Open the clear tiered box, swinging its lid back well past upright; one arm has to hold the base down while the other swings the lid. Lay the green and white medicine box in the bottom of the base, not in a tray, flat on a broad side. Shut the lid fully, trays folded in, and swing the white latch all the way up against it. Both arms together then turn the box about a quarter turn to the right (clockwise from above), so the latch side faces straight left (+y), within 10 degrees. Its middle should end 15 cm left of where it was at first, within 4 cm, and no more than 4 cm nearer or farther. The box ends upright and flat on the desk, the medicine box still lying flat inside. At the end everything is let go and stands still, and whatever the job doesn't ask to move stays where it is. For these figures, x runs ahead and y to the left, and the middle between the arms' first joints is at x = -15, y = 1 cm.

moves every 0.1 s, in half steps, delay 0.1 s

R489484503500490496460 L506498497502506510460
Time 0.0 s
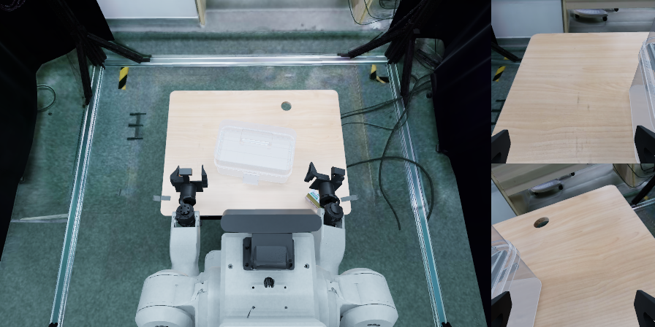C571 R572799352501534594595531488090e547793196 L444800353498533594600502501089e452793194

R477466509498480490460 L508492493503510520460
R462438516499466481471e628516515 L521490486505520534476
R448416522500454475492e661518537 L525486482508526545500
R432410526498440470500e690516564 L531480480510530550500
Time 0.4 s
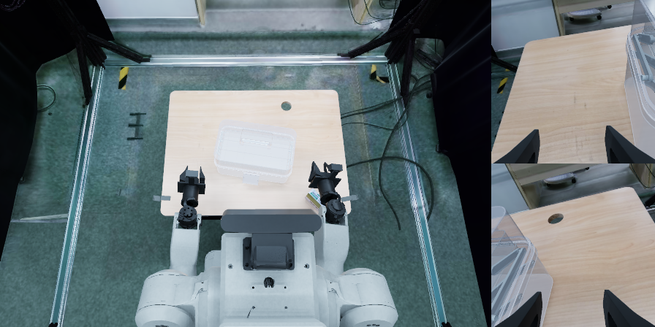C571 R568794354490536593597525500045e556794198 L449800352503531595598518491048e444791192

R423402527496430464500e710510594 L529482479509528552500
R414404530495424461500e728498624 L533480481509530552500
R405404531495416459500e747482654 L533478479510530550500
R400414531495410454500e760460684 L533478481509530552500
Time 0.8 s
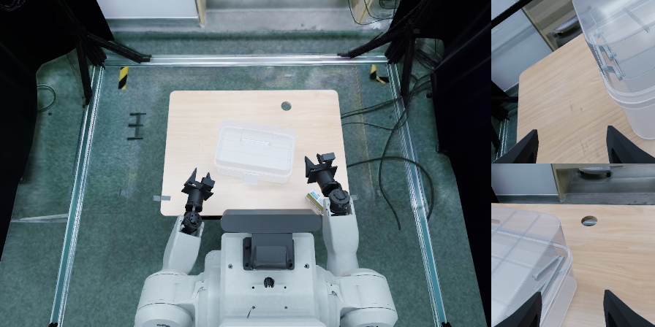C571 R557783358469540586595513529045e580796209 L458797347514529595579554472049e421785191

R396420531493404449500e771434715 L534480482509532552500
R391432531492398446500e777406742 L532478483510532550500
R388442532490392441500e774376770 L531476484512530551500
R389454535490386436500e764348794 L534472486512530551500
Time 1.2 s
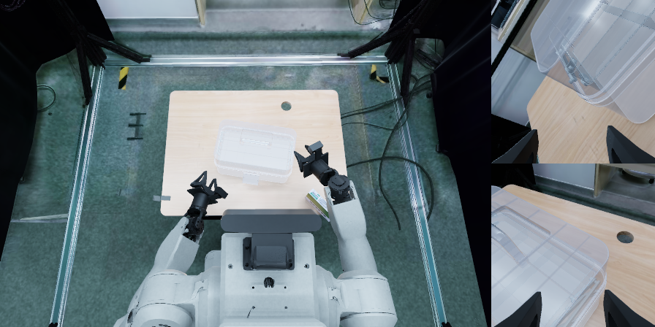C571 R547777361452543576586504552045e598794222 L465796342524531592552576461049e405779195

R393462536489382431500e744322815 L534472486512532551500
R397468537489378426500e717300831 L530470491512530549500
R401476538489372422500e688284844 L530472491512530549500
R415482537489378422500e662282829 L523474494512522538500
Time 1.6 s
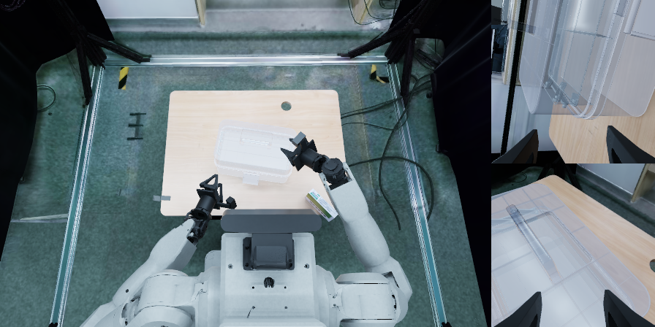C571 R533772364437548561568495574045e613789242 L473794337533537587513590457049e388773205

R429488537489384422500e642282816 L514474503511516526500
R455492535489398426500e626294781 L506482505507506513500
R476496533491412432500e612306746 L502484505504502505500
R493500530492424437500e601322713 L497486505
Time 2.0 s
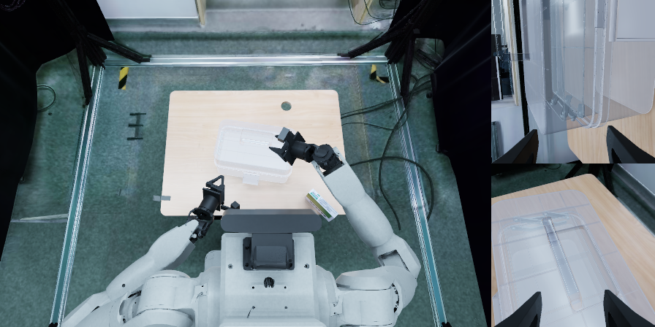C571 R521770365429556543545490588045e621781261 L476792336536539585494592460049e382769212

R509500530492436442500e590338682 L497488505
R522500527493448449500e577356651 L497490505
R529500526494458456500e565374622 L498490504
R533498524496470464500e554396596 L498492504
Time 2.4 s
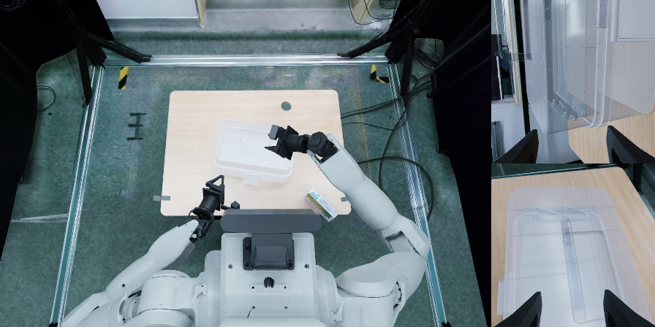C571 R518770365430565529527487595045e626771275 L477792336536539585494592461049e381769212

R533496524499478472500e543418570 L498494504
R528494519499488481500e530442545 L499496502
R522492518501496489500e517466524
R511492510
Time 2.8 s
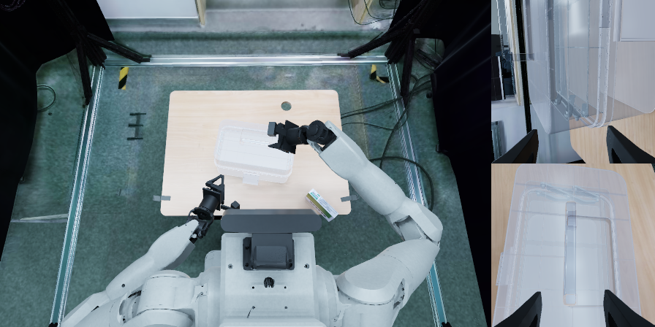C571 R521770368435573521516486598045e631762283 L477791337536539585494592461049e381769212

hold
R501504498
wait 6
R484526496
R469550495
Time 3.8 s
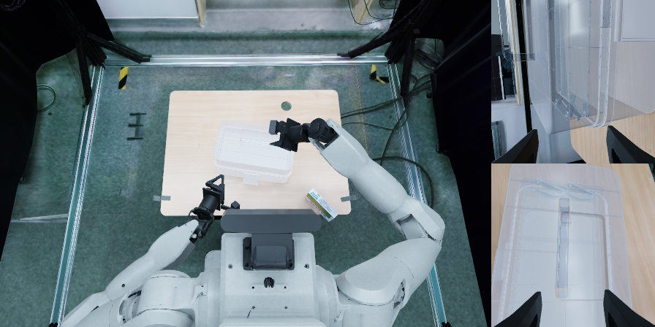C571 R522770369436574522516485597045e631761284 L477791337536538585494592461049e381769213

R453566496500502500500
R449564498
R460542504
R473526508
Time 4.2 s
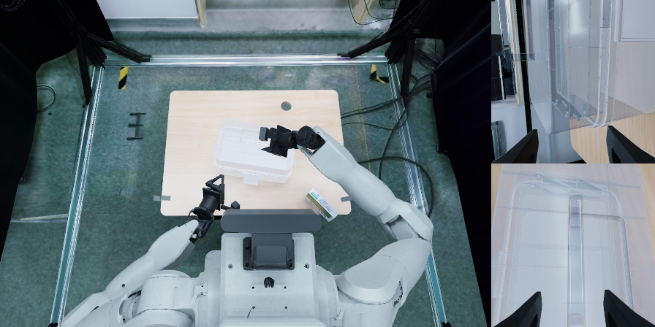C571 R513784368437574522517486598045e626767283 L477791337536538585494592461049e381769213

R487508507
R498498508
R500494504
R502494505
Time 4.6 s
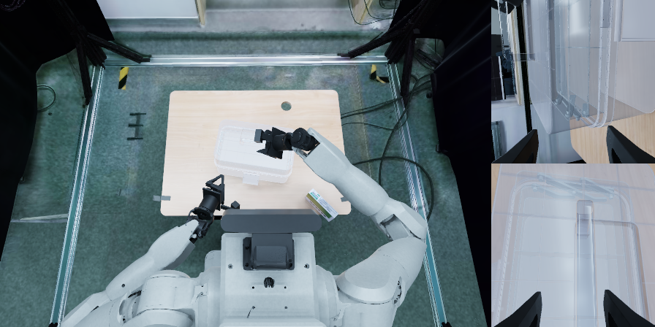C571 R511785368437574522517486598045e623769284 L477791337536538585494592461049e381769213

R503494504
R503496504
R501496503
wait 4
R500500500500500500460 L502498505503500499500
R500500500500500500460 L503496508505498498500
R500500500500500500471 L503492515508498497500
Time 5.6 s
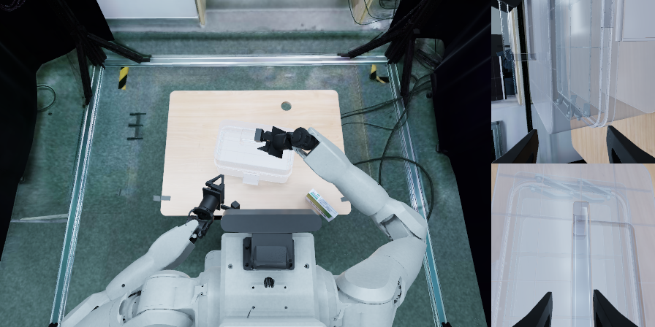C571 R511785369437574522517485597014e623769284 L477790337536537586494593463049e382770213

R500500500500500500488 L505492521510498498500
R500492504495500502488 L506492523512496499500
R502482510487500502488 L508490524513496498500
R504468522479500505490 L508490524511498497500
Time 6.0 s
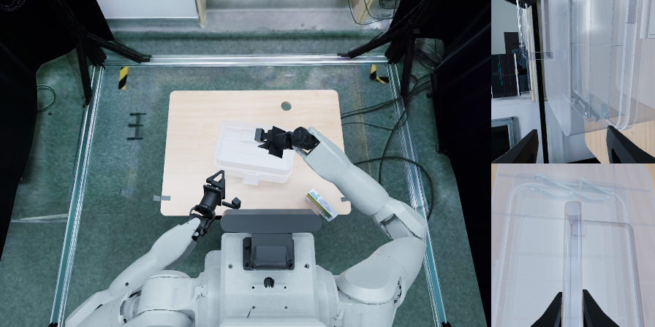C571 R512785369437575520517487598014e623768285 L477787341534530589495595470049e384772214

R504456536477500506490 L506492523510498498500
R502450544476500508490e489464560 L508490524513498498500
R504454547477502506490e489460560 L509490523513498498500
R504458547474502507490 L509492523512496499500
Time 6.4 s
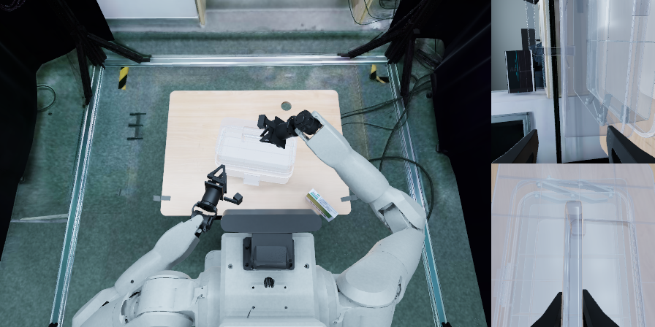C571 R513781374435575505517508598014e621764293 L478785346533521592497598479049e387775215

R504464547474502507490 L509490523513496498500
R500468543473500508490 L508488524511498497500
R501474546474500507490 L506490523511498497500
R501474546474500507490e481458553 L506490523512498499500
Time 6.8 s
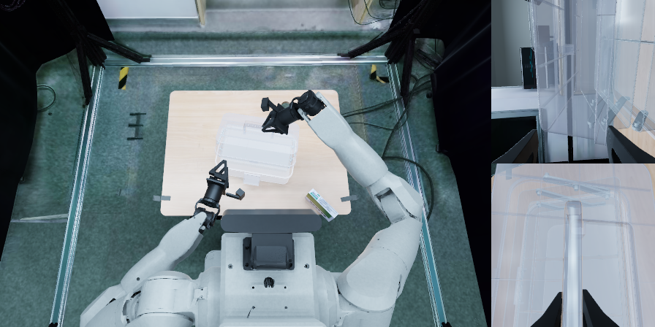C571 R515776382432573491517528594014e618758302 L479782350531513594498599487049e391779217

R501476546474500507490e481454553 L509494521510498498500
R504474540481500506490 L509498525505498498500
R502478535487502504490 L508500529
R498484517494502503490 L509500539500496500500
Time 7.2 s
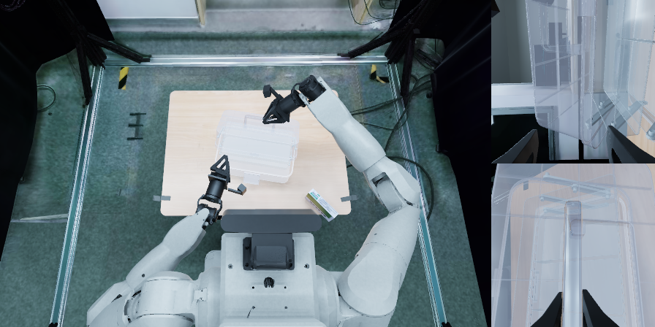C571 R516775389430568479516544588014e614752310 L481780354530507595499600493049e395782220

R494488503 L510502546
R496490500e510482507 L511500549501496498500
R494490499e511478508 L509498548
R497484501 L507500538500496500500
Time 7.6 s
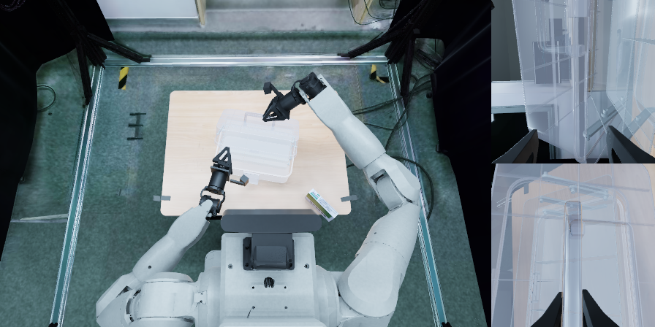C571 R516774390429567478517546587014e614750312 L482780363527507596499600494049e399786226

R501488503 L506502528
R496490498 L504502513
R497494496 L503504504
R497494496 L503506499
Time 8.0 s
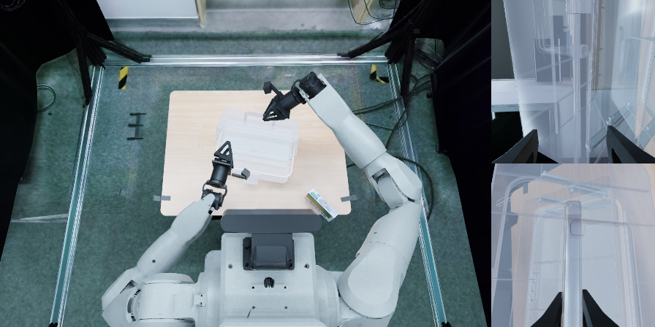C571 R516774390429567478517546587014e614749313 L483780367526506596499600494049e402788230

R496494498 L503504499
R496494498 L503504499
R496496498 L502504501
L502504501
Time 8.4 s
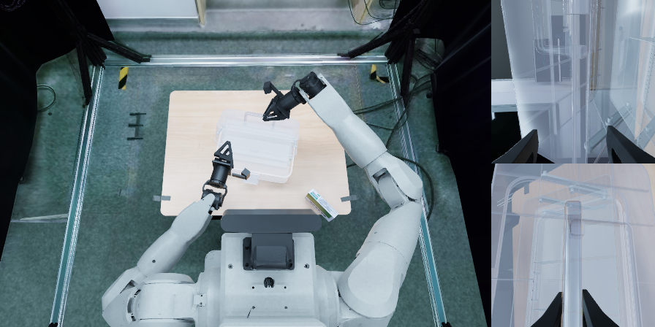C571 R516774390429567478517546587014e615748313 L483780367526506596499600494049e402788230

Re503492504 L502504501
Re503492504
hold
hold
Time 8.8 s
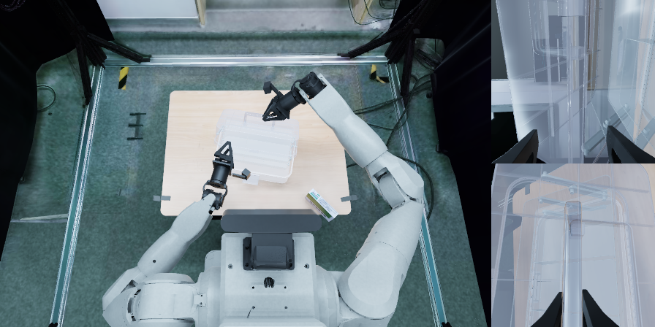C571 R516773390429567478516546587014e615747313 L483780367526507596499600493049e402788230

hold
R501500503498500499506 L499498502503500499495
R502500505496500500500 L501496503507500499495
R502502513493500501500 L502496505513500498492
R502504517490500502500 L503494508515500497492
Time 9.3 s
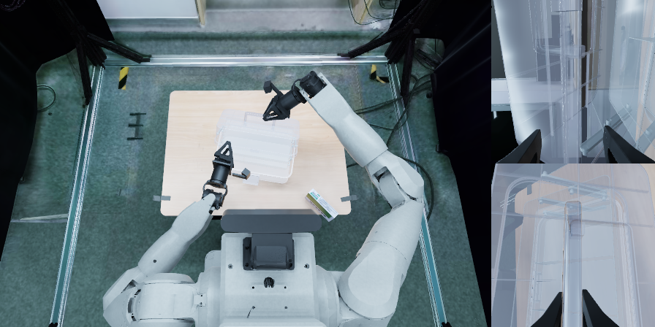C571 R516773391429566476516548586014e615747314 L483780368526503597500600497043e403788230

R502506517490500502500e493472521 L503496508515500497492
R501504516488500501500e495470522 L503494508515500497492
R504500518494502499500 L501496507512500499492
R505500516496502500500 L502498505507500499492
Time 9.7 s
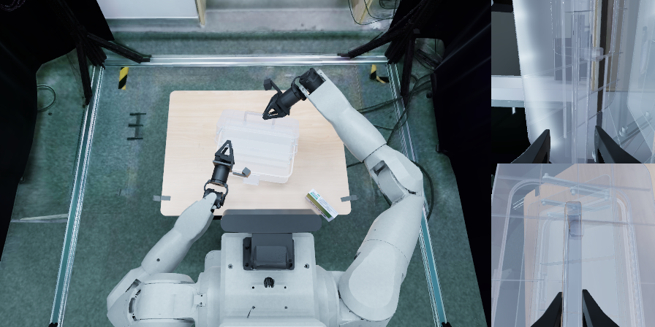C571 R516774393428563471514554583014e614743317 L483779369526493596502600507030e405790230

R503504508 L501496503505500498492
R501504503e502488505 L502498501503500499492
Re503490504 L500500500500500500492
L500500500500502500492
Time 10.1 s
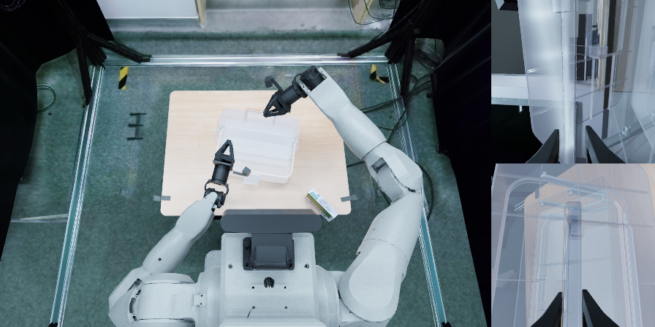C571 R517774394428562470514556582014e613742318 L483778370525489596502599511017e406790230

L500502500500502500493
L500504500500500500495
L500504500498500499495
L500504500499500502495
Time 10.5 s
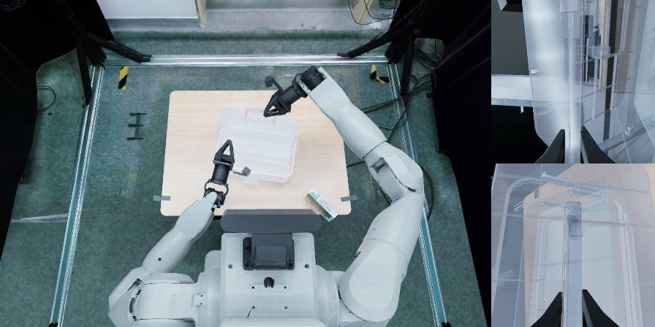C571 R517774395428562471515555582014e613741318 L484777370526488596502599512010e406790230

L500504500499500502495
R499502497 L500504500498500499518
R498502495503500499500 L500502500498500499519
R497502492505500498500 L500500500500500500513
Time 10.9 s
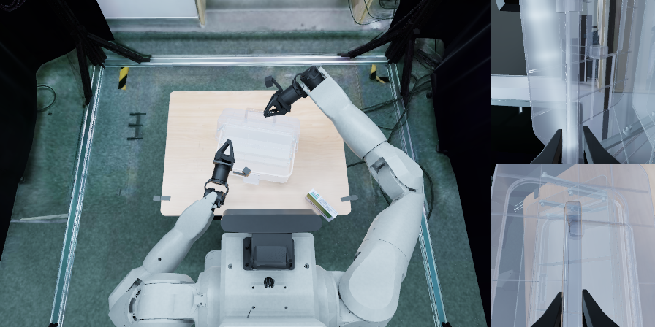C571 R517774394428563471515555582014e613741318 L484778370526489596502599510020e406790230

R499502488508500497500 L501492498
R500502491507500499500e521484495 L501494498
R501502494e521478499 L500496500
R503496499
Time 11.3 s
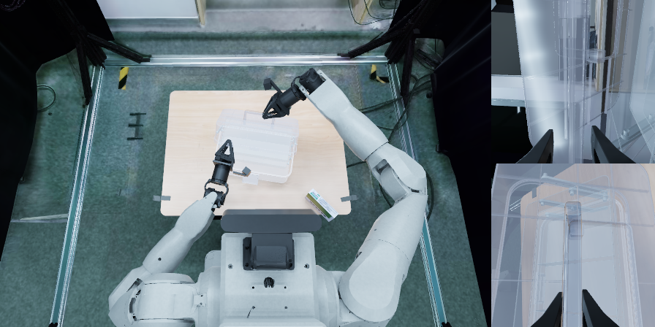C571 R516774392428564473515553584014e615741317 L484779370526490596502599510027e406790230

R505498503
R504500502
hold
L500498500500500500495
L500500500500500500495
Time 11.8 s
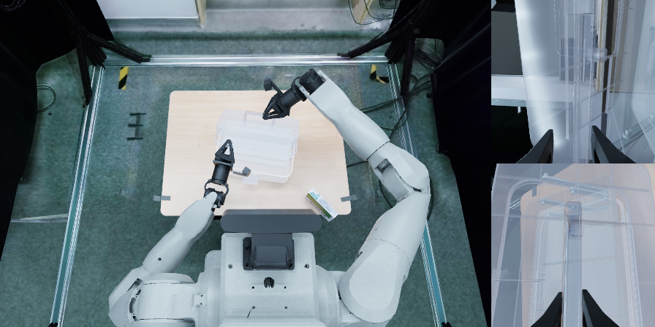C571 R516774392428564473515552584014e616739317 L484779370526490596502599510026e406790230

L500500500500500500492
L500502500500500500492
L500500500500500500492
L500502500498500499492
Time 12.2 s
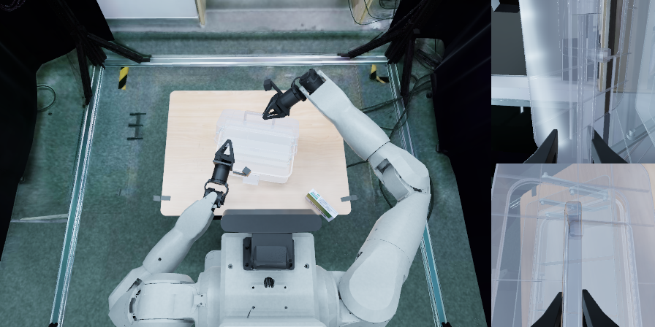C571 R516774392428564473515552584014e617739317 L484778370526488596502599512020e406790230

L500502500498500499495
L500504500498500499506
L500504500
L500504500
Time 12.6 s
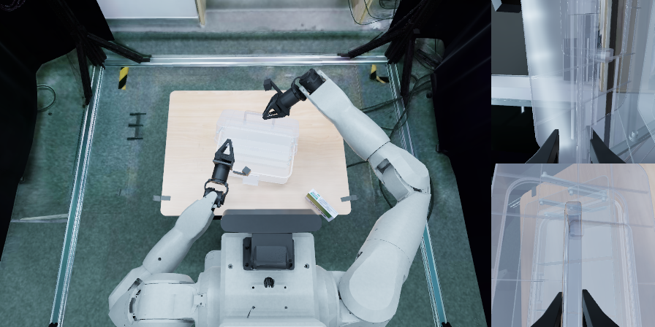C571 R516774392428564473515552584014e617739317 L484777370526488596502599512019e406790230

L500504500
L500504500
L500504500
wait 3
R500500500501500498532
R500500500501500498532
R502506501501502498521
R503514499
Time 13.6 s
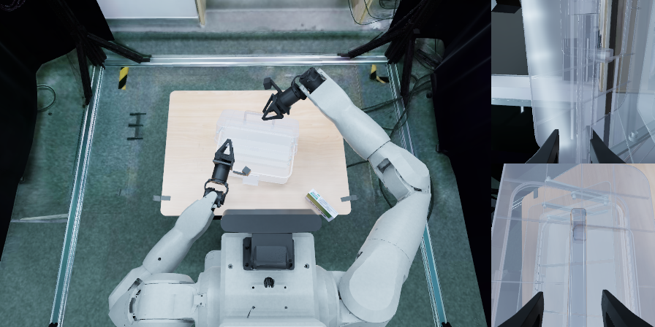C571 R515772392428564473514551585044e617739318 L484777370526488596503599512019e406790230

R503512499
R501508498
R502504501
R516490504
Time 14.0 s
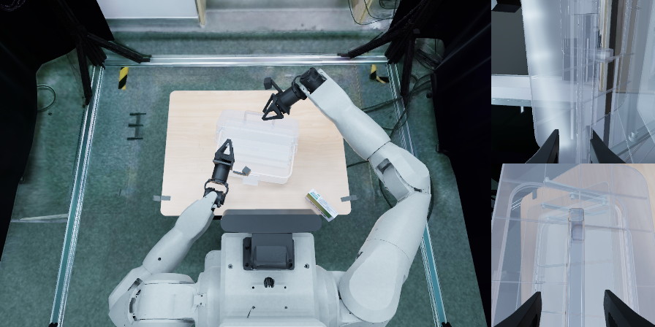C571 R515772393427564474514551585045e617739317 L484777370526488596503599512019e406790230

R530474507
R543450482512506495500
R547430457524514492500
R533434425527514496500e595482426
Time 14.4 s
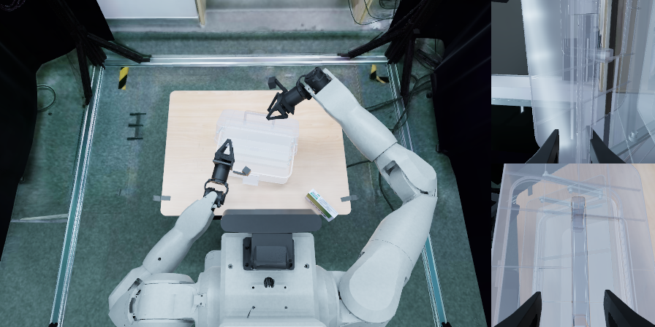C571 R521764390428567482519544588045e625736312 L484777370526488596503599512019e406790230

R519466413526516493500e586486426
R506488402523514491500
R497486399522512493500
R498490404523516494500e559488430
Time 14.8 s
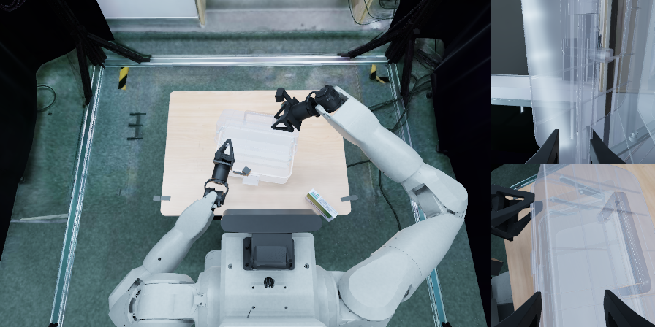C571 R523758374431572505533525591045e640734298 L484777370526488596503599512019e406790230

R502488406526516498500
R504512405527518501500
R502536402523520503500
R502574402522524509500e548500403
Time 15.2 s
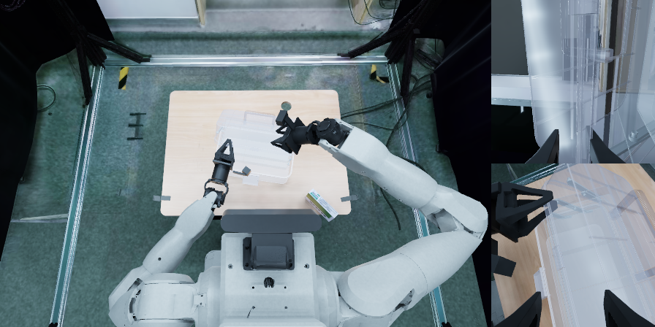C571 R523756360433569527544508590045e648734285 L484777370526488596503599512019e406790230

R503596404523528517500e546500395
R512604425515524515500
R512576459511516510500e516516439
R506574467510514512500e506522449
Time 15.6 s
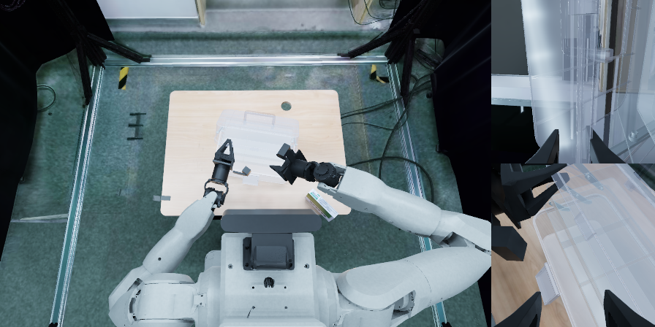C571 R524772346433559546557501582045e655736270 L484777370526488596503599512019e406790230

R502556474506510510500
R504574475503510511500
R505552487505508507500
R509572487505512507500
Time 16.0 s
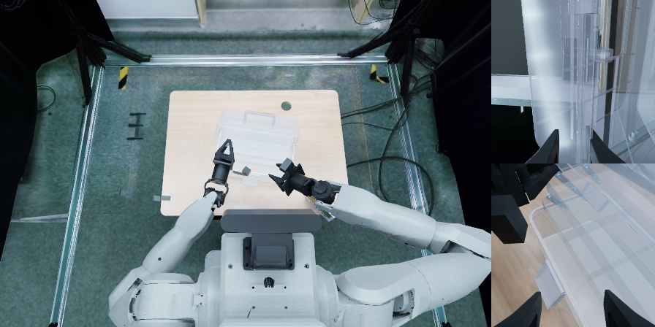C571 R525785342433549556564500577045e655741262 L484777370526488596503599512019e406790230

R504586493507514508500
R504606497503516506500
R497598505496510503500
R494576520497506501500e470552493
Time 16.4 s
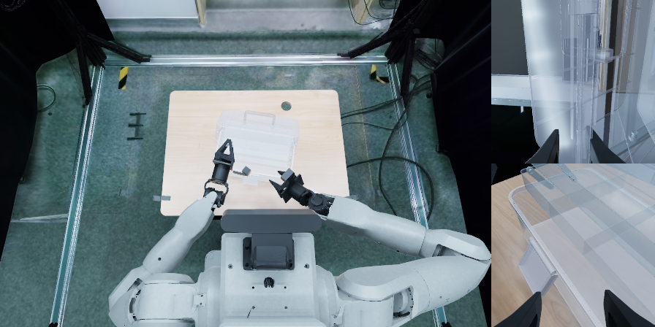C571 R526800341436546562570501571045e653747258 L484777370526488596503599512019e406790230

R497552523e474544493
R497548510500504500500
R495544493
R499530497
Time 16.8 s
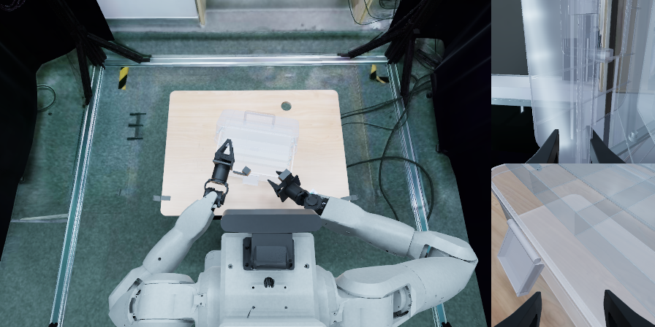C571 R525809345438544565572500569045e649754258 L484777370526488596503599512019e406790230

R501524498
R502524496
R503524495495500497500
R504524493493500496500
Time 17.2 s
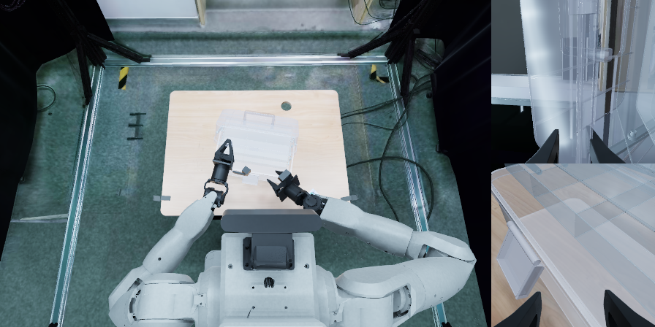C571 R524810346437542566572500569046e648755258 L483777370525488596502599512019e406790230

R504524493493500496500
R504524493493500496500
R505524494493500496500
R505524494495500497500
R505524494495500497500
R504524493493500496500
R504524493494500495500
R505524494494500495500
R504524493495500497500
R505522494495500497500
R505524494495500497500 L502494505500500500490
R504524493495500497500 L503488511
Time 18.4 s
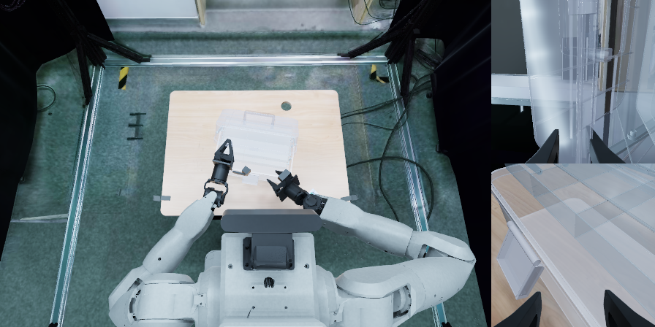C571 R524810346437542565572500569046e648755258 L483777370525488596502599512019e406790231

R504522493495500497500 L506472532
R505522494495500497500 L512462551497500501490
R505524494495500497500 L513458570495500502490
R504524493495500497500 L515460580493502501484
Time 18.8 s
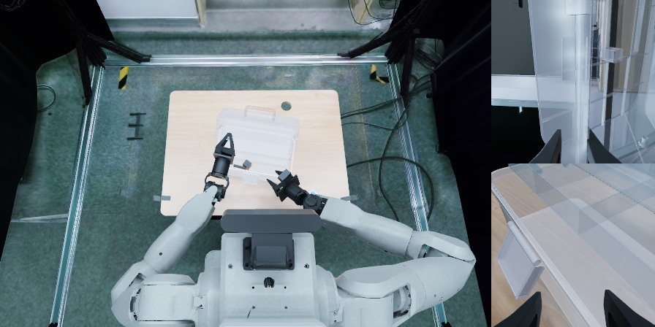C571 R524810346437542565572500569046e648755258 L484772377525490596502599510015e408791237

R504522493494500495500 L515468583493500501487
R505522494494500495500 L514476584493500501489
R505522494496500495500 L515488587490500502491
R504522493495500497500 L515494587485500503493
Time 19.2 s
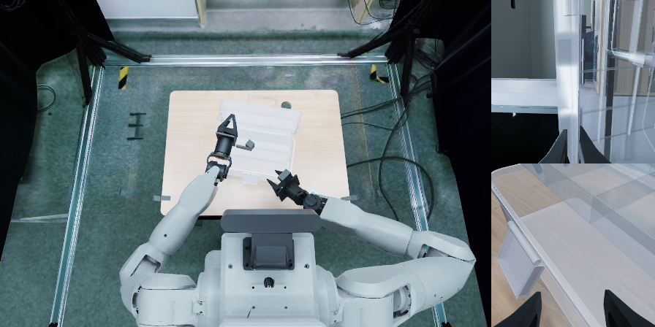C571 R524810346437542565572500569046e648755258 L488765395526495596501600505005e414792255

R505522494495500497500 L515506587475498505495
R506522492495500497500 L514514586466498505500
R505522491495500497500 L513524583458498507500
R505522491495500497500 L513530583454500510500
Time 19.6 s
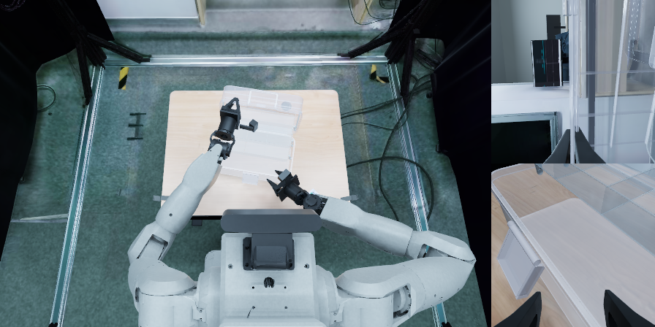C571 R524810346437542565572500569046e648755258 L490765409526513596498599487003e419790271

R505522494495500497500 L512540581451500508497
R505522494495500497500 L510546575451498508497
R505522491495500497500 L504536547467498507497
R505522494495500497500 L504544545465498506497
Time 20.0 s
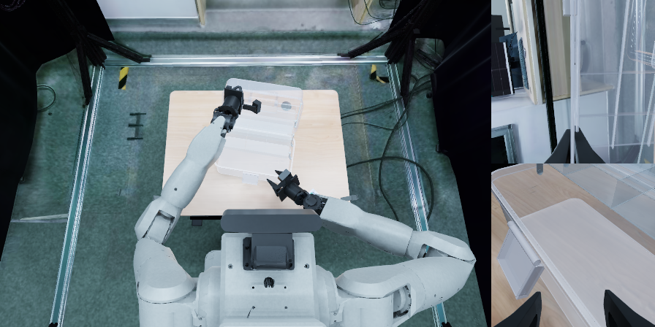C571 R524810346437542565572500569046e648755258 L493770424525543587493590458003e425783290

R505522494495500497500 L508554549458498507497
R504522493495500497500 L504546540465498506497
R505522494495500497500 L504552536462498507497
R506522492495500497500 L508566540452498509497
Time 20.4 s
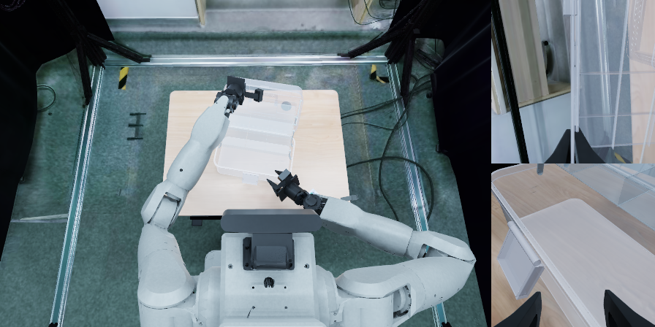C571 R524810346437542565572500570046e648755258 L494777433523564574489577437002e433774305

R506522492496500495500 L506576544443498511497
R505522494494502495500 L510572537445500510497
R505522494494502495500 L509552521460500508498
R506522492495500497500 L511534510472500506498
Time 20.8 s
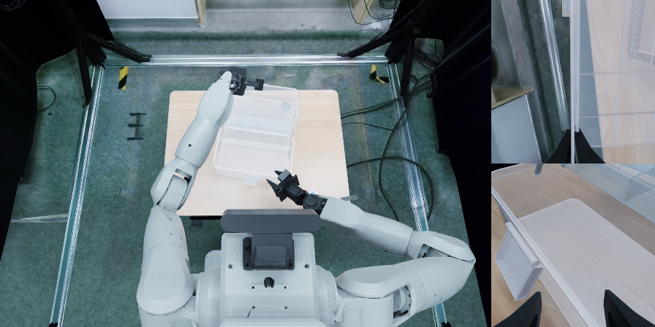C571 R524810345437542565572500570046e648755258 L494789442517585550486552416002e441765316

R507522495495500497500 L509518500486500502498
R507522495495502497500 L510506494493502501498
R507522495495502497500 L509502491
R507522495495500497500 L509502491
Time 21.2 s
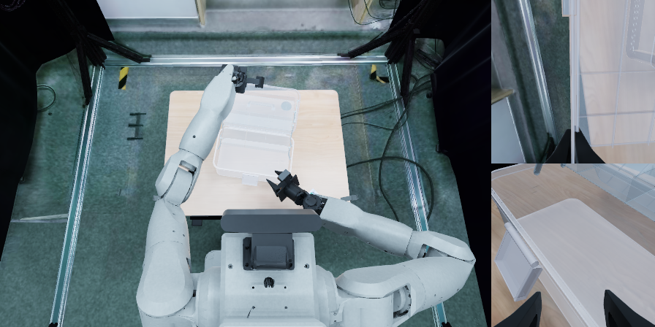C571 R524810345437542565572500570046e648755258 L494793443516589543486545412002e445761320

R507522495495500497500 L508502493
R507522495495502497500 L508502493
R507522495496502495500 L509500491
R507522495496502495500 L511500492
R505522494493500496500 L509500491
R505522494493500496500 L509500491
R507522495496502495500 L509502491
R507522495496502495500 L509502491
R507522495495500497500 L509502491
R508504493493500496533 L509502491498502499506
R508486493494502495533 L508502493
R532460487492504489520 L508502493
R550432481490504488500 L504496500
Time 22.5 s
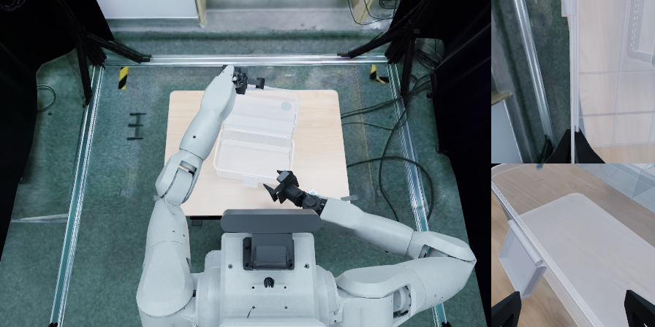C571 R525810342439549562572502569078e650751257 L496795440517591539484541410002e445762320

R568424470487502486500 L497486510
R556446480492502489500 L496484512
R560458471490502485500 L495488509
R544468471489502490500 L495492509
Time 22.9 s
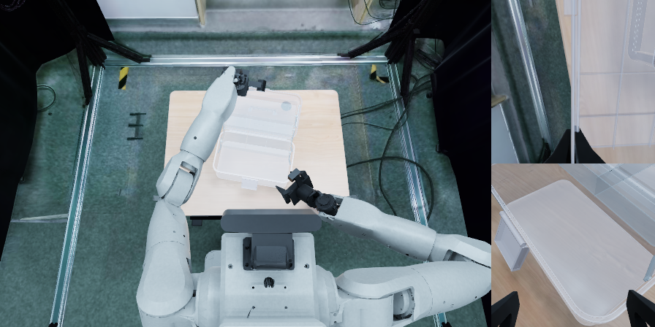C571 R536800337444559559573502568078e658739253 L496795440517591539484541410002e445762320

R557466464487502486500 L496494507
R553476476489504487500 L497494505
R564472468488502485500 L497494505
R552478473490502488500 L497496505
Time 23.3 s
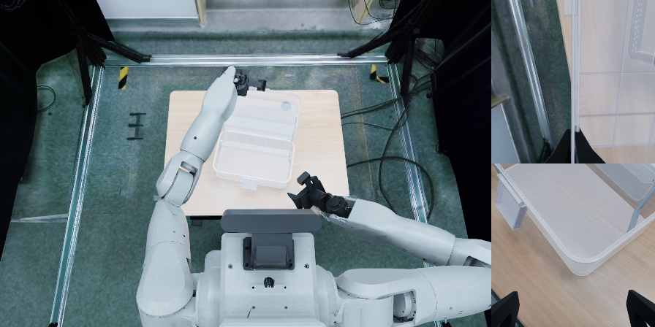C571 R547797329451570552575503566078e663727249 L496795440517590539484542411003e445762320

R577476457482504482500 L498498504
R600478442475504475500 L498498504
R618476431470504471500e522364449
R631478426469506468500e514354447
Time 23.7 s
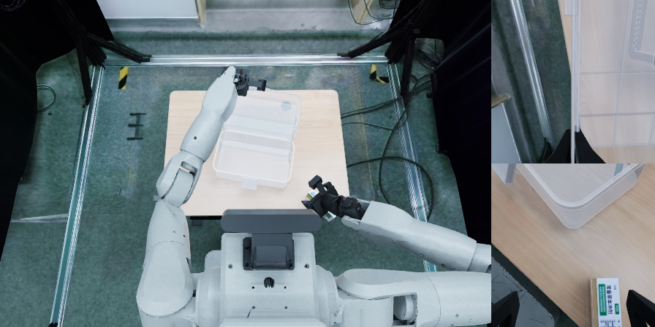C571 R561794320461582542576503565078e667711243 L496795440517590540484542411003e445762320

R612482437474506473500e507374456
R591490439476504476500e502396467
R552494462487502486500e499438481
R514496487
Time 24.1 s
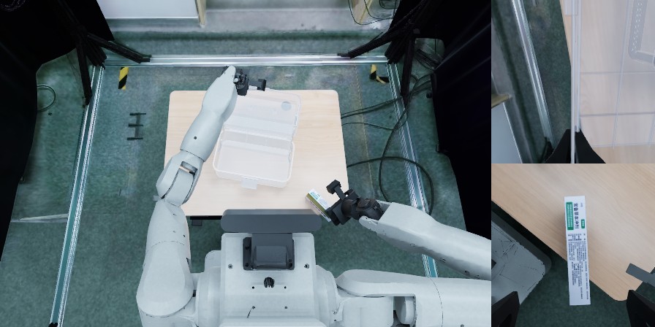C571 R580792311477593529579500562078e669693237 L496794441517590540484543411003e445762320

R493494501
R492494503
R494494503
R494494503
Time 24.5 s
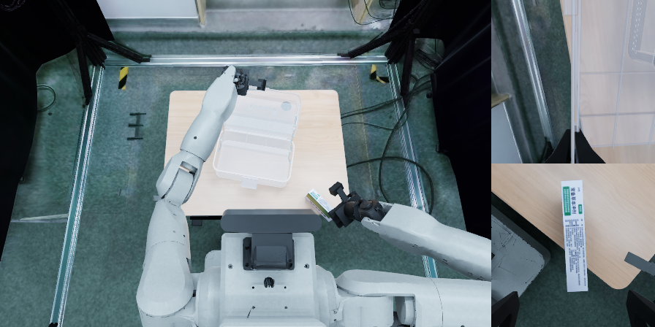C571 R581792309478593528579500562078e669690236 L496794441516590540484543411003e445762320

R496496503
R496496503
hold
hold
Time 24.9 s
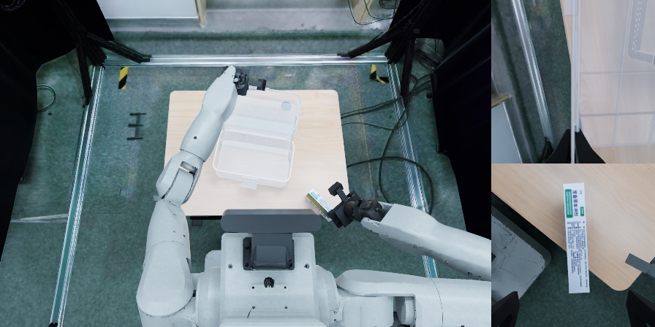C571 R580792309477593529579500562078e669691236 L496794441516590540484543411003e445762320

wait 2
R492524511500498500500
R485546524500496500500
R476572537499494502500
R471586539
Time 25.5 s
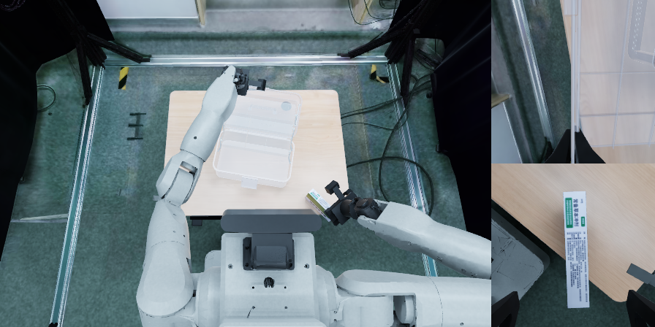C571 R578796313476593529577500564078e668699238 L496794441516590540484543411003e445762320

R473574533499496502500
R476560524e487580520
R487532511
R498512499
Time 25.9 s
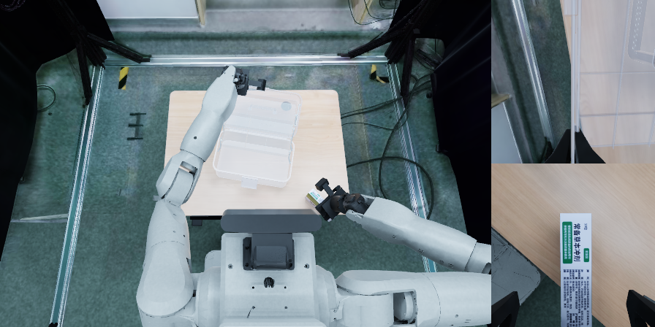C571 R573809319474593528576501565078e667715243 L496794441516590540484543411003e445762320

R505502498
R504502500
R504502500
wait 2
R504512502501498498495
R505526503501498498495
R506534501498500499490
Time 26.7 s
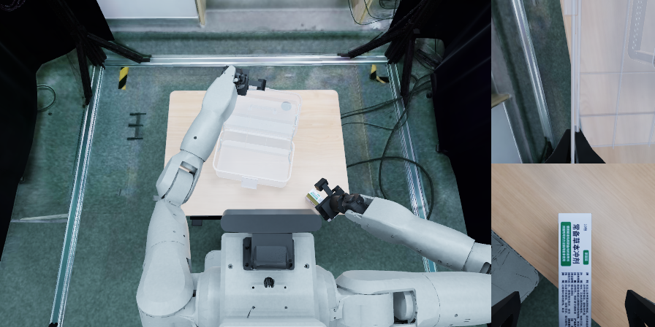C571 R574811320475593529575500566075e666717244 L496794441516590540484543411003e445762320

R499538497497502501490
R497530496499500502490
R495524497499500502490
R496512498499500502490
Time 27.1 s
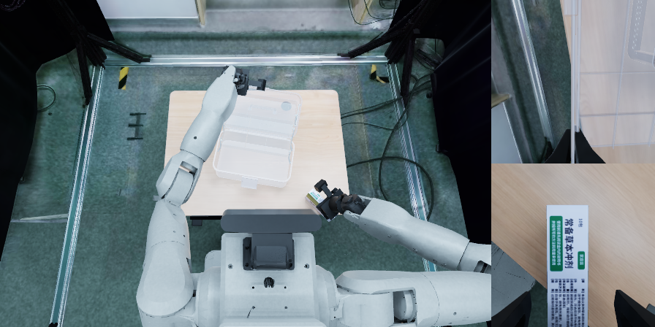C571 R574817319476593528575500566056e665721244 L496794441516590540484543411003e445762320

R498506499499500502490
R499502497500500500490
R499502497500500500490
R499502497500500500490
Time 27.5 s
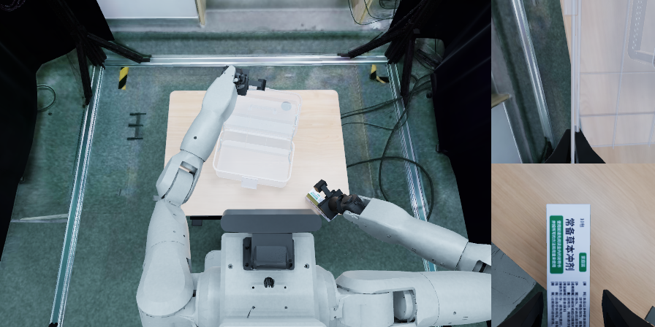C571 R574817320475593528575500566041e665721244 L496794441516590540484543411003e445762320

R499502497500500500490
R499502497500500500490
R498500499500500500490
R500500500500500500490
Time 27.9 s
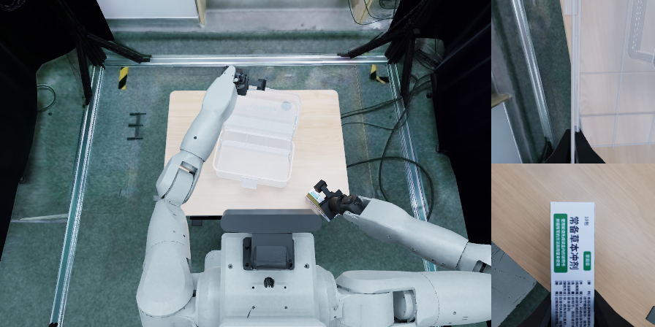C571 R574818319475593528575500566023e665721244 L496794441516590540484543411003e445762320

R500500500500500500490
R498500499500500500490
R500500500500500500495
R500486500500500500495
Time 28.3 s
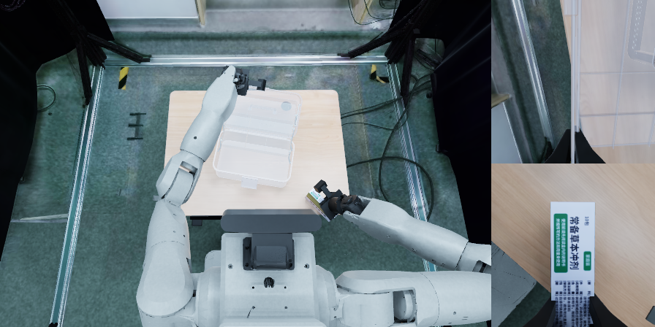C571 R574818319475593528575500566021e665721244 L496794441516590540484543411003e445762320

R498470499500500500495
R490434497500498500505
R484404501503496499500
R467380507507490499500
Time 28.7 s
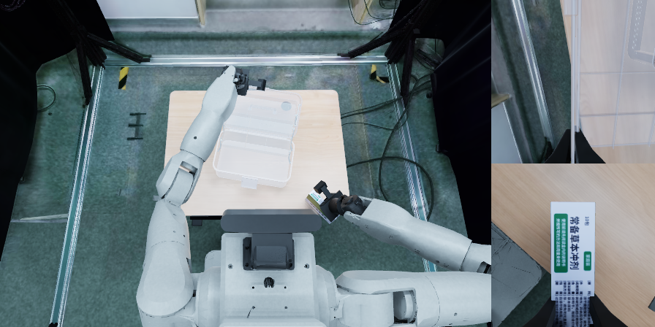C571 R573811317476594525575501566021e666718244 L496794441516590540484543411003e445762320

R457374505505486498500
R450408510504484500500
R449444523506484501500
R449466528507486499500
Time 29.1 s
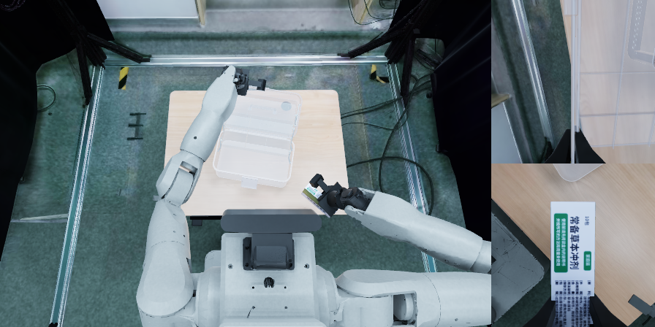C571 R565790319474593526568498573021e667713246 L496794441516590540484543411003e445762320

R447470524504486500500
R436464541507482499500e486496596
R422456558511476497500e478482633
R392454581513466496500e461476683
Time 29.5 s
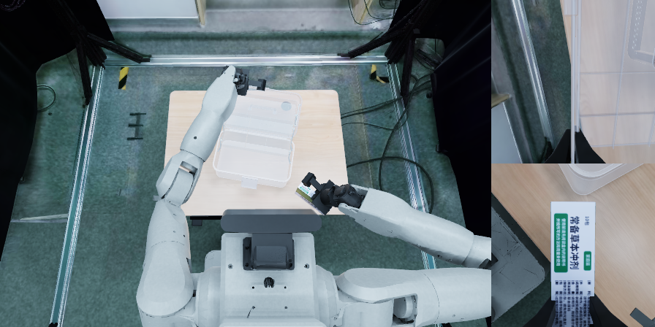C571 R560790319473593525564498577021e665719251 L496794441516590540484543411003e445762320

R361454597513456496500e440470731
R325458623518444491500e412462784
R291460648520432488500e379452830
R264466670524422485500e349448861
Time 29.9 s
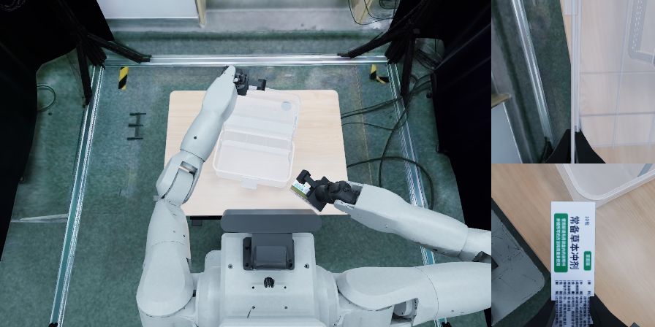C571 R553789323470592525561498579021e663721258 L496794441516590540484543411003e445762320

R240472691527414483500e321444885
R232496701533410476500e301450888
R228518709539406473500e282456885
R249552703545412470500e287476854
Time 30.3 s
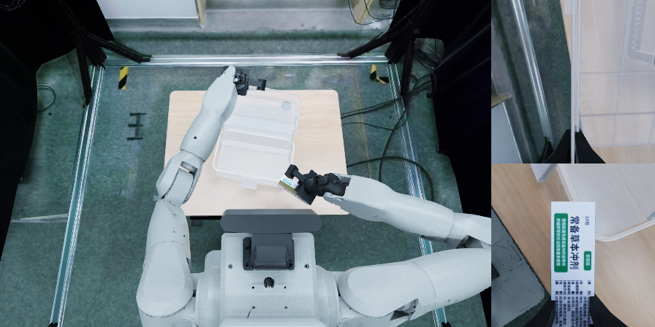C571 R544789328466591523554499584021e659724270 L496794441516590540484543411003e445762320

R274584695550418465500e294498816
R302606683555428463500e307514774
R332624665557436464500e323532726
R364632652559448465500e343544679
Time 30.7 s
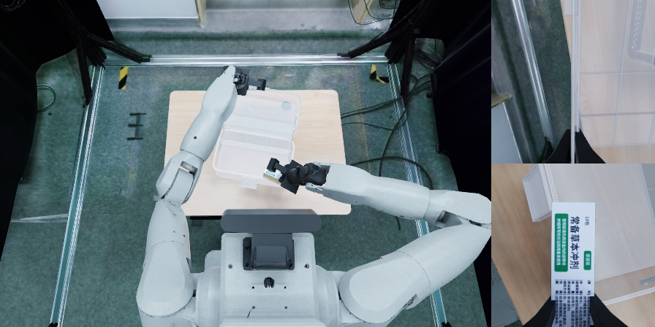C571 R529792340463589526541491591021e651727287 L496794441516590540484543411003e445762320

R500500500500500500500
R500500500500500500500
R503498495
R504498502
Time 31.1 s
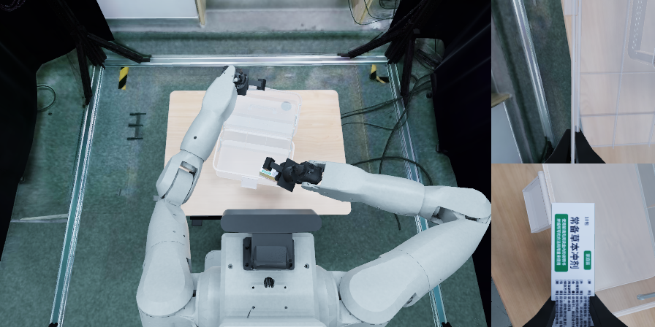C571 R528793340463589526539490591021e649727290 L496794441516590541484543411003e445762320

hold
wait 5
R500486500
R500472500
R495456504
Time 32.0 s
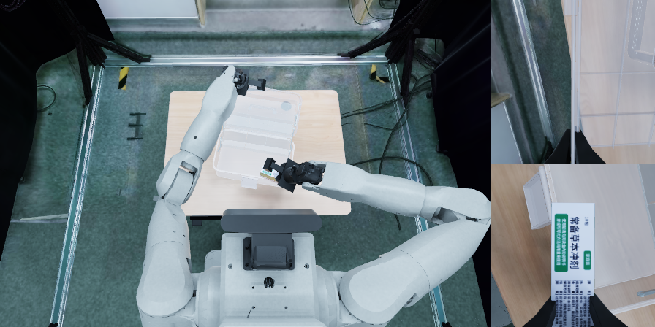C571 R528792340464590525539490591021e649727290 L496794441516590541484543411002e445762320

R493448510503498499500
R473458526505490496500
R456466540505484494500
R456476536505486496500e462460568
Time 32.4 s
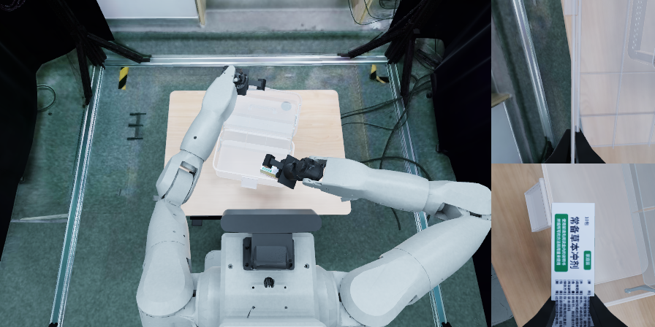C571 R526785342465590524535489593021e647720295 L496794441516590541484543411002e445762320

R458482537505486494500e461468561
R463488532505488496500
R469492529505490496500
R475496523504492497500
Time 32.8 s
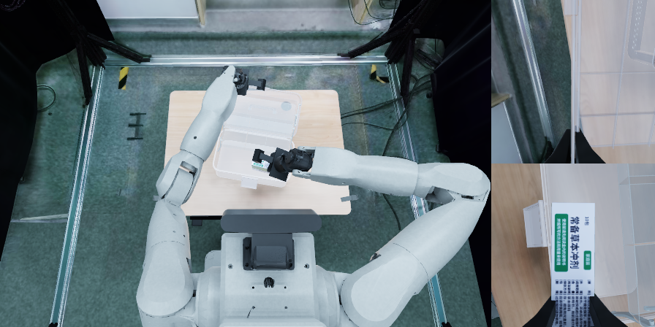C571 R519783348466591524527485595021e641715306 L496794441516590541484543411002e445762320

R480496517502492496500
R487498511
R488496514
R488498514503496499500
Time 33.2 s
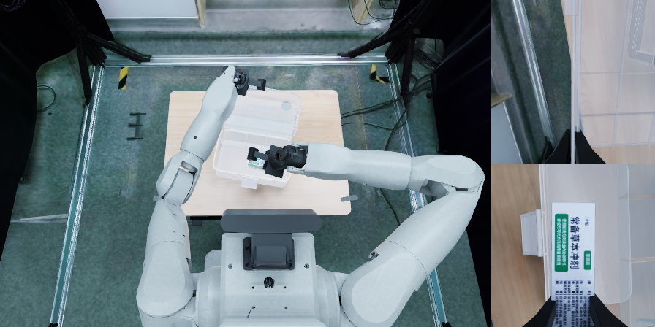C571 R516783349467592522523485596021e638713310 L496794441516590541484543411002e445762320

R488500514
R486498513501496498500
R487496511501496498500
R491496509
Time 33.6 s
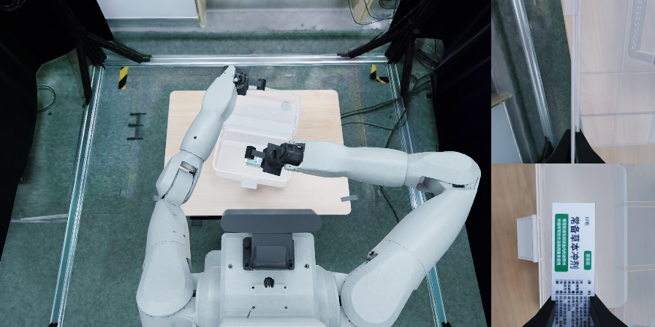C571 R514783351467592522521485597021e636712312 L496794441516590541484543411002e445762320

R495498504
hold
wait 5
R502524505505500498500
R500550509510500498500
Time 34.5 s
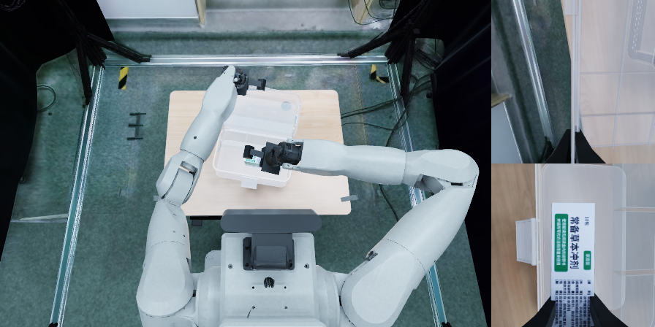C571 R513783352467592523520483596021e634713313 L496794441516590541484543411002e445762320

R499576511513500498500
R502596501511498497500e490580484
R501590507515498497500e491588477
R502588514519500499500e491588475
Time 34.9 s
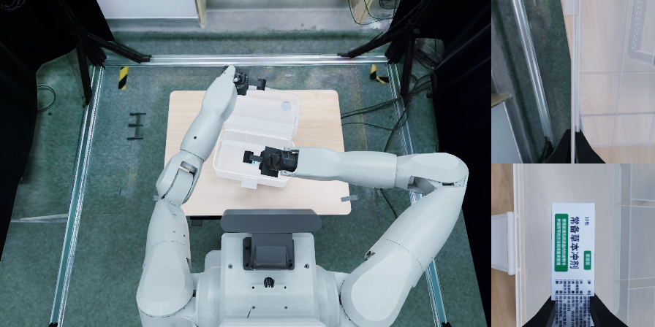C571 R514796355469590532519473595021e633720313 L496794441516590541484543411002e445762320

R507588517518502496500e490576477
R504576513513500496500
R501554512513500498500
R500534522514500498500e493544483
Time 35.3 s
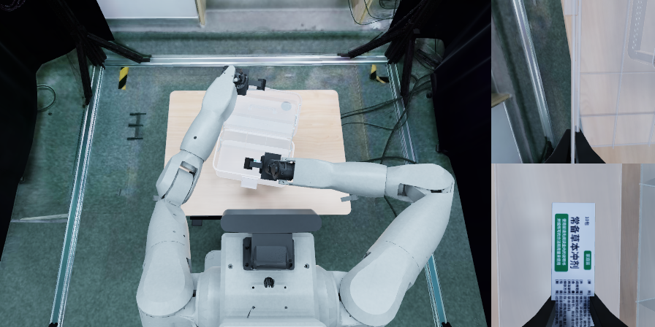C571 R515812359472586543518460590021e631734308 L496794441516590541484543411002e445762320

R500524525514500498500e495548479
R505534516513502498500
R504534500
R500520500503500499500
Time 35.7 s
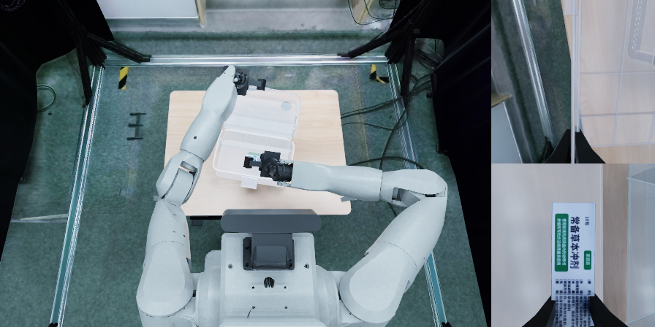C571 R516817363474582551517452586021e630740306 L496794441516590541484543411002e445762320

R497504505e500520487
R497498505e500518487
R501504498
R503510490
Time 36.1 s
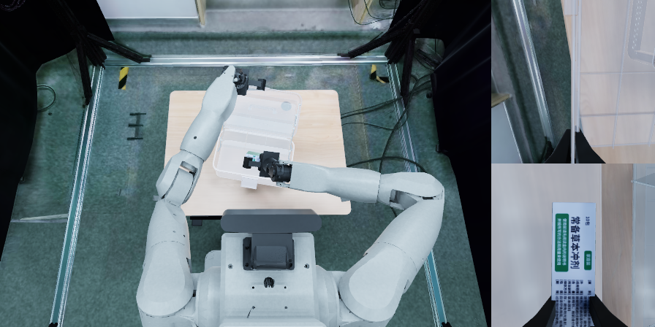C571 R515816365473581553518451585021e629742305 L496794441516590541484543411002e445762320

R502504496
hold
hold
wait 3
R500500500500500500520
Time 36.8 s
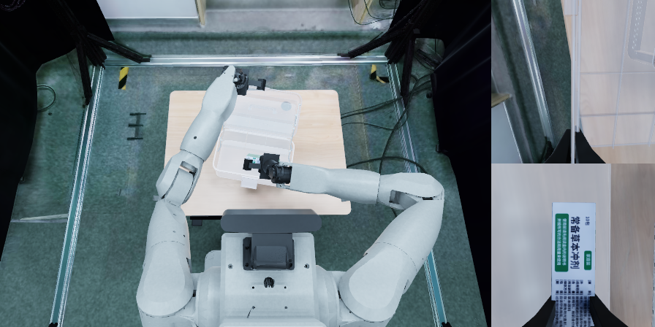C571 R515817364473581552517451586021e629743305 L496794441516590541484543411002e445762320

R500500500500500500520
R501500498500500500512
R502504496
R502504496
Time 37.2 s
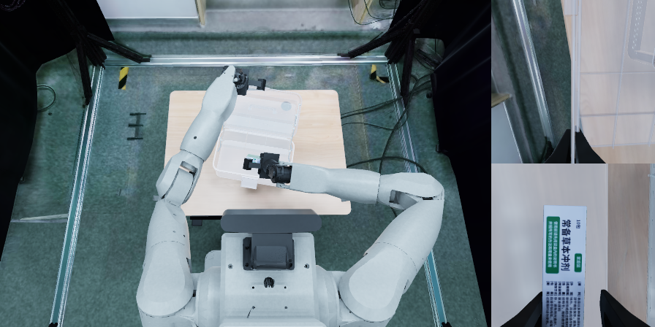C571 R515817364473581552518451585040e629742305 L496794441516590541484543411002e445762320

hold
R499494493
R499486488
R499472481501500503500
R498460478500500504500
R501450471499504511500e524508467
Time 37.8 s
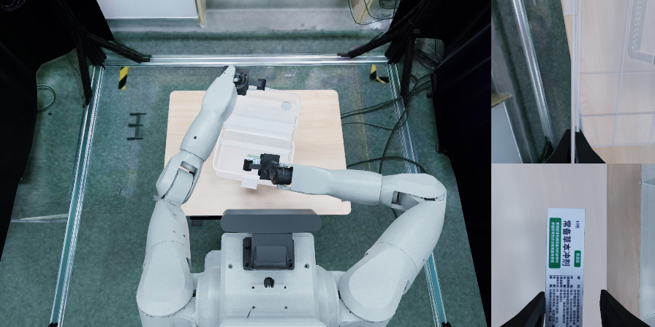C571 R515813362472580553518451585040e631742303 L496794441516590541484543411002e445762320

R504446466497506514500e530510459
R512460455494512524500
R519480442490514531500
R522498446490518540500
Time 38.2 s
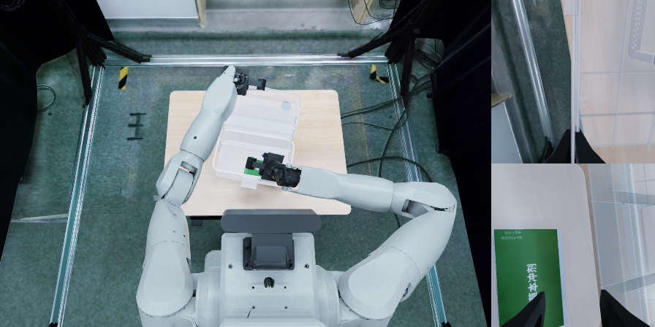C571 R515800356462575555533455583040e638744293 L496794441516590541484543411002e445762320

R525510452491520543500
R526524455491520543500
R524528458490520540500e535502428
R522528462490518540500
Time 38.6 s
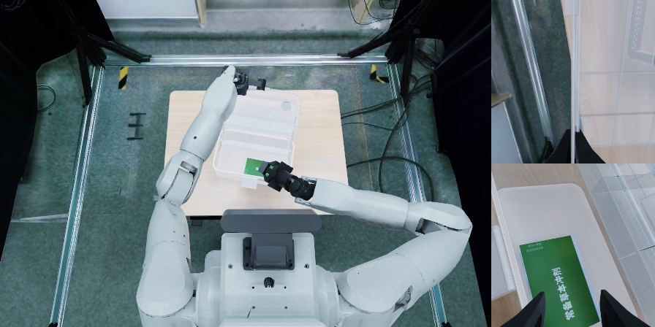C571 R519801350449564557553471579040e646746280 L496794441516590541484543411002e445762320

R519524467493518539500
R519526472494518537500
R518534469493516535500
R517542477494512524500
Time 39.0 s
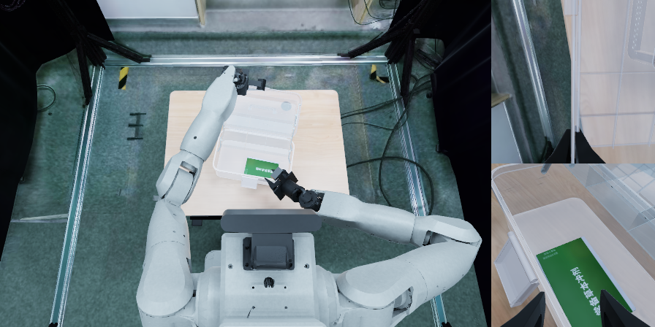C571 R522804344439550562568492573040e650746269 L496794441516590541484543411002e445762320

R512546486494508515500
R506538492496504507500
R500526496
R497518496
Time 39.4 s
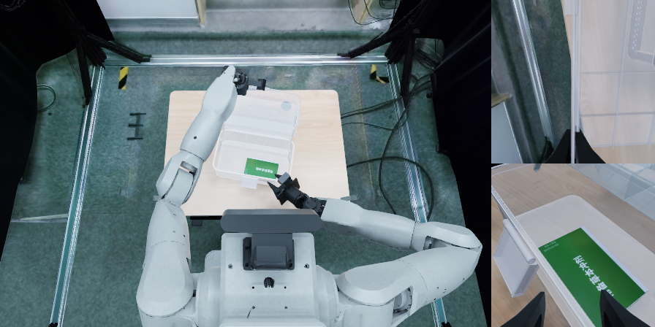C571 R524810343438544565572500569040e650748265 L496794441516590541484543411002e445762320

R499514497
R500514496
R500514496
R500514496
R501512494
R501514494
R501514494
R501512494
R501512494
R500512496
R501512494
R501512494
R501512494 L499490493507500499508
R501512494 L497482485514500498500
R501512494 L499464472530500495500
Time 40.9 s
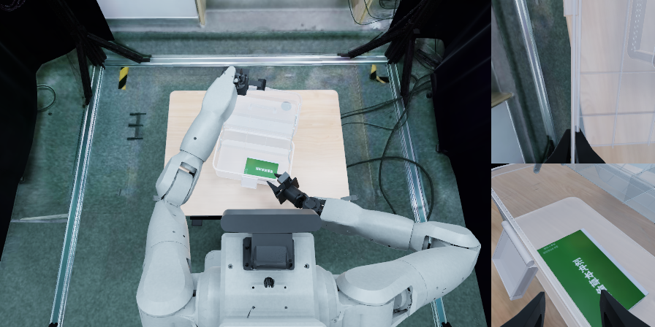C571 R524810343438543565572500569040e650748265 L496793441516589544484546413003e444763318

R501512494 L495456466539500491500
R501512494 L493452453546500490500
R503512495 L489454447548500491500
R501512494 L491456439548500491500
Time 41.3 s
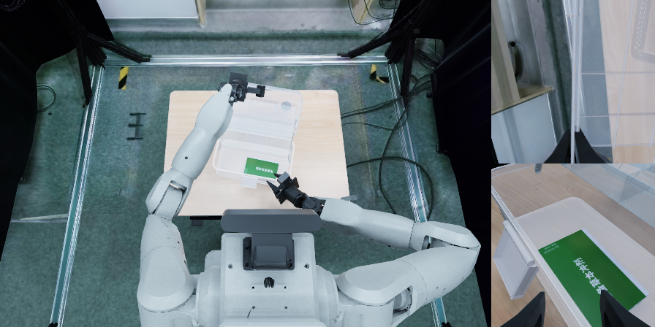C571 R524810343438543565572500569040e650749265 L495780433521568570488573433003e433775304

R501512494 L489462435548500491500
R501512494 L487468430545500492500
R501512494 L489474426545502492500
R503512495 L488482424542502493500
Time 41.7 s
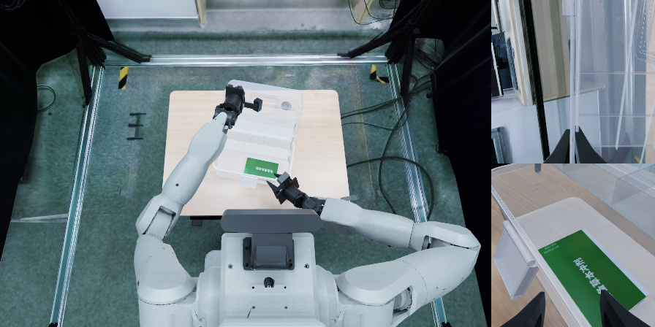C571 R524810343438543565572500569040e650749265 L493772423525542587493591459003e424783289

R501512494 L488488419542500493500
R501512494 L488494419540500492500
R503512495 L486500418542500493500
R504512493 L487510417530500495500
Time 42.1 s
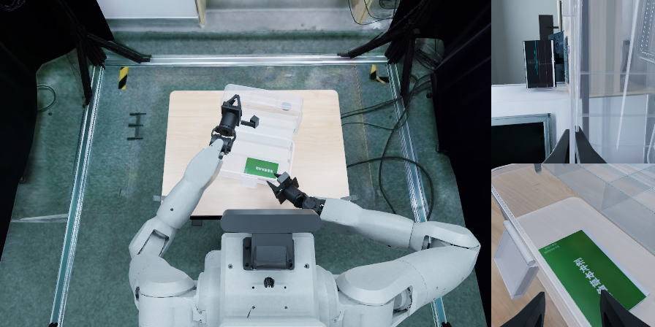C571 R524810343438543565572500569040e650749265 L491765409526509596499600491004e418790270

R503512495 L487516417520500497508
R503512495 L486520418513500498500
R501512494 L487530417510502498500
R501512494 L489536417507502499500
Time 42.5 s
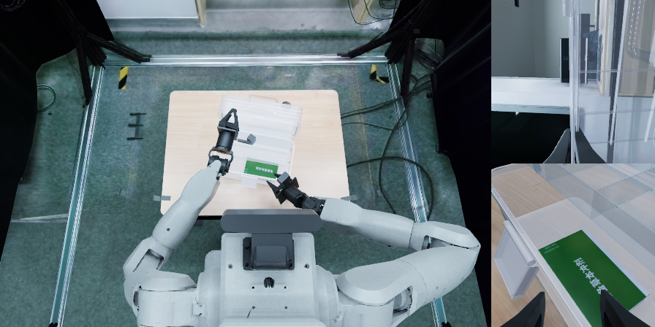C571 R524810343438543565572500569040e650749265 L488765394525490596502600510004e414793254

R503512495 L488542419507502499500
R503512495 L491546427505502498508
R504512493 L492550433504500500500
R504512493 L496546451500500500508
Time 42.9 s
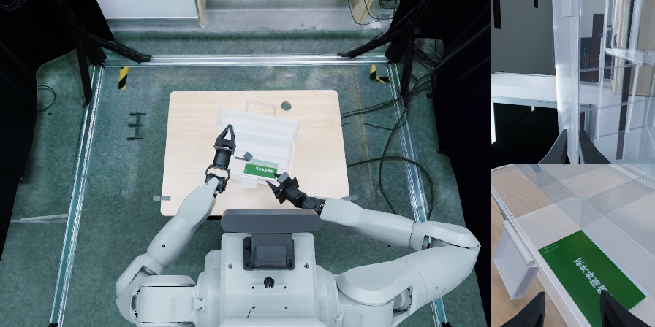C571 R523810343438543565572500569040e650749265 L484769380525480595504598519007e410792240

R503512495 L500540466498502499500
R503512495 L505530482496504500508
R504512493 L507524490495504502500
R503512495 L507520495495502502500
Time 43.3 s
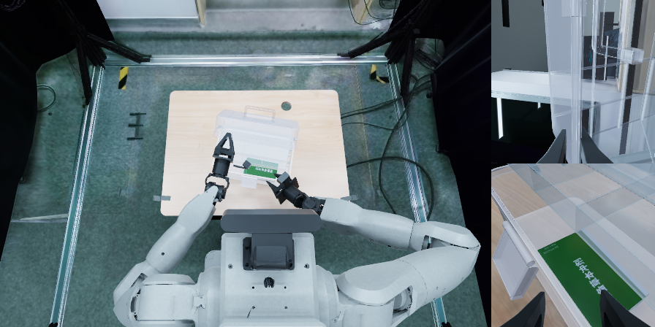C571 R523810343438543565572500569040e650749265 L483771375524477594504597523009e409792234

R503512495 L507520495495502502500
R504512493 L507520495495502502500
R504512493 L507520495493502501500
R503512495 L507518495495502502500
R503512495 L506518497
R504512493 L506516497
R504512493 L506516497
R503512495 L506516497
R503512495 L506516497
R504512493 L506516497
R504512493 L506516497
R503512495 L506516497
R503512495 L506516497
R504512493 L506516497
R505500491496500498506 L503520477491504500514
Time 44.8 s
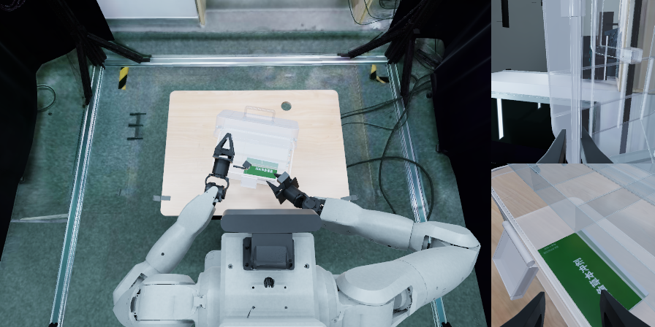C571 R523810343438543565572500569040e650748265 L483771374524477594504597522009e408791233

R506490489497500496506 L503524456488506501511
R508474484496498498500 L497534446487508502500
R512458481 L492532451489508503500
R516450474500494500500 L487534460491506504500
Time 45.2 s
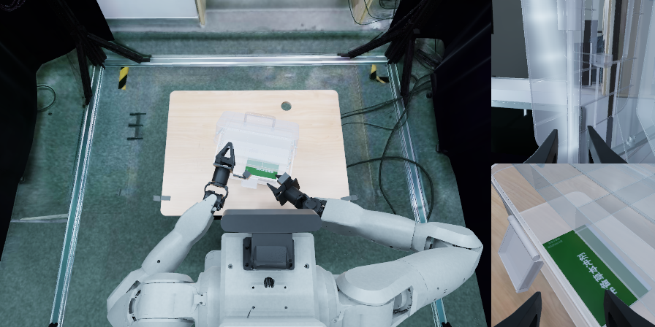C571 R525809340438547563572501570046e651747264 L484778366529487595503599513021e405789227

R518450471503490499500 L485536463492506503500
R526456468503488499500 L486540466492506503500
R528462463501488498500 L488540467492504503500
R528458465498486495500 L487538473497504501500
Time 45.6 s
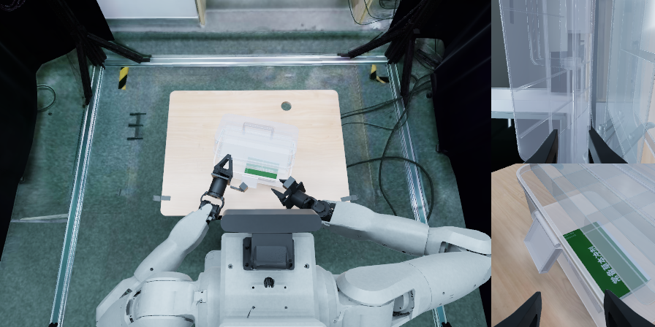C571 R529802332434549557566502575046e657737259 L483790357535497594501600503021e399785220

R524452467499482493500 L486540475
R517438484499480488500 L487546477503504499500
R514432498498480486500 L488548480503504499500
R503424515499482484500 L488538489504504500500
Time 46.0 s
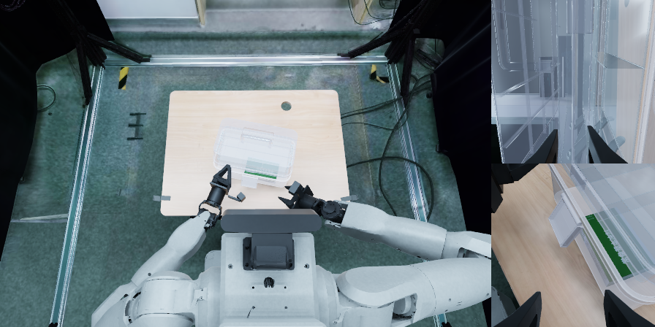C571 R533797325432557545556501583046e662729256 L482801352538500593501600500020e397783216

R498426521499482484500 L489532494
R490430524498482486500 L491516500507500499500
R488430532498484486500e493500530 L494508503504500500500
R483434541502482488500e488510541 L489498490
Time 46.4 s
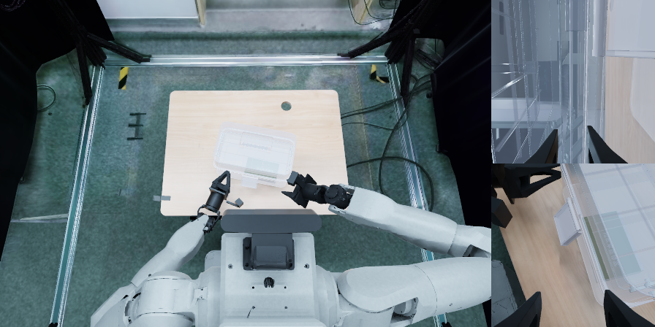C571 R534784330436569533544498590046e662725261 L481810349540500592500600500020e396782214

R477442540503480490500 L488486476
R478458547503482490500 L485488456491504491500
R478452568510484494500 L482488443479508484500
R474454579514484498500 L482490457466512475500
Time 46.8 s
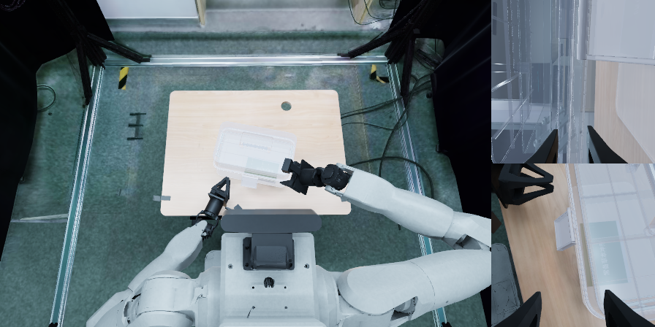C571 R531777336437574524533497594046e659726269 L480811342543505590505600493020e394779211

R474464579513484500500 L485494472455514470500
R473472585514486503500 L490492485453514469500
R472476587518488505500 L491488491455514470500
R475482568515490506500 L496496495455514470500
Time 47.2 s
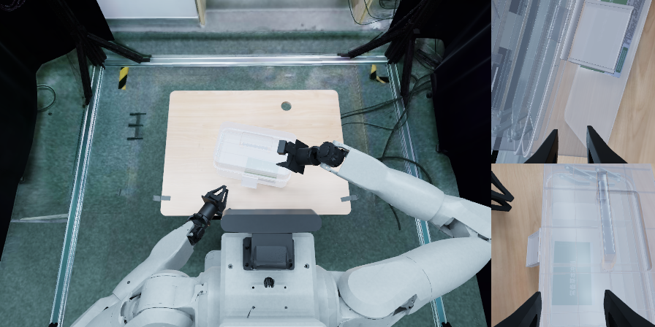C571 R527772353435572523523490597046e654729280 L478814335555526579523587456020e385771208

R480488546511492506500 L496500498455514470500
R488488523507496504500 L499500506455514470500
R494490508 L499502515455514470500
R496488503 L496506525454512471500
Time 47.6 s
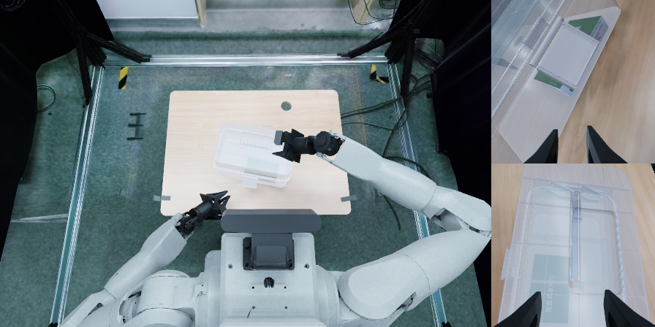C571 R524772360432570523520487597046e650730285 L480817330573538557532555423020e381769212

R497488501 L499508527454512471500
R497488501 L502510530456510472500
R497488501 L503512533456508472500
R497492501 L507508531466506478500
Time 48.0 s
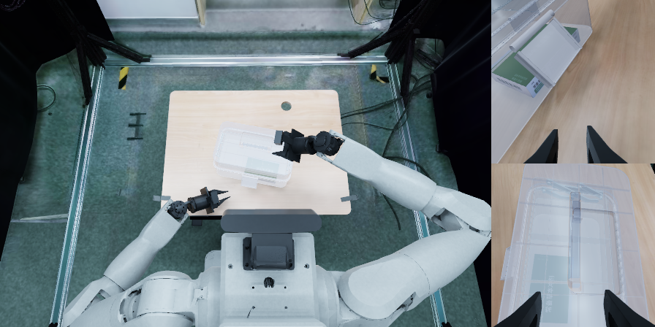C571 R524772360432570524520486597046e650730285 L481821330586538532528516405020e382772221

R497494501 L504504531479502484500
L499496527492498494500
L497492523
L498492517
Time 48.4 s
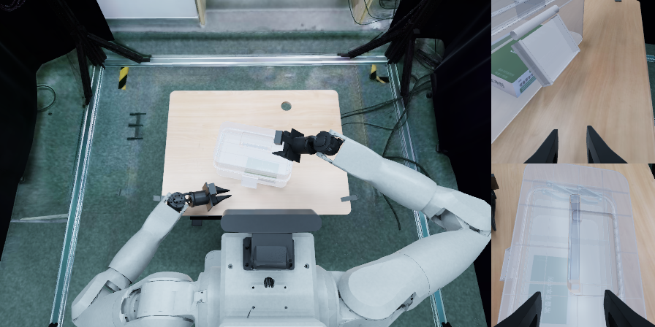C571 R524771360432569524519486597046e650730285 L482823332591534523525498403020e385775226

L498492517
L496494516
L498494512
L501494507
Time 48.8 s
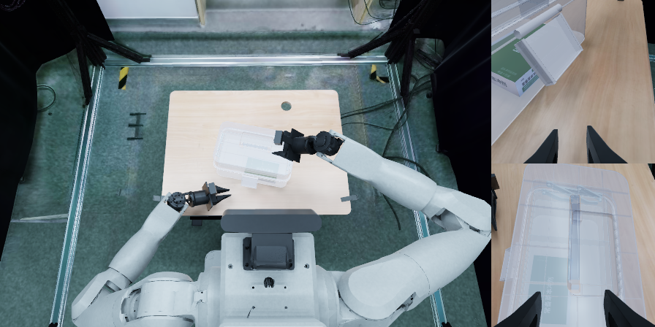C571 R524771360432569524519485597046e650730285 L482823333591534524526498403020e385775226

L500496504
hold
hold
hold
R478522507504500502500 L511504513500502500529
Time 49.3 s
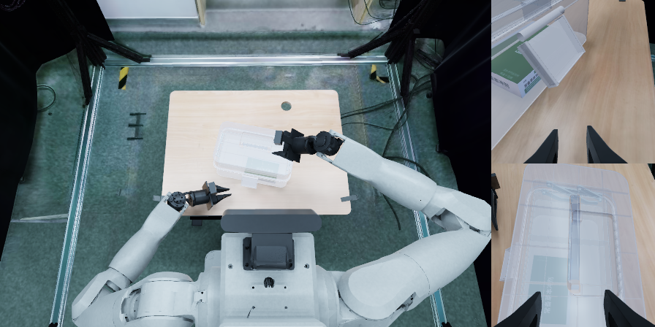C571 R524771360432569524519485597046e650731286 L482823333591534524526499404020e385776227

R459542514507502504500 L524508524500502500529
R441560514 L535510536500502500516
R435568509498500504500 L542514536
R451546512 L547512527498502499500
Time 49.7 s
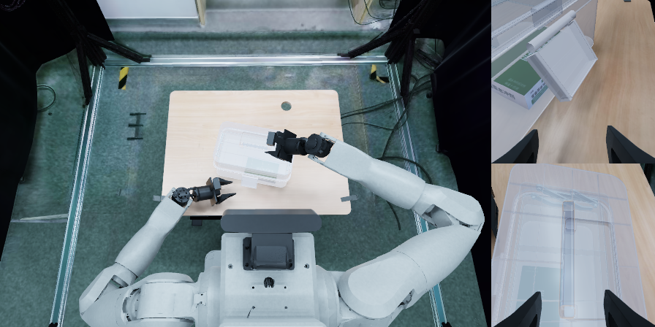C571 R515780364431567528521481596046e645736290 L488824339591535524525499403049e390780231

R467530507 L549506519
R487514504 L549502505
R497506505 L547502497
L535502494
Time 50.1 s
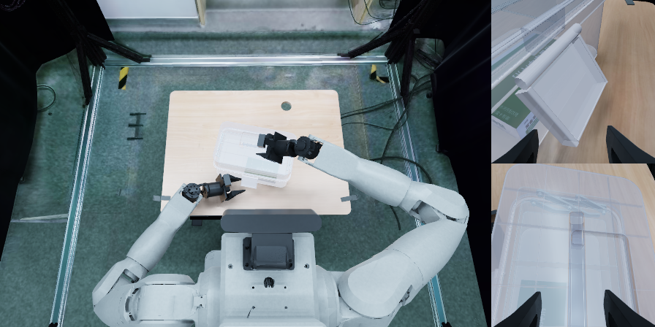C571 R511783365430566528521482596046e641740293 L497826341591535523525499403049e396785235

L526502493
L513500498
L506498497
L504498497
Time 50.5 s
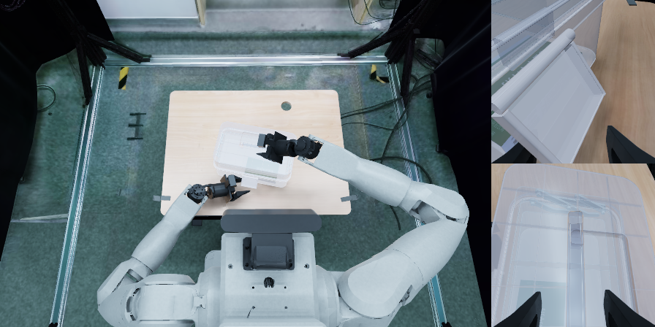C571 R511784365430566528521482596046e641740293 L500826341591535523525499403049e398786235

L504498497
L504498497
L502498496
L504498497
L502498496
hold
R500500500500500500460 L499498488
R500500500500500500460 L497498480
R500500500500500500471 L492488464
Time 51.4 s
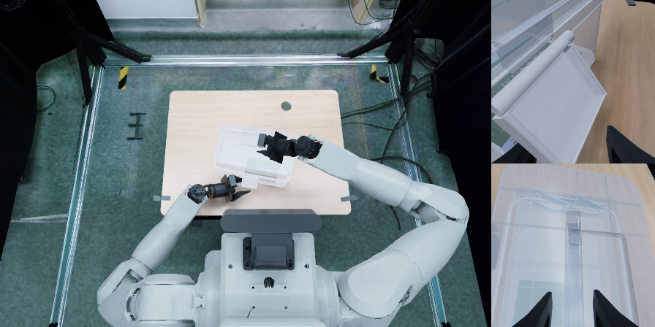C571 R511784365431566528521482596014e641740293 L501825340591535523525499403049e397785233

R500500500500500500488 L488480453
R500500500500500500488 L489466456
R500500500500500500488 L490460468
L492454485
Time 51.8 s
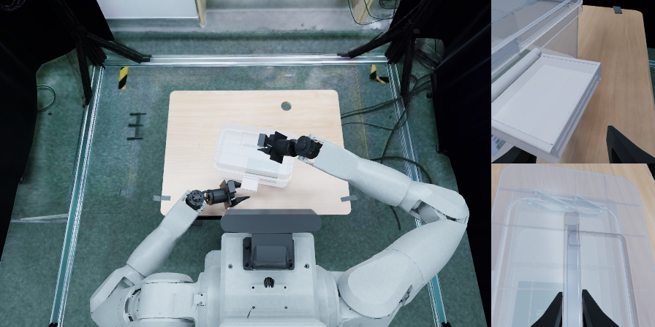C571 R511784365431566528521482596014e641740293 L500818332591534523525499403049e394783229

L495452493
L496456507
L498458517
L499468524
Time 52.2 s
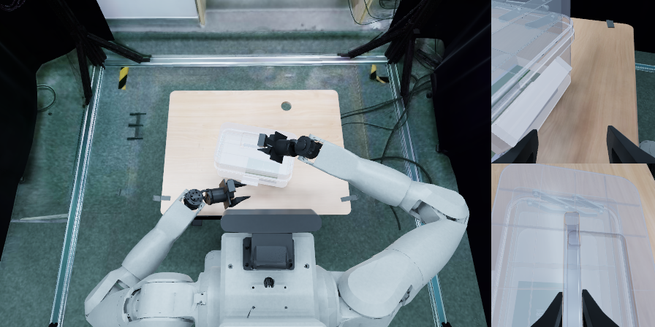C571 R511784365431566528521482596014e641740293 L500810331591534522524498403049e392781229

L501470532
L501482537
L501492537
L500498530
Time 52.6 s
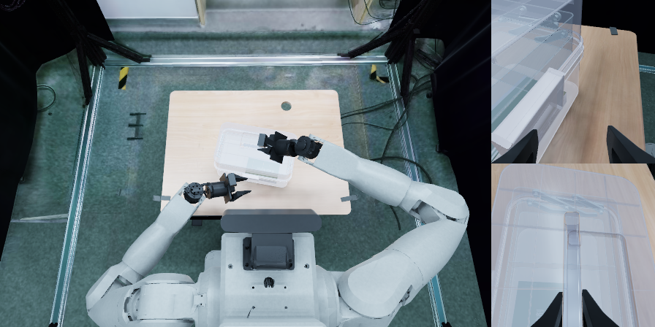C571 R511784365431566528521482596014e641740293 L501805336592534521523499403049e392782233

L498504526
R498500495 L497504519
R498498495 L494504515
R497498494 L462508500
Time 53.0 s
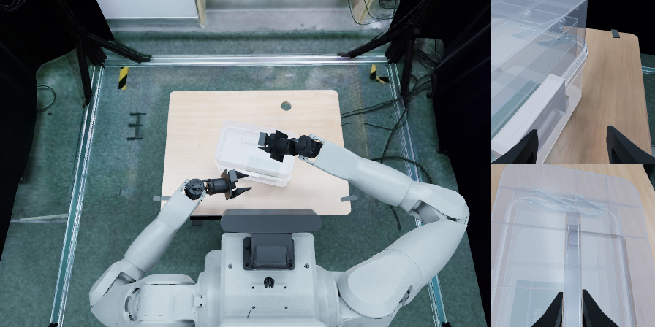C571 R512784367431566530522480596014e641740293 L502804338592534521522498403049e392782234

R497498494 L430512486
R497498494 L420518476
R497498496 L427524471
L464514479
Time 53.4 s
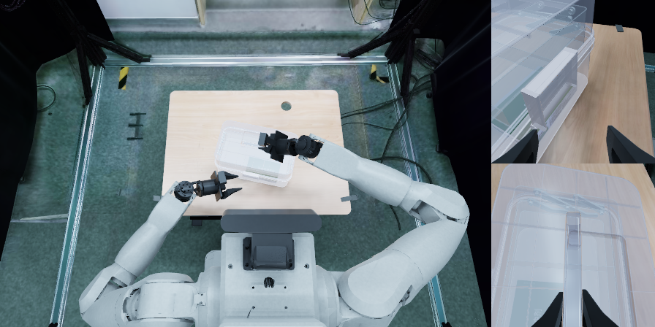C571 R512784366431567529522481596013e641740293 L490805337591534523525499403049e388779231

L489510487
L501502494
hold
hold
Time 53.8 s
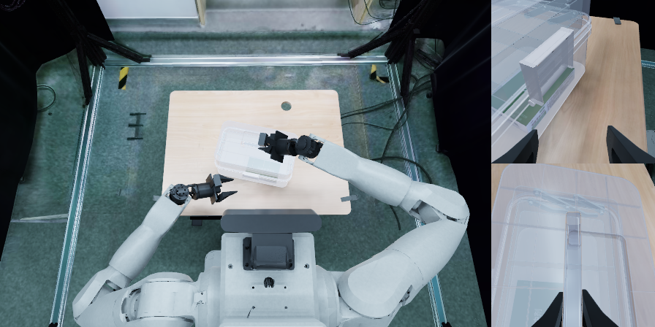C571 R512784366431567529522481596013e641740293 L487807335591535523525499403049e385776228

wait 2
L488514510500494500460
L477528522501484503460
L464548535498472504466
L454564541496464503487
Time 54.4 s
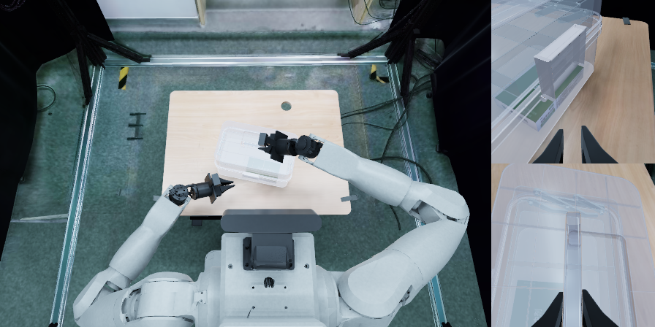C571 R512784366431567529522481596013e641740293 L485809338589535530532500405006e386777227

L461562540496464503500
L472552537496468503500
L487532538497470501500
L494522542497472501500
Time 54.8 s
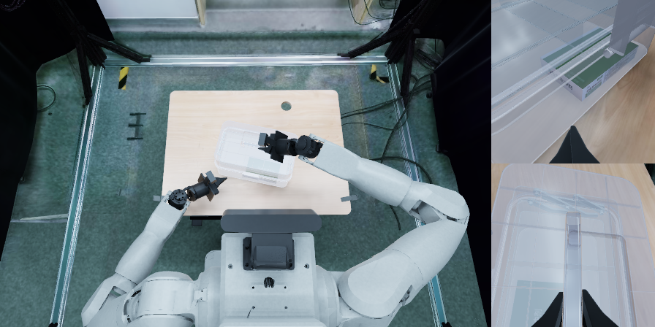C571 R512784366431567529522481596013e641740293 L478819347579537550554499416000e392781222

L505512534498478499500
L506508528500482500500
R495500502497504501490 L499502524500490500500
R490500502492508503490 L491500522500500500500
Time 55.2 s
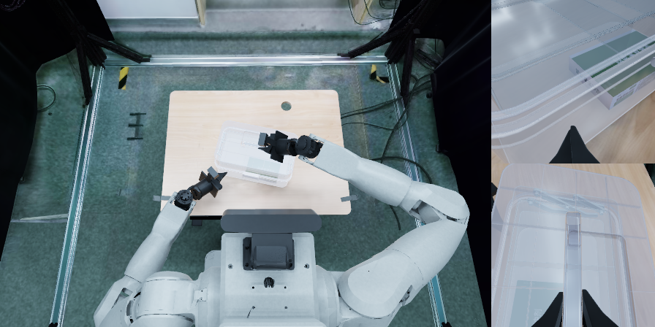C571 R512784366431567529522481596013e641741293 L478821353571537560565498424000e399785221

R481500501484516505490 L474500532499504502500
R474500502478522507490 L463500541501506503500
R464500504472528510490 L453500550502510501500
R459500505468532513490 L446498555502510501500
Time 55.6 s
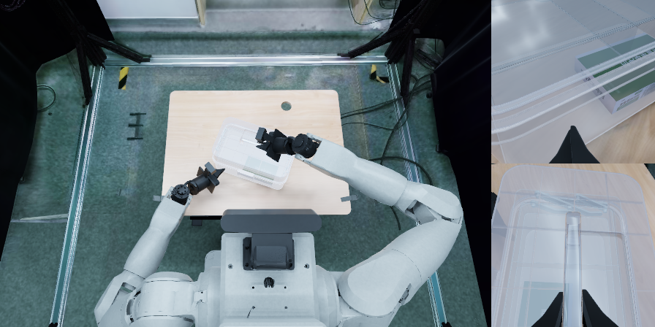C571 R509783368434568531537493593013e638745293 L475821358574537556562497421000e398785226

R456502502470534518490 L443498561501510503500
R455504499472534519490e462546500 L448496561503510504500
R458504498473534522490e466540500 L451496563504510502500
R459500501475532521490 L454496562502512501500
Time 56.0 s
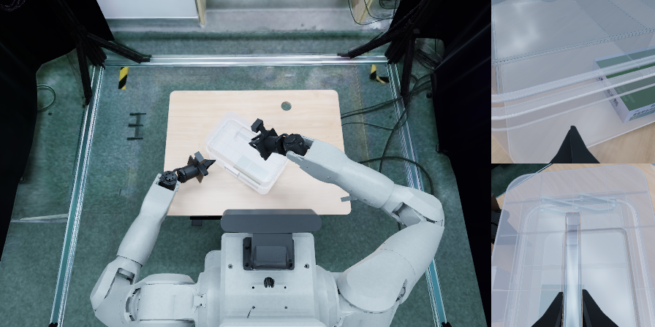C571 R502784371435567537563519576013e629756293 L464821369579537549553498415000e395783239

R459504497477532522490 L459496562502512501500
R458504494479532523490 L463496562502510501500
R455506490481534524490e461548484 L468498560502510501500
R456506488483534525490e458548480 L470498557501512503500
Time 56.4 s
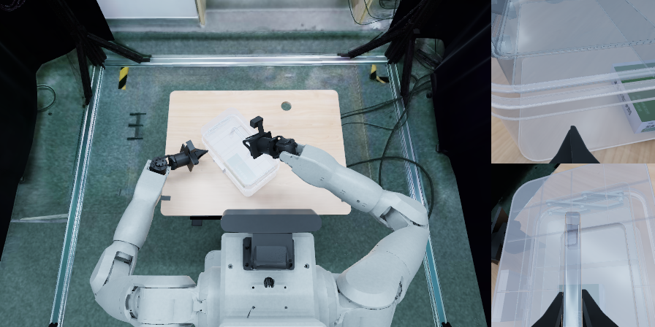C571 R497784372436563544575537556013e622765291 L457821379582537543547499412000e394782250

R457502491488532523490 L476496555502512501500
R456504488489532521490 L480494555502512501500
R456504486492534520490 L483496554500512500500
R454506485493534521490 L486496553500512500500
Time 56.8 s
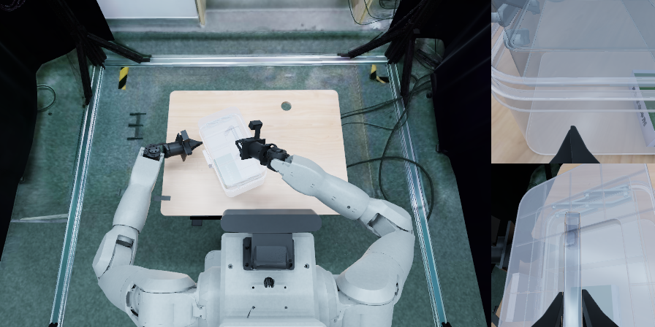C571 R490785372441558556580552531013e614774286 L451821388586538535538499408000e395780263

R455502488495534518490 L489496551503512499500
R454502489496532516490 L493496548503512499500
R456502488498528512490 L497496541500510500500
R462502491500524509490e432540475 L499496536500508500500
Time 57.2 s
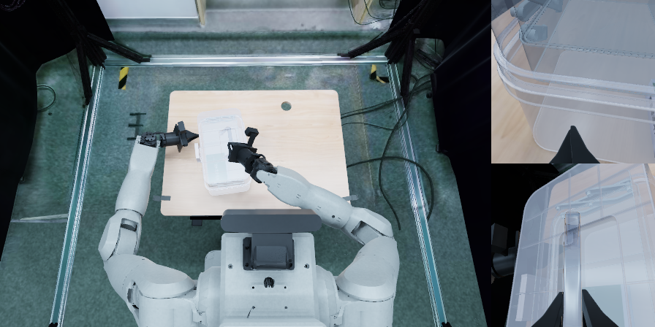C571 R483786370451553569578562508013e602784281 L449821396589537527530499404000e399778275

R471500494501516503490e447528481 L500496525503506499500
R477498497501510503490 L504496518503504499500
R487498500 L504500509
R493498501 L504500505
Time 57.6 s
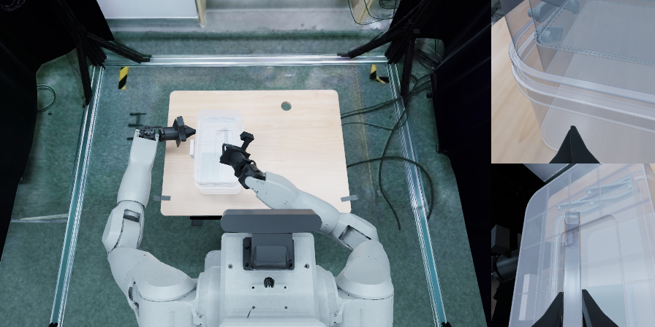C571 R479786369458552574577564498013e593789278 L448821401590538524526499403000e401777281

R496498500 L506502501
R496496503 L506500501
R496496503 L506500501
R497498501 L506500501
L506502501
R497498501 L504502500
L504500500
L504500500
L503502499
L503500499
L504500497
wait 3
R498496499500498500522 L493492496500502500530
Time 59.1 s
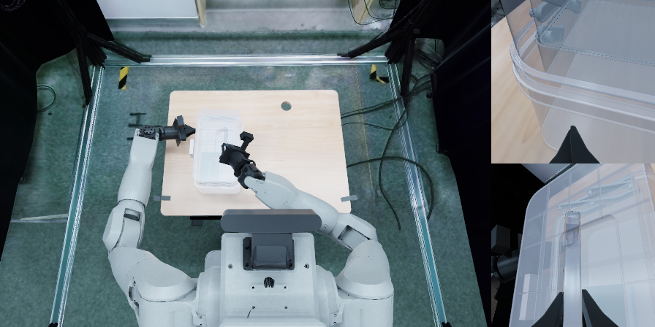C571 R479786369458552575576565498013e592789278 L448821401589538524526500403000e402777282

R498498499500498500522 L483486493498502499530
R482490500498494499518 L474478489498502499522
R474494502496492495500 L456476493
R456486502497484496500 L448478491
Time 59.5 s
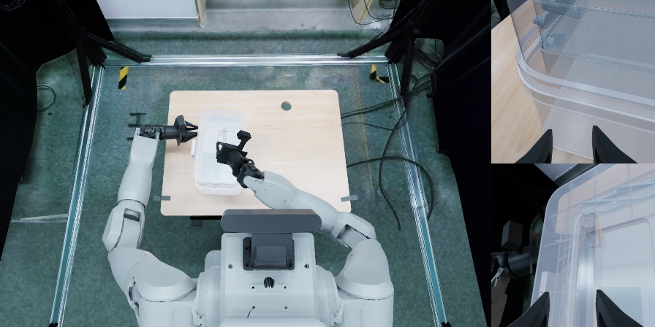C571 R475783369453550573575566504034e591789280 L449818400591536522524499403028e401776281

R450490501497482496500 L440480493
R490488488499482497500e503496504 L442478494
R527484474498484499500e539496486 L447478493
R555478452497480501500 L447480493
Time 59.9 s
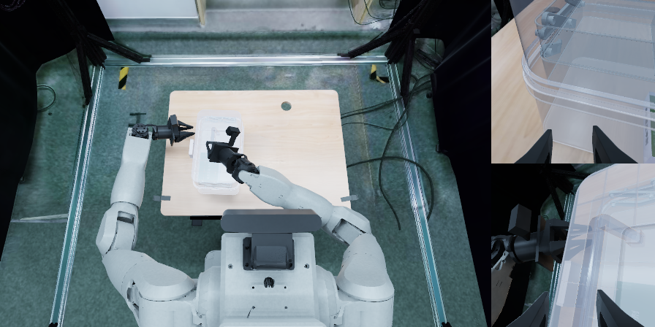C571 R467778367443549566574566515035e589787284 L442814398591536522524499403029e397775279

R576486450497478494500 L447480493
R570492465497484492500 L453486496
R553498476498490495500 L459490497
R527506487497496496500 L471494499
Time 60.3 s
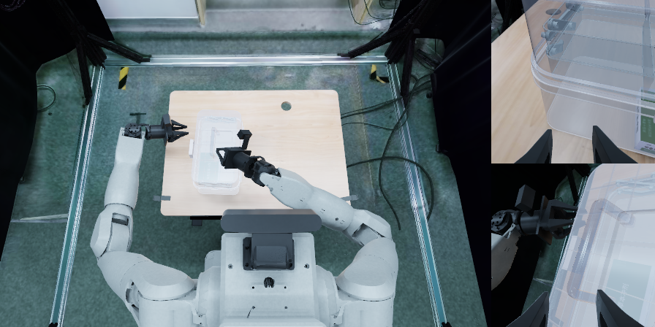C571 R477772359434549557571566526035e602784281 L437810397591536522524499403029e394773278

R515512492 L478498500
R510514498 L479500501
R509514500 L479500501
R509514500 L479500501
R511514501 L478500502
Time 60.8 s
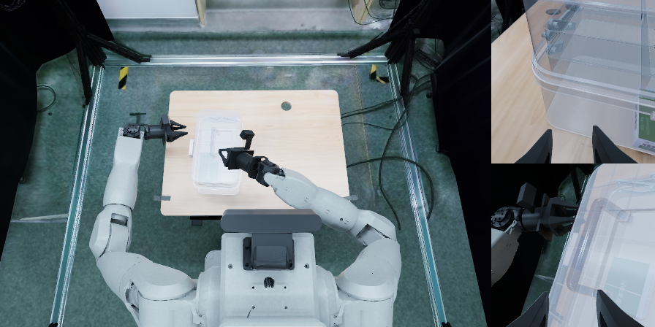C571 R479771357433549555570566527035e605783280 L436810397590536522524499403029e393773277

R506510501 L481500501
R504508500 L488498501
R504504502 L495500502
hold
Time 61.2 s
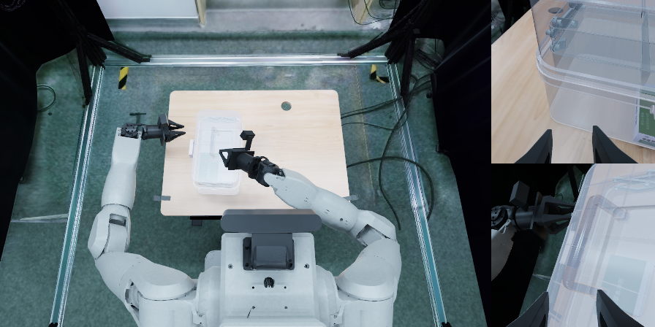C571 R479772357433550555571565526035e605783280 L434809397590537523525499403029e392772277

hold
hold
hold
hold
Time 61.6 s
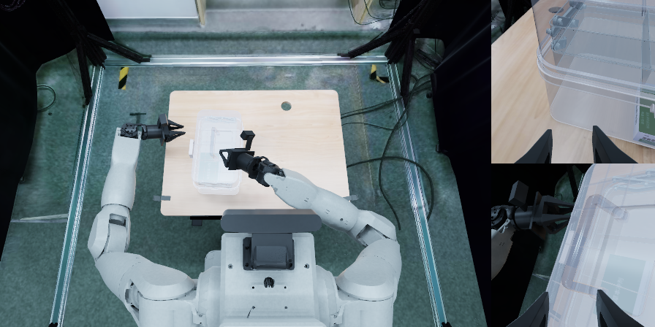C571 R479772357434550555571565526035e605783280 L434809397590537523525499403029e392772277

hold
hold
hold
hold
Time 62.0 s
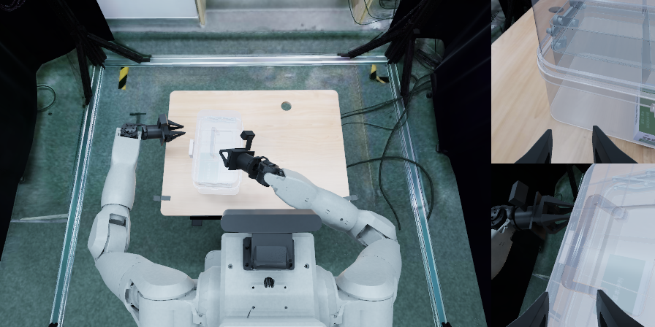C571 R479772357434550555571565526035e605783280 L434809397590537523525499403029e392772277

hold
hold
hold
hold
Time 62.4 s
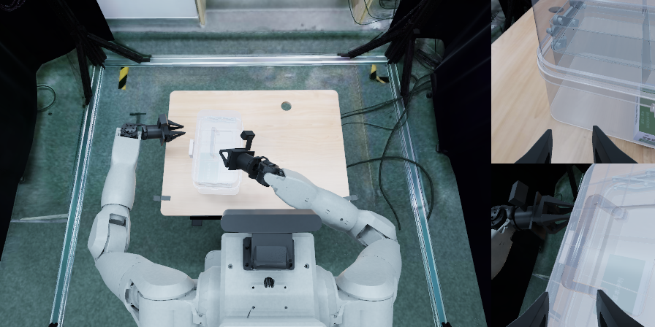C571 R479772357434550555571565526035e605783280 L434809397590537523525499403029e392772277

done
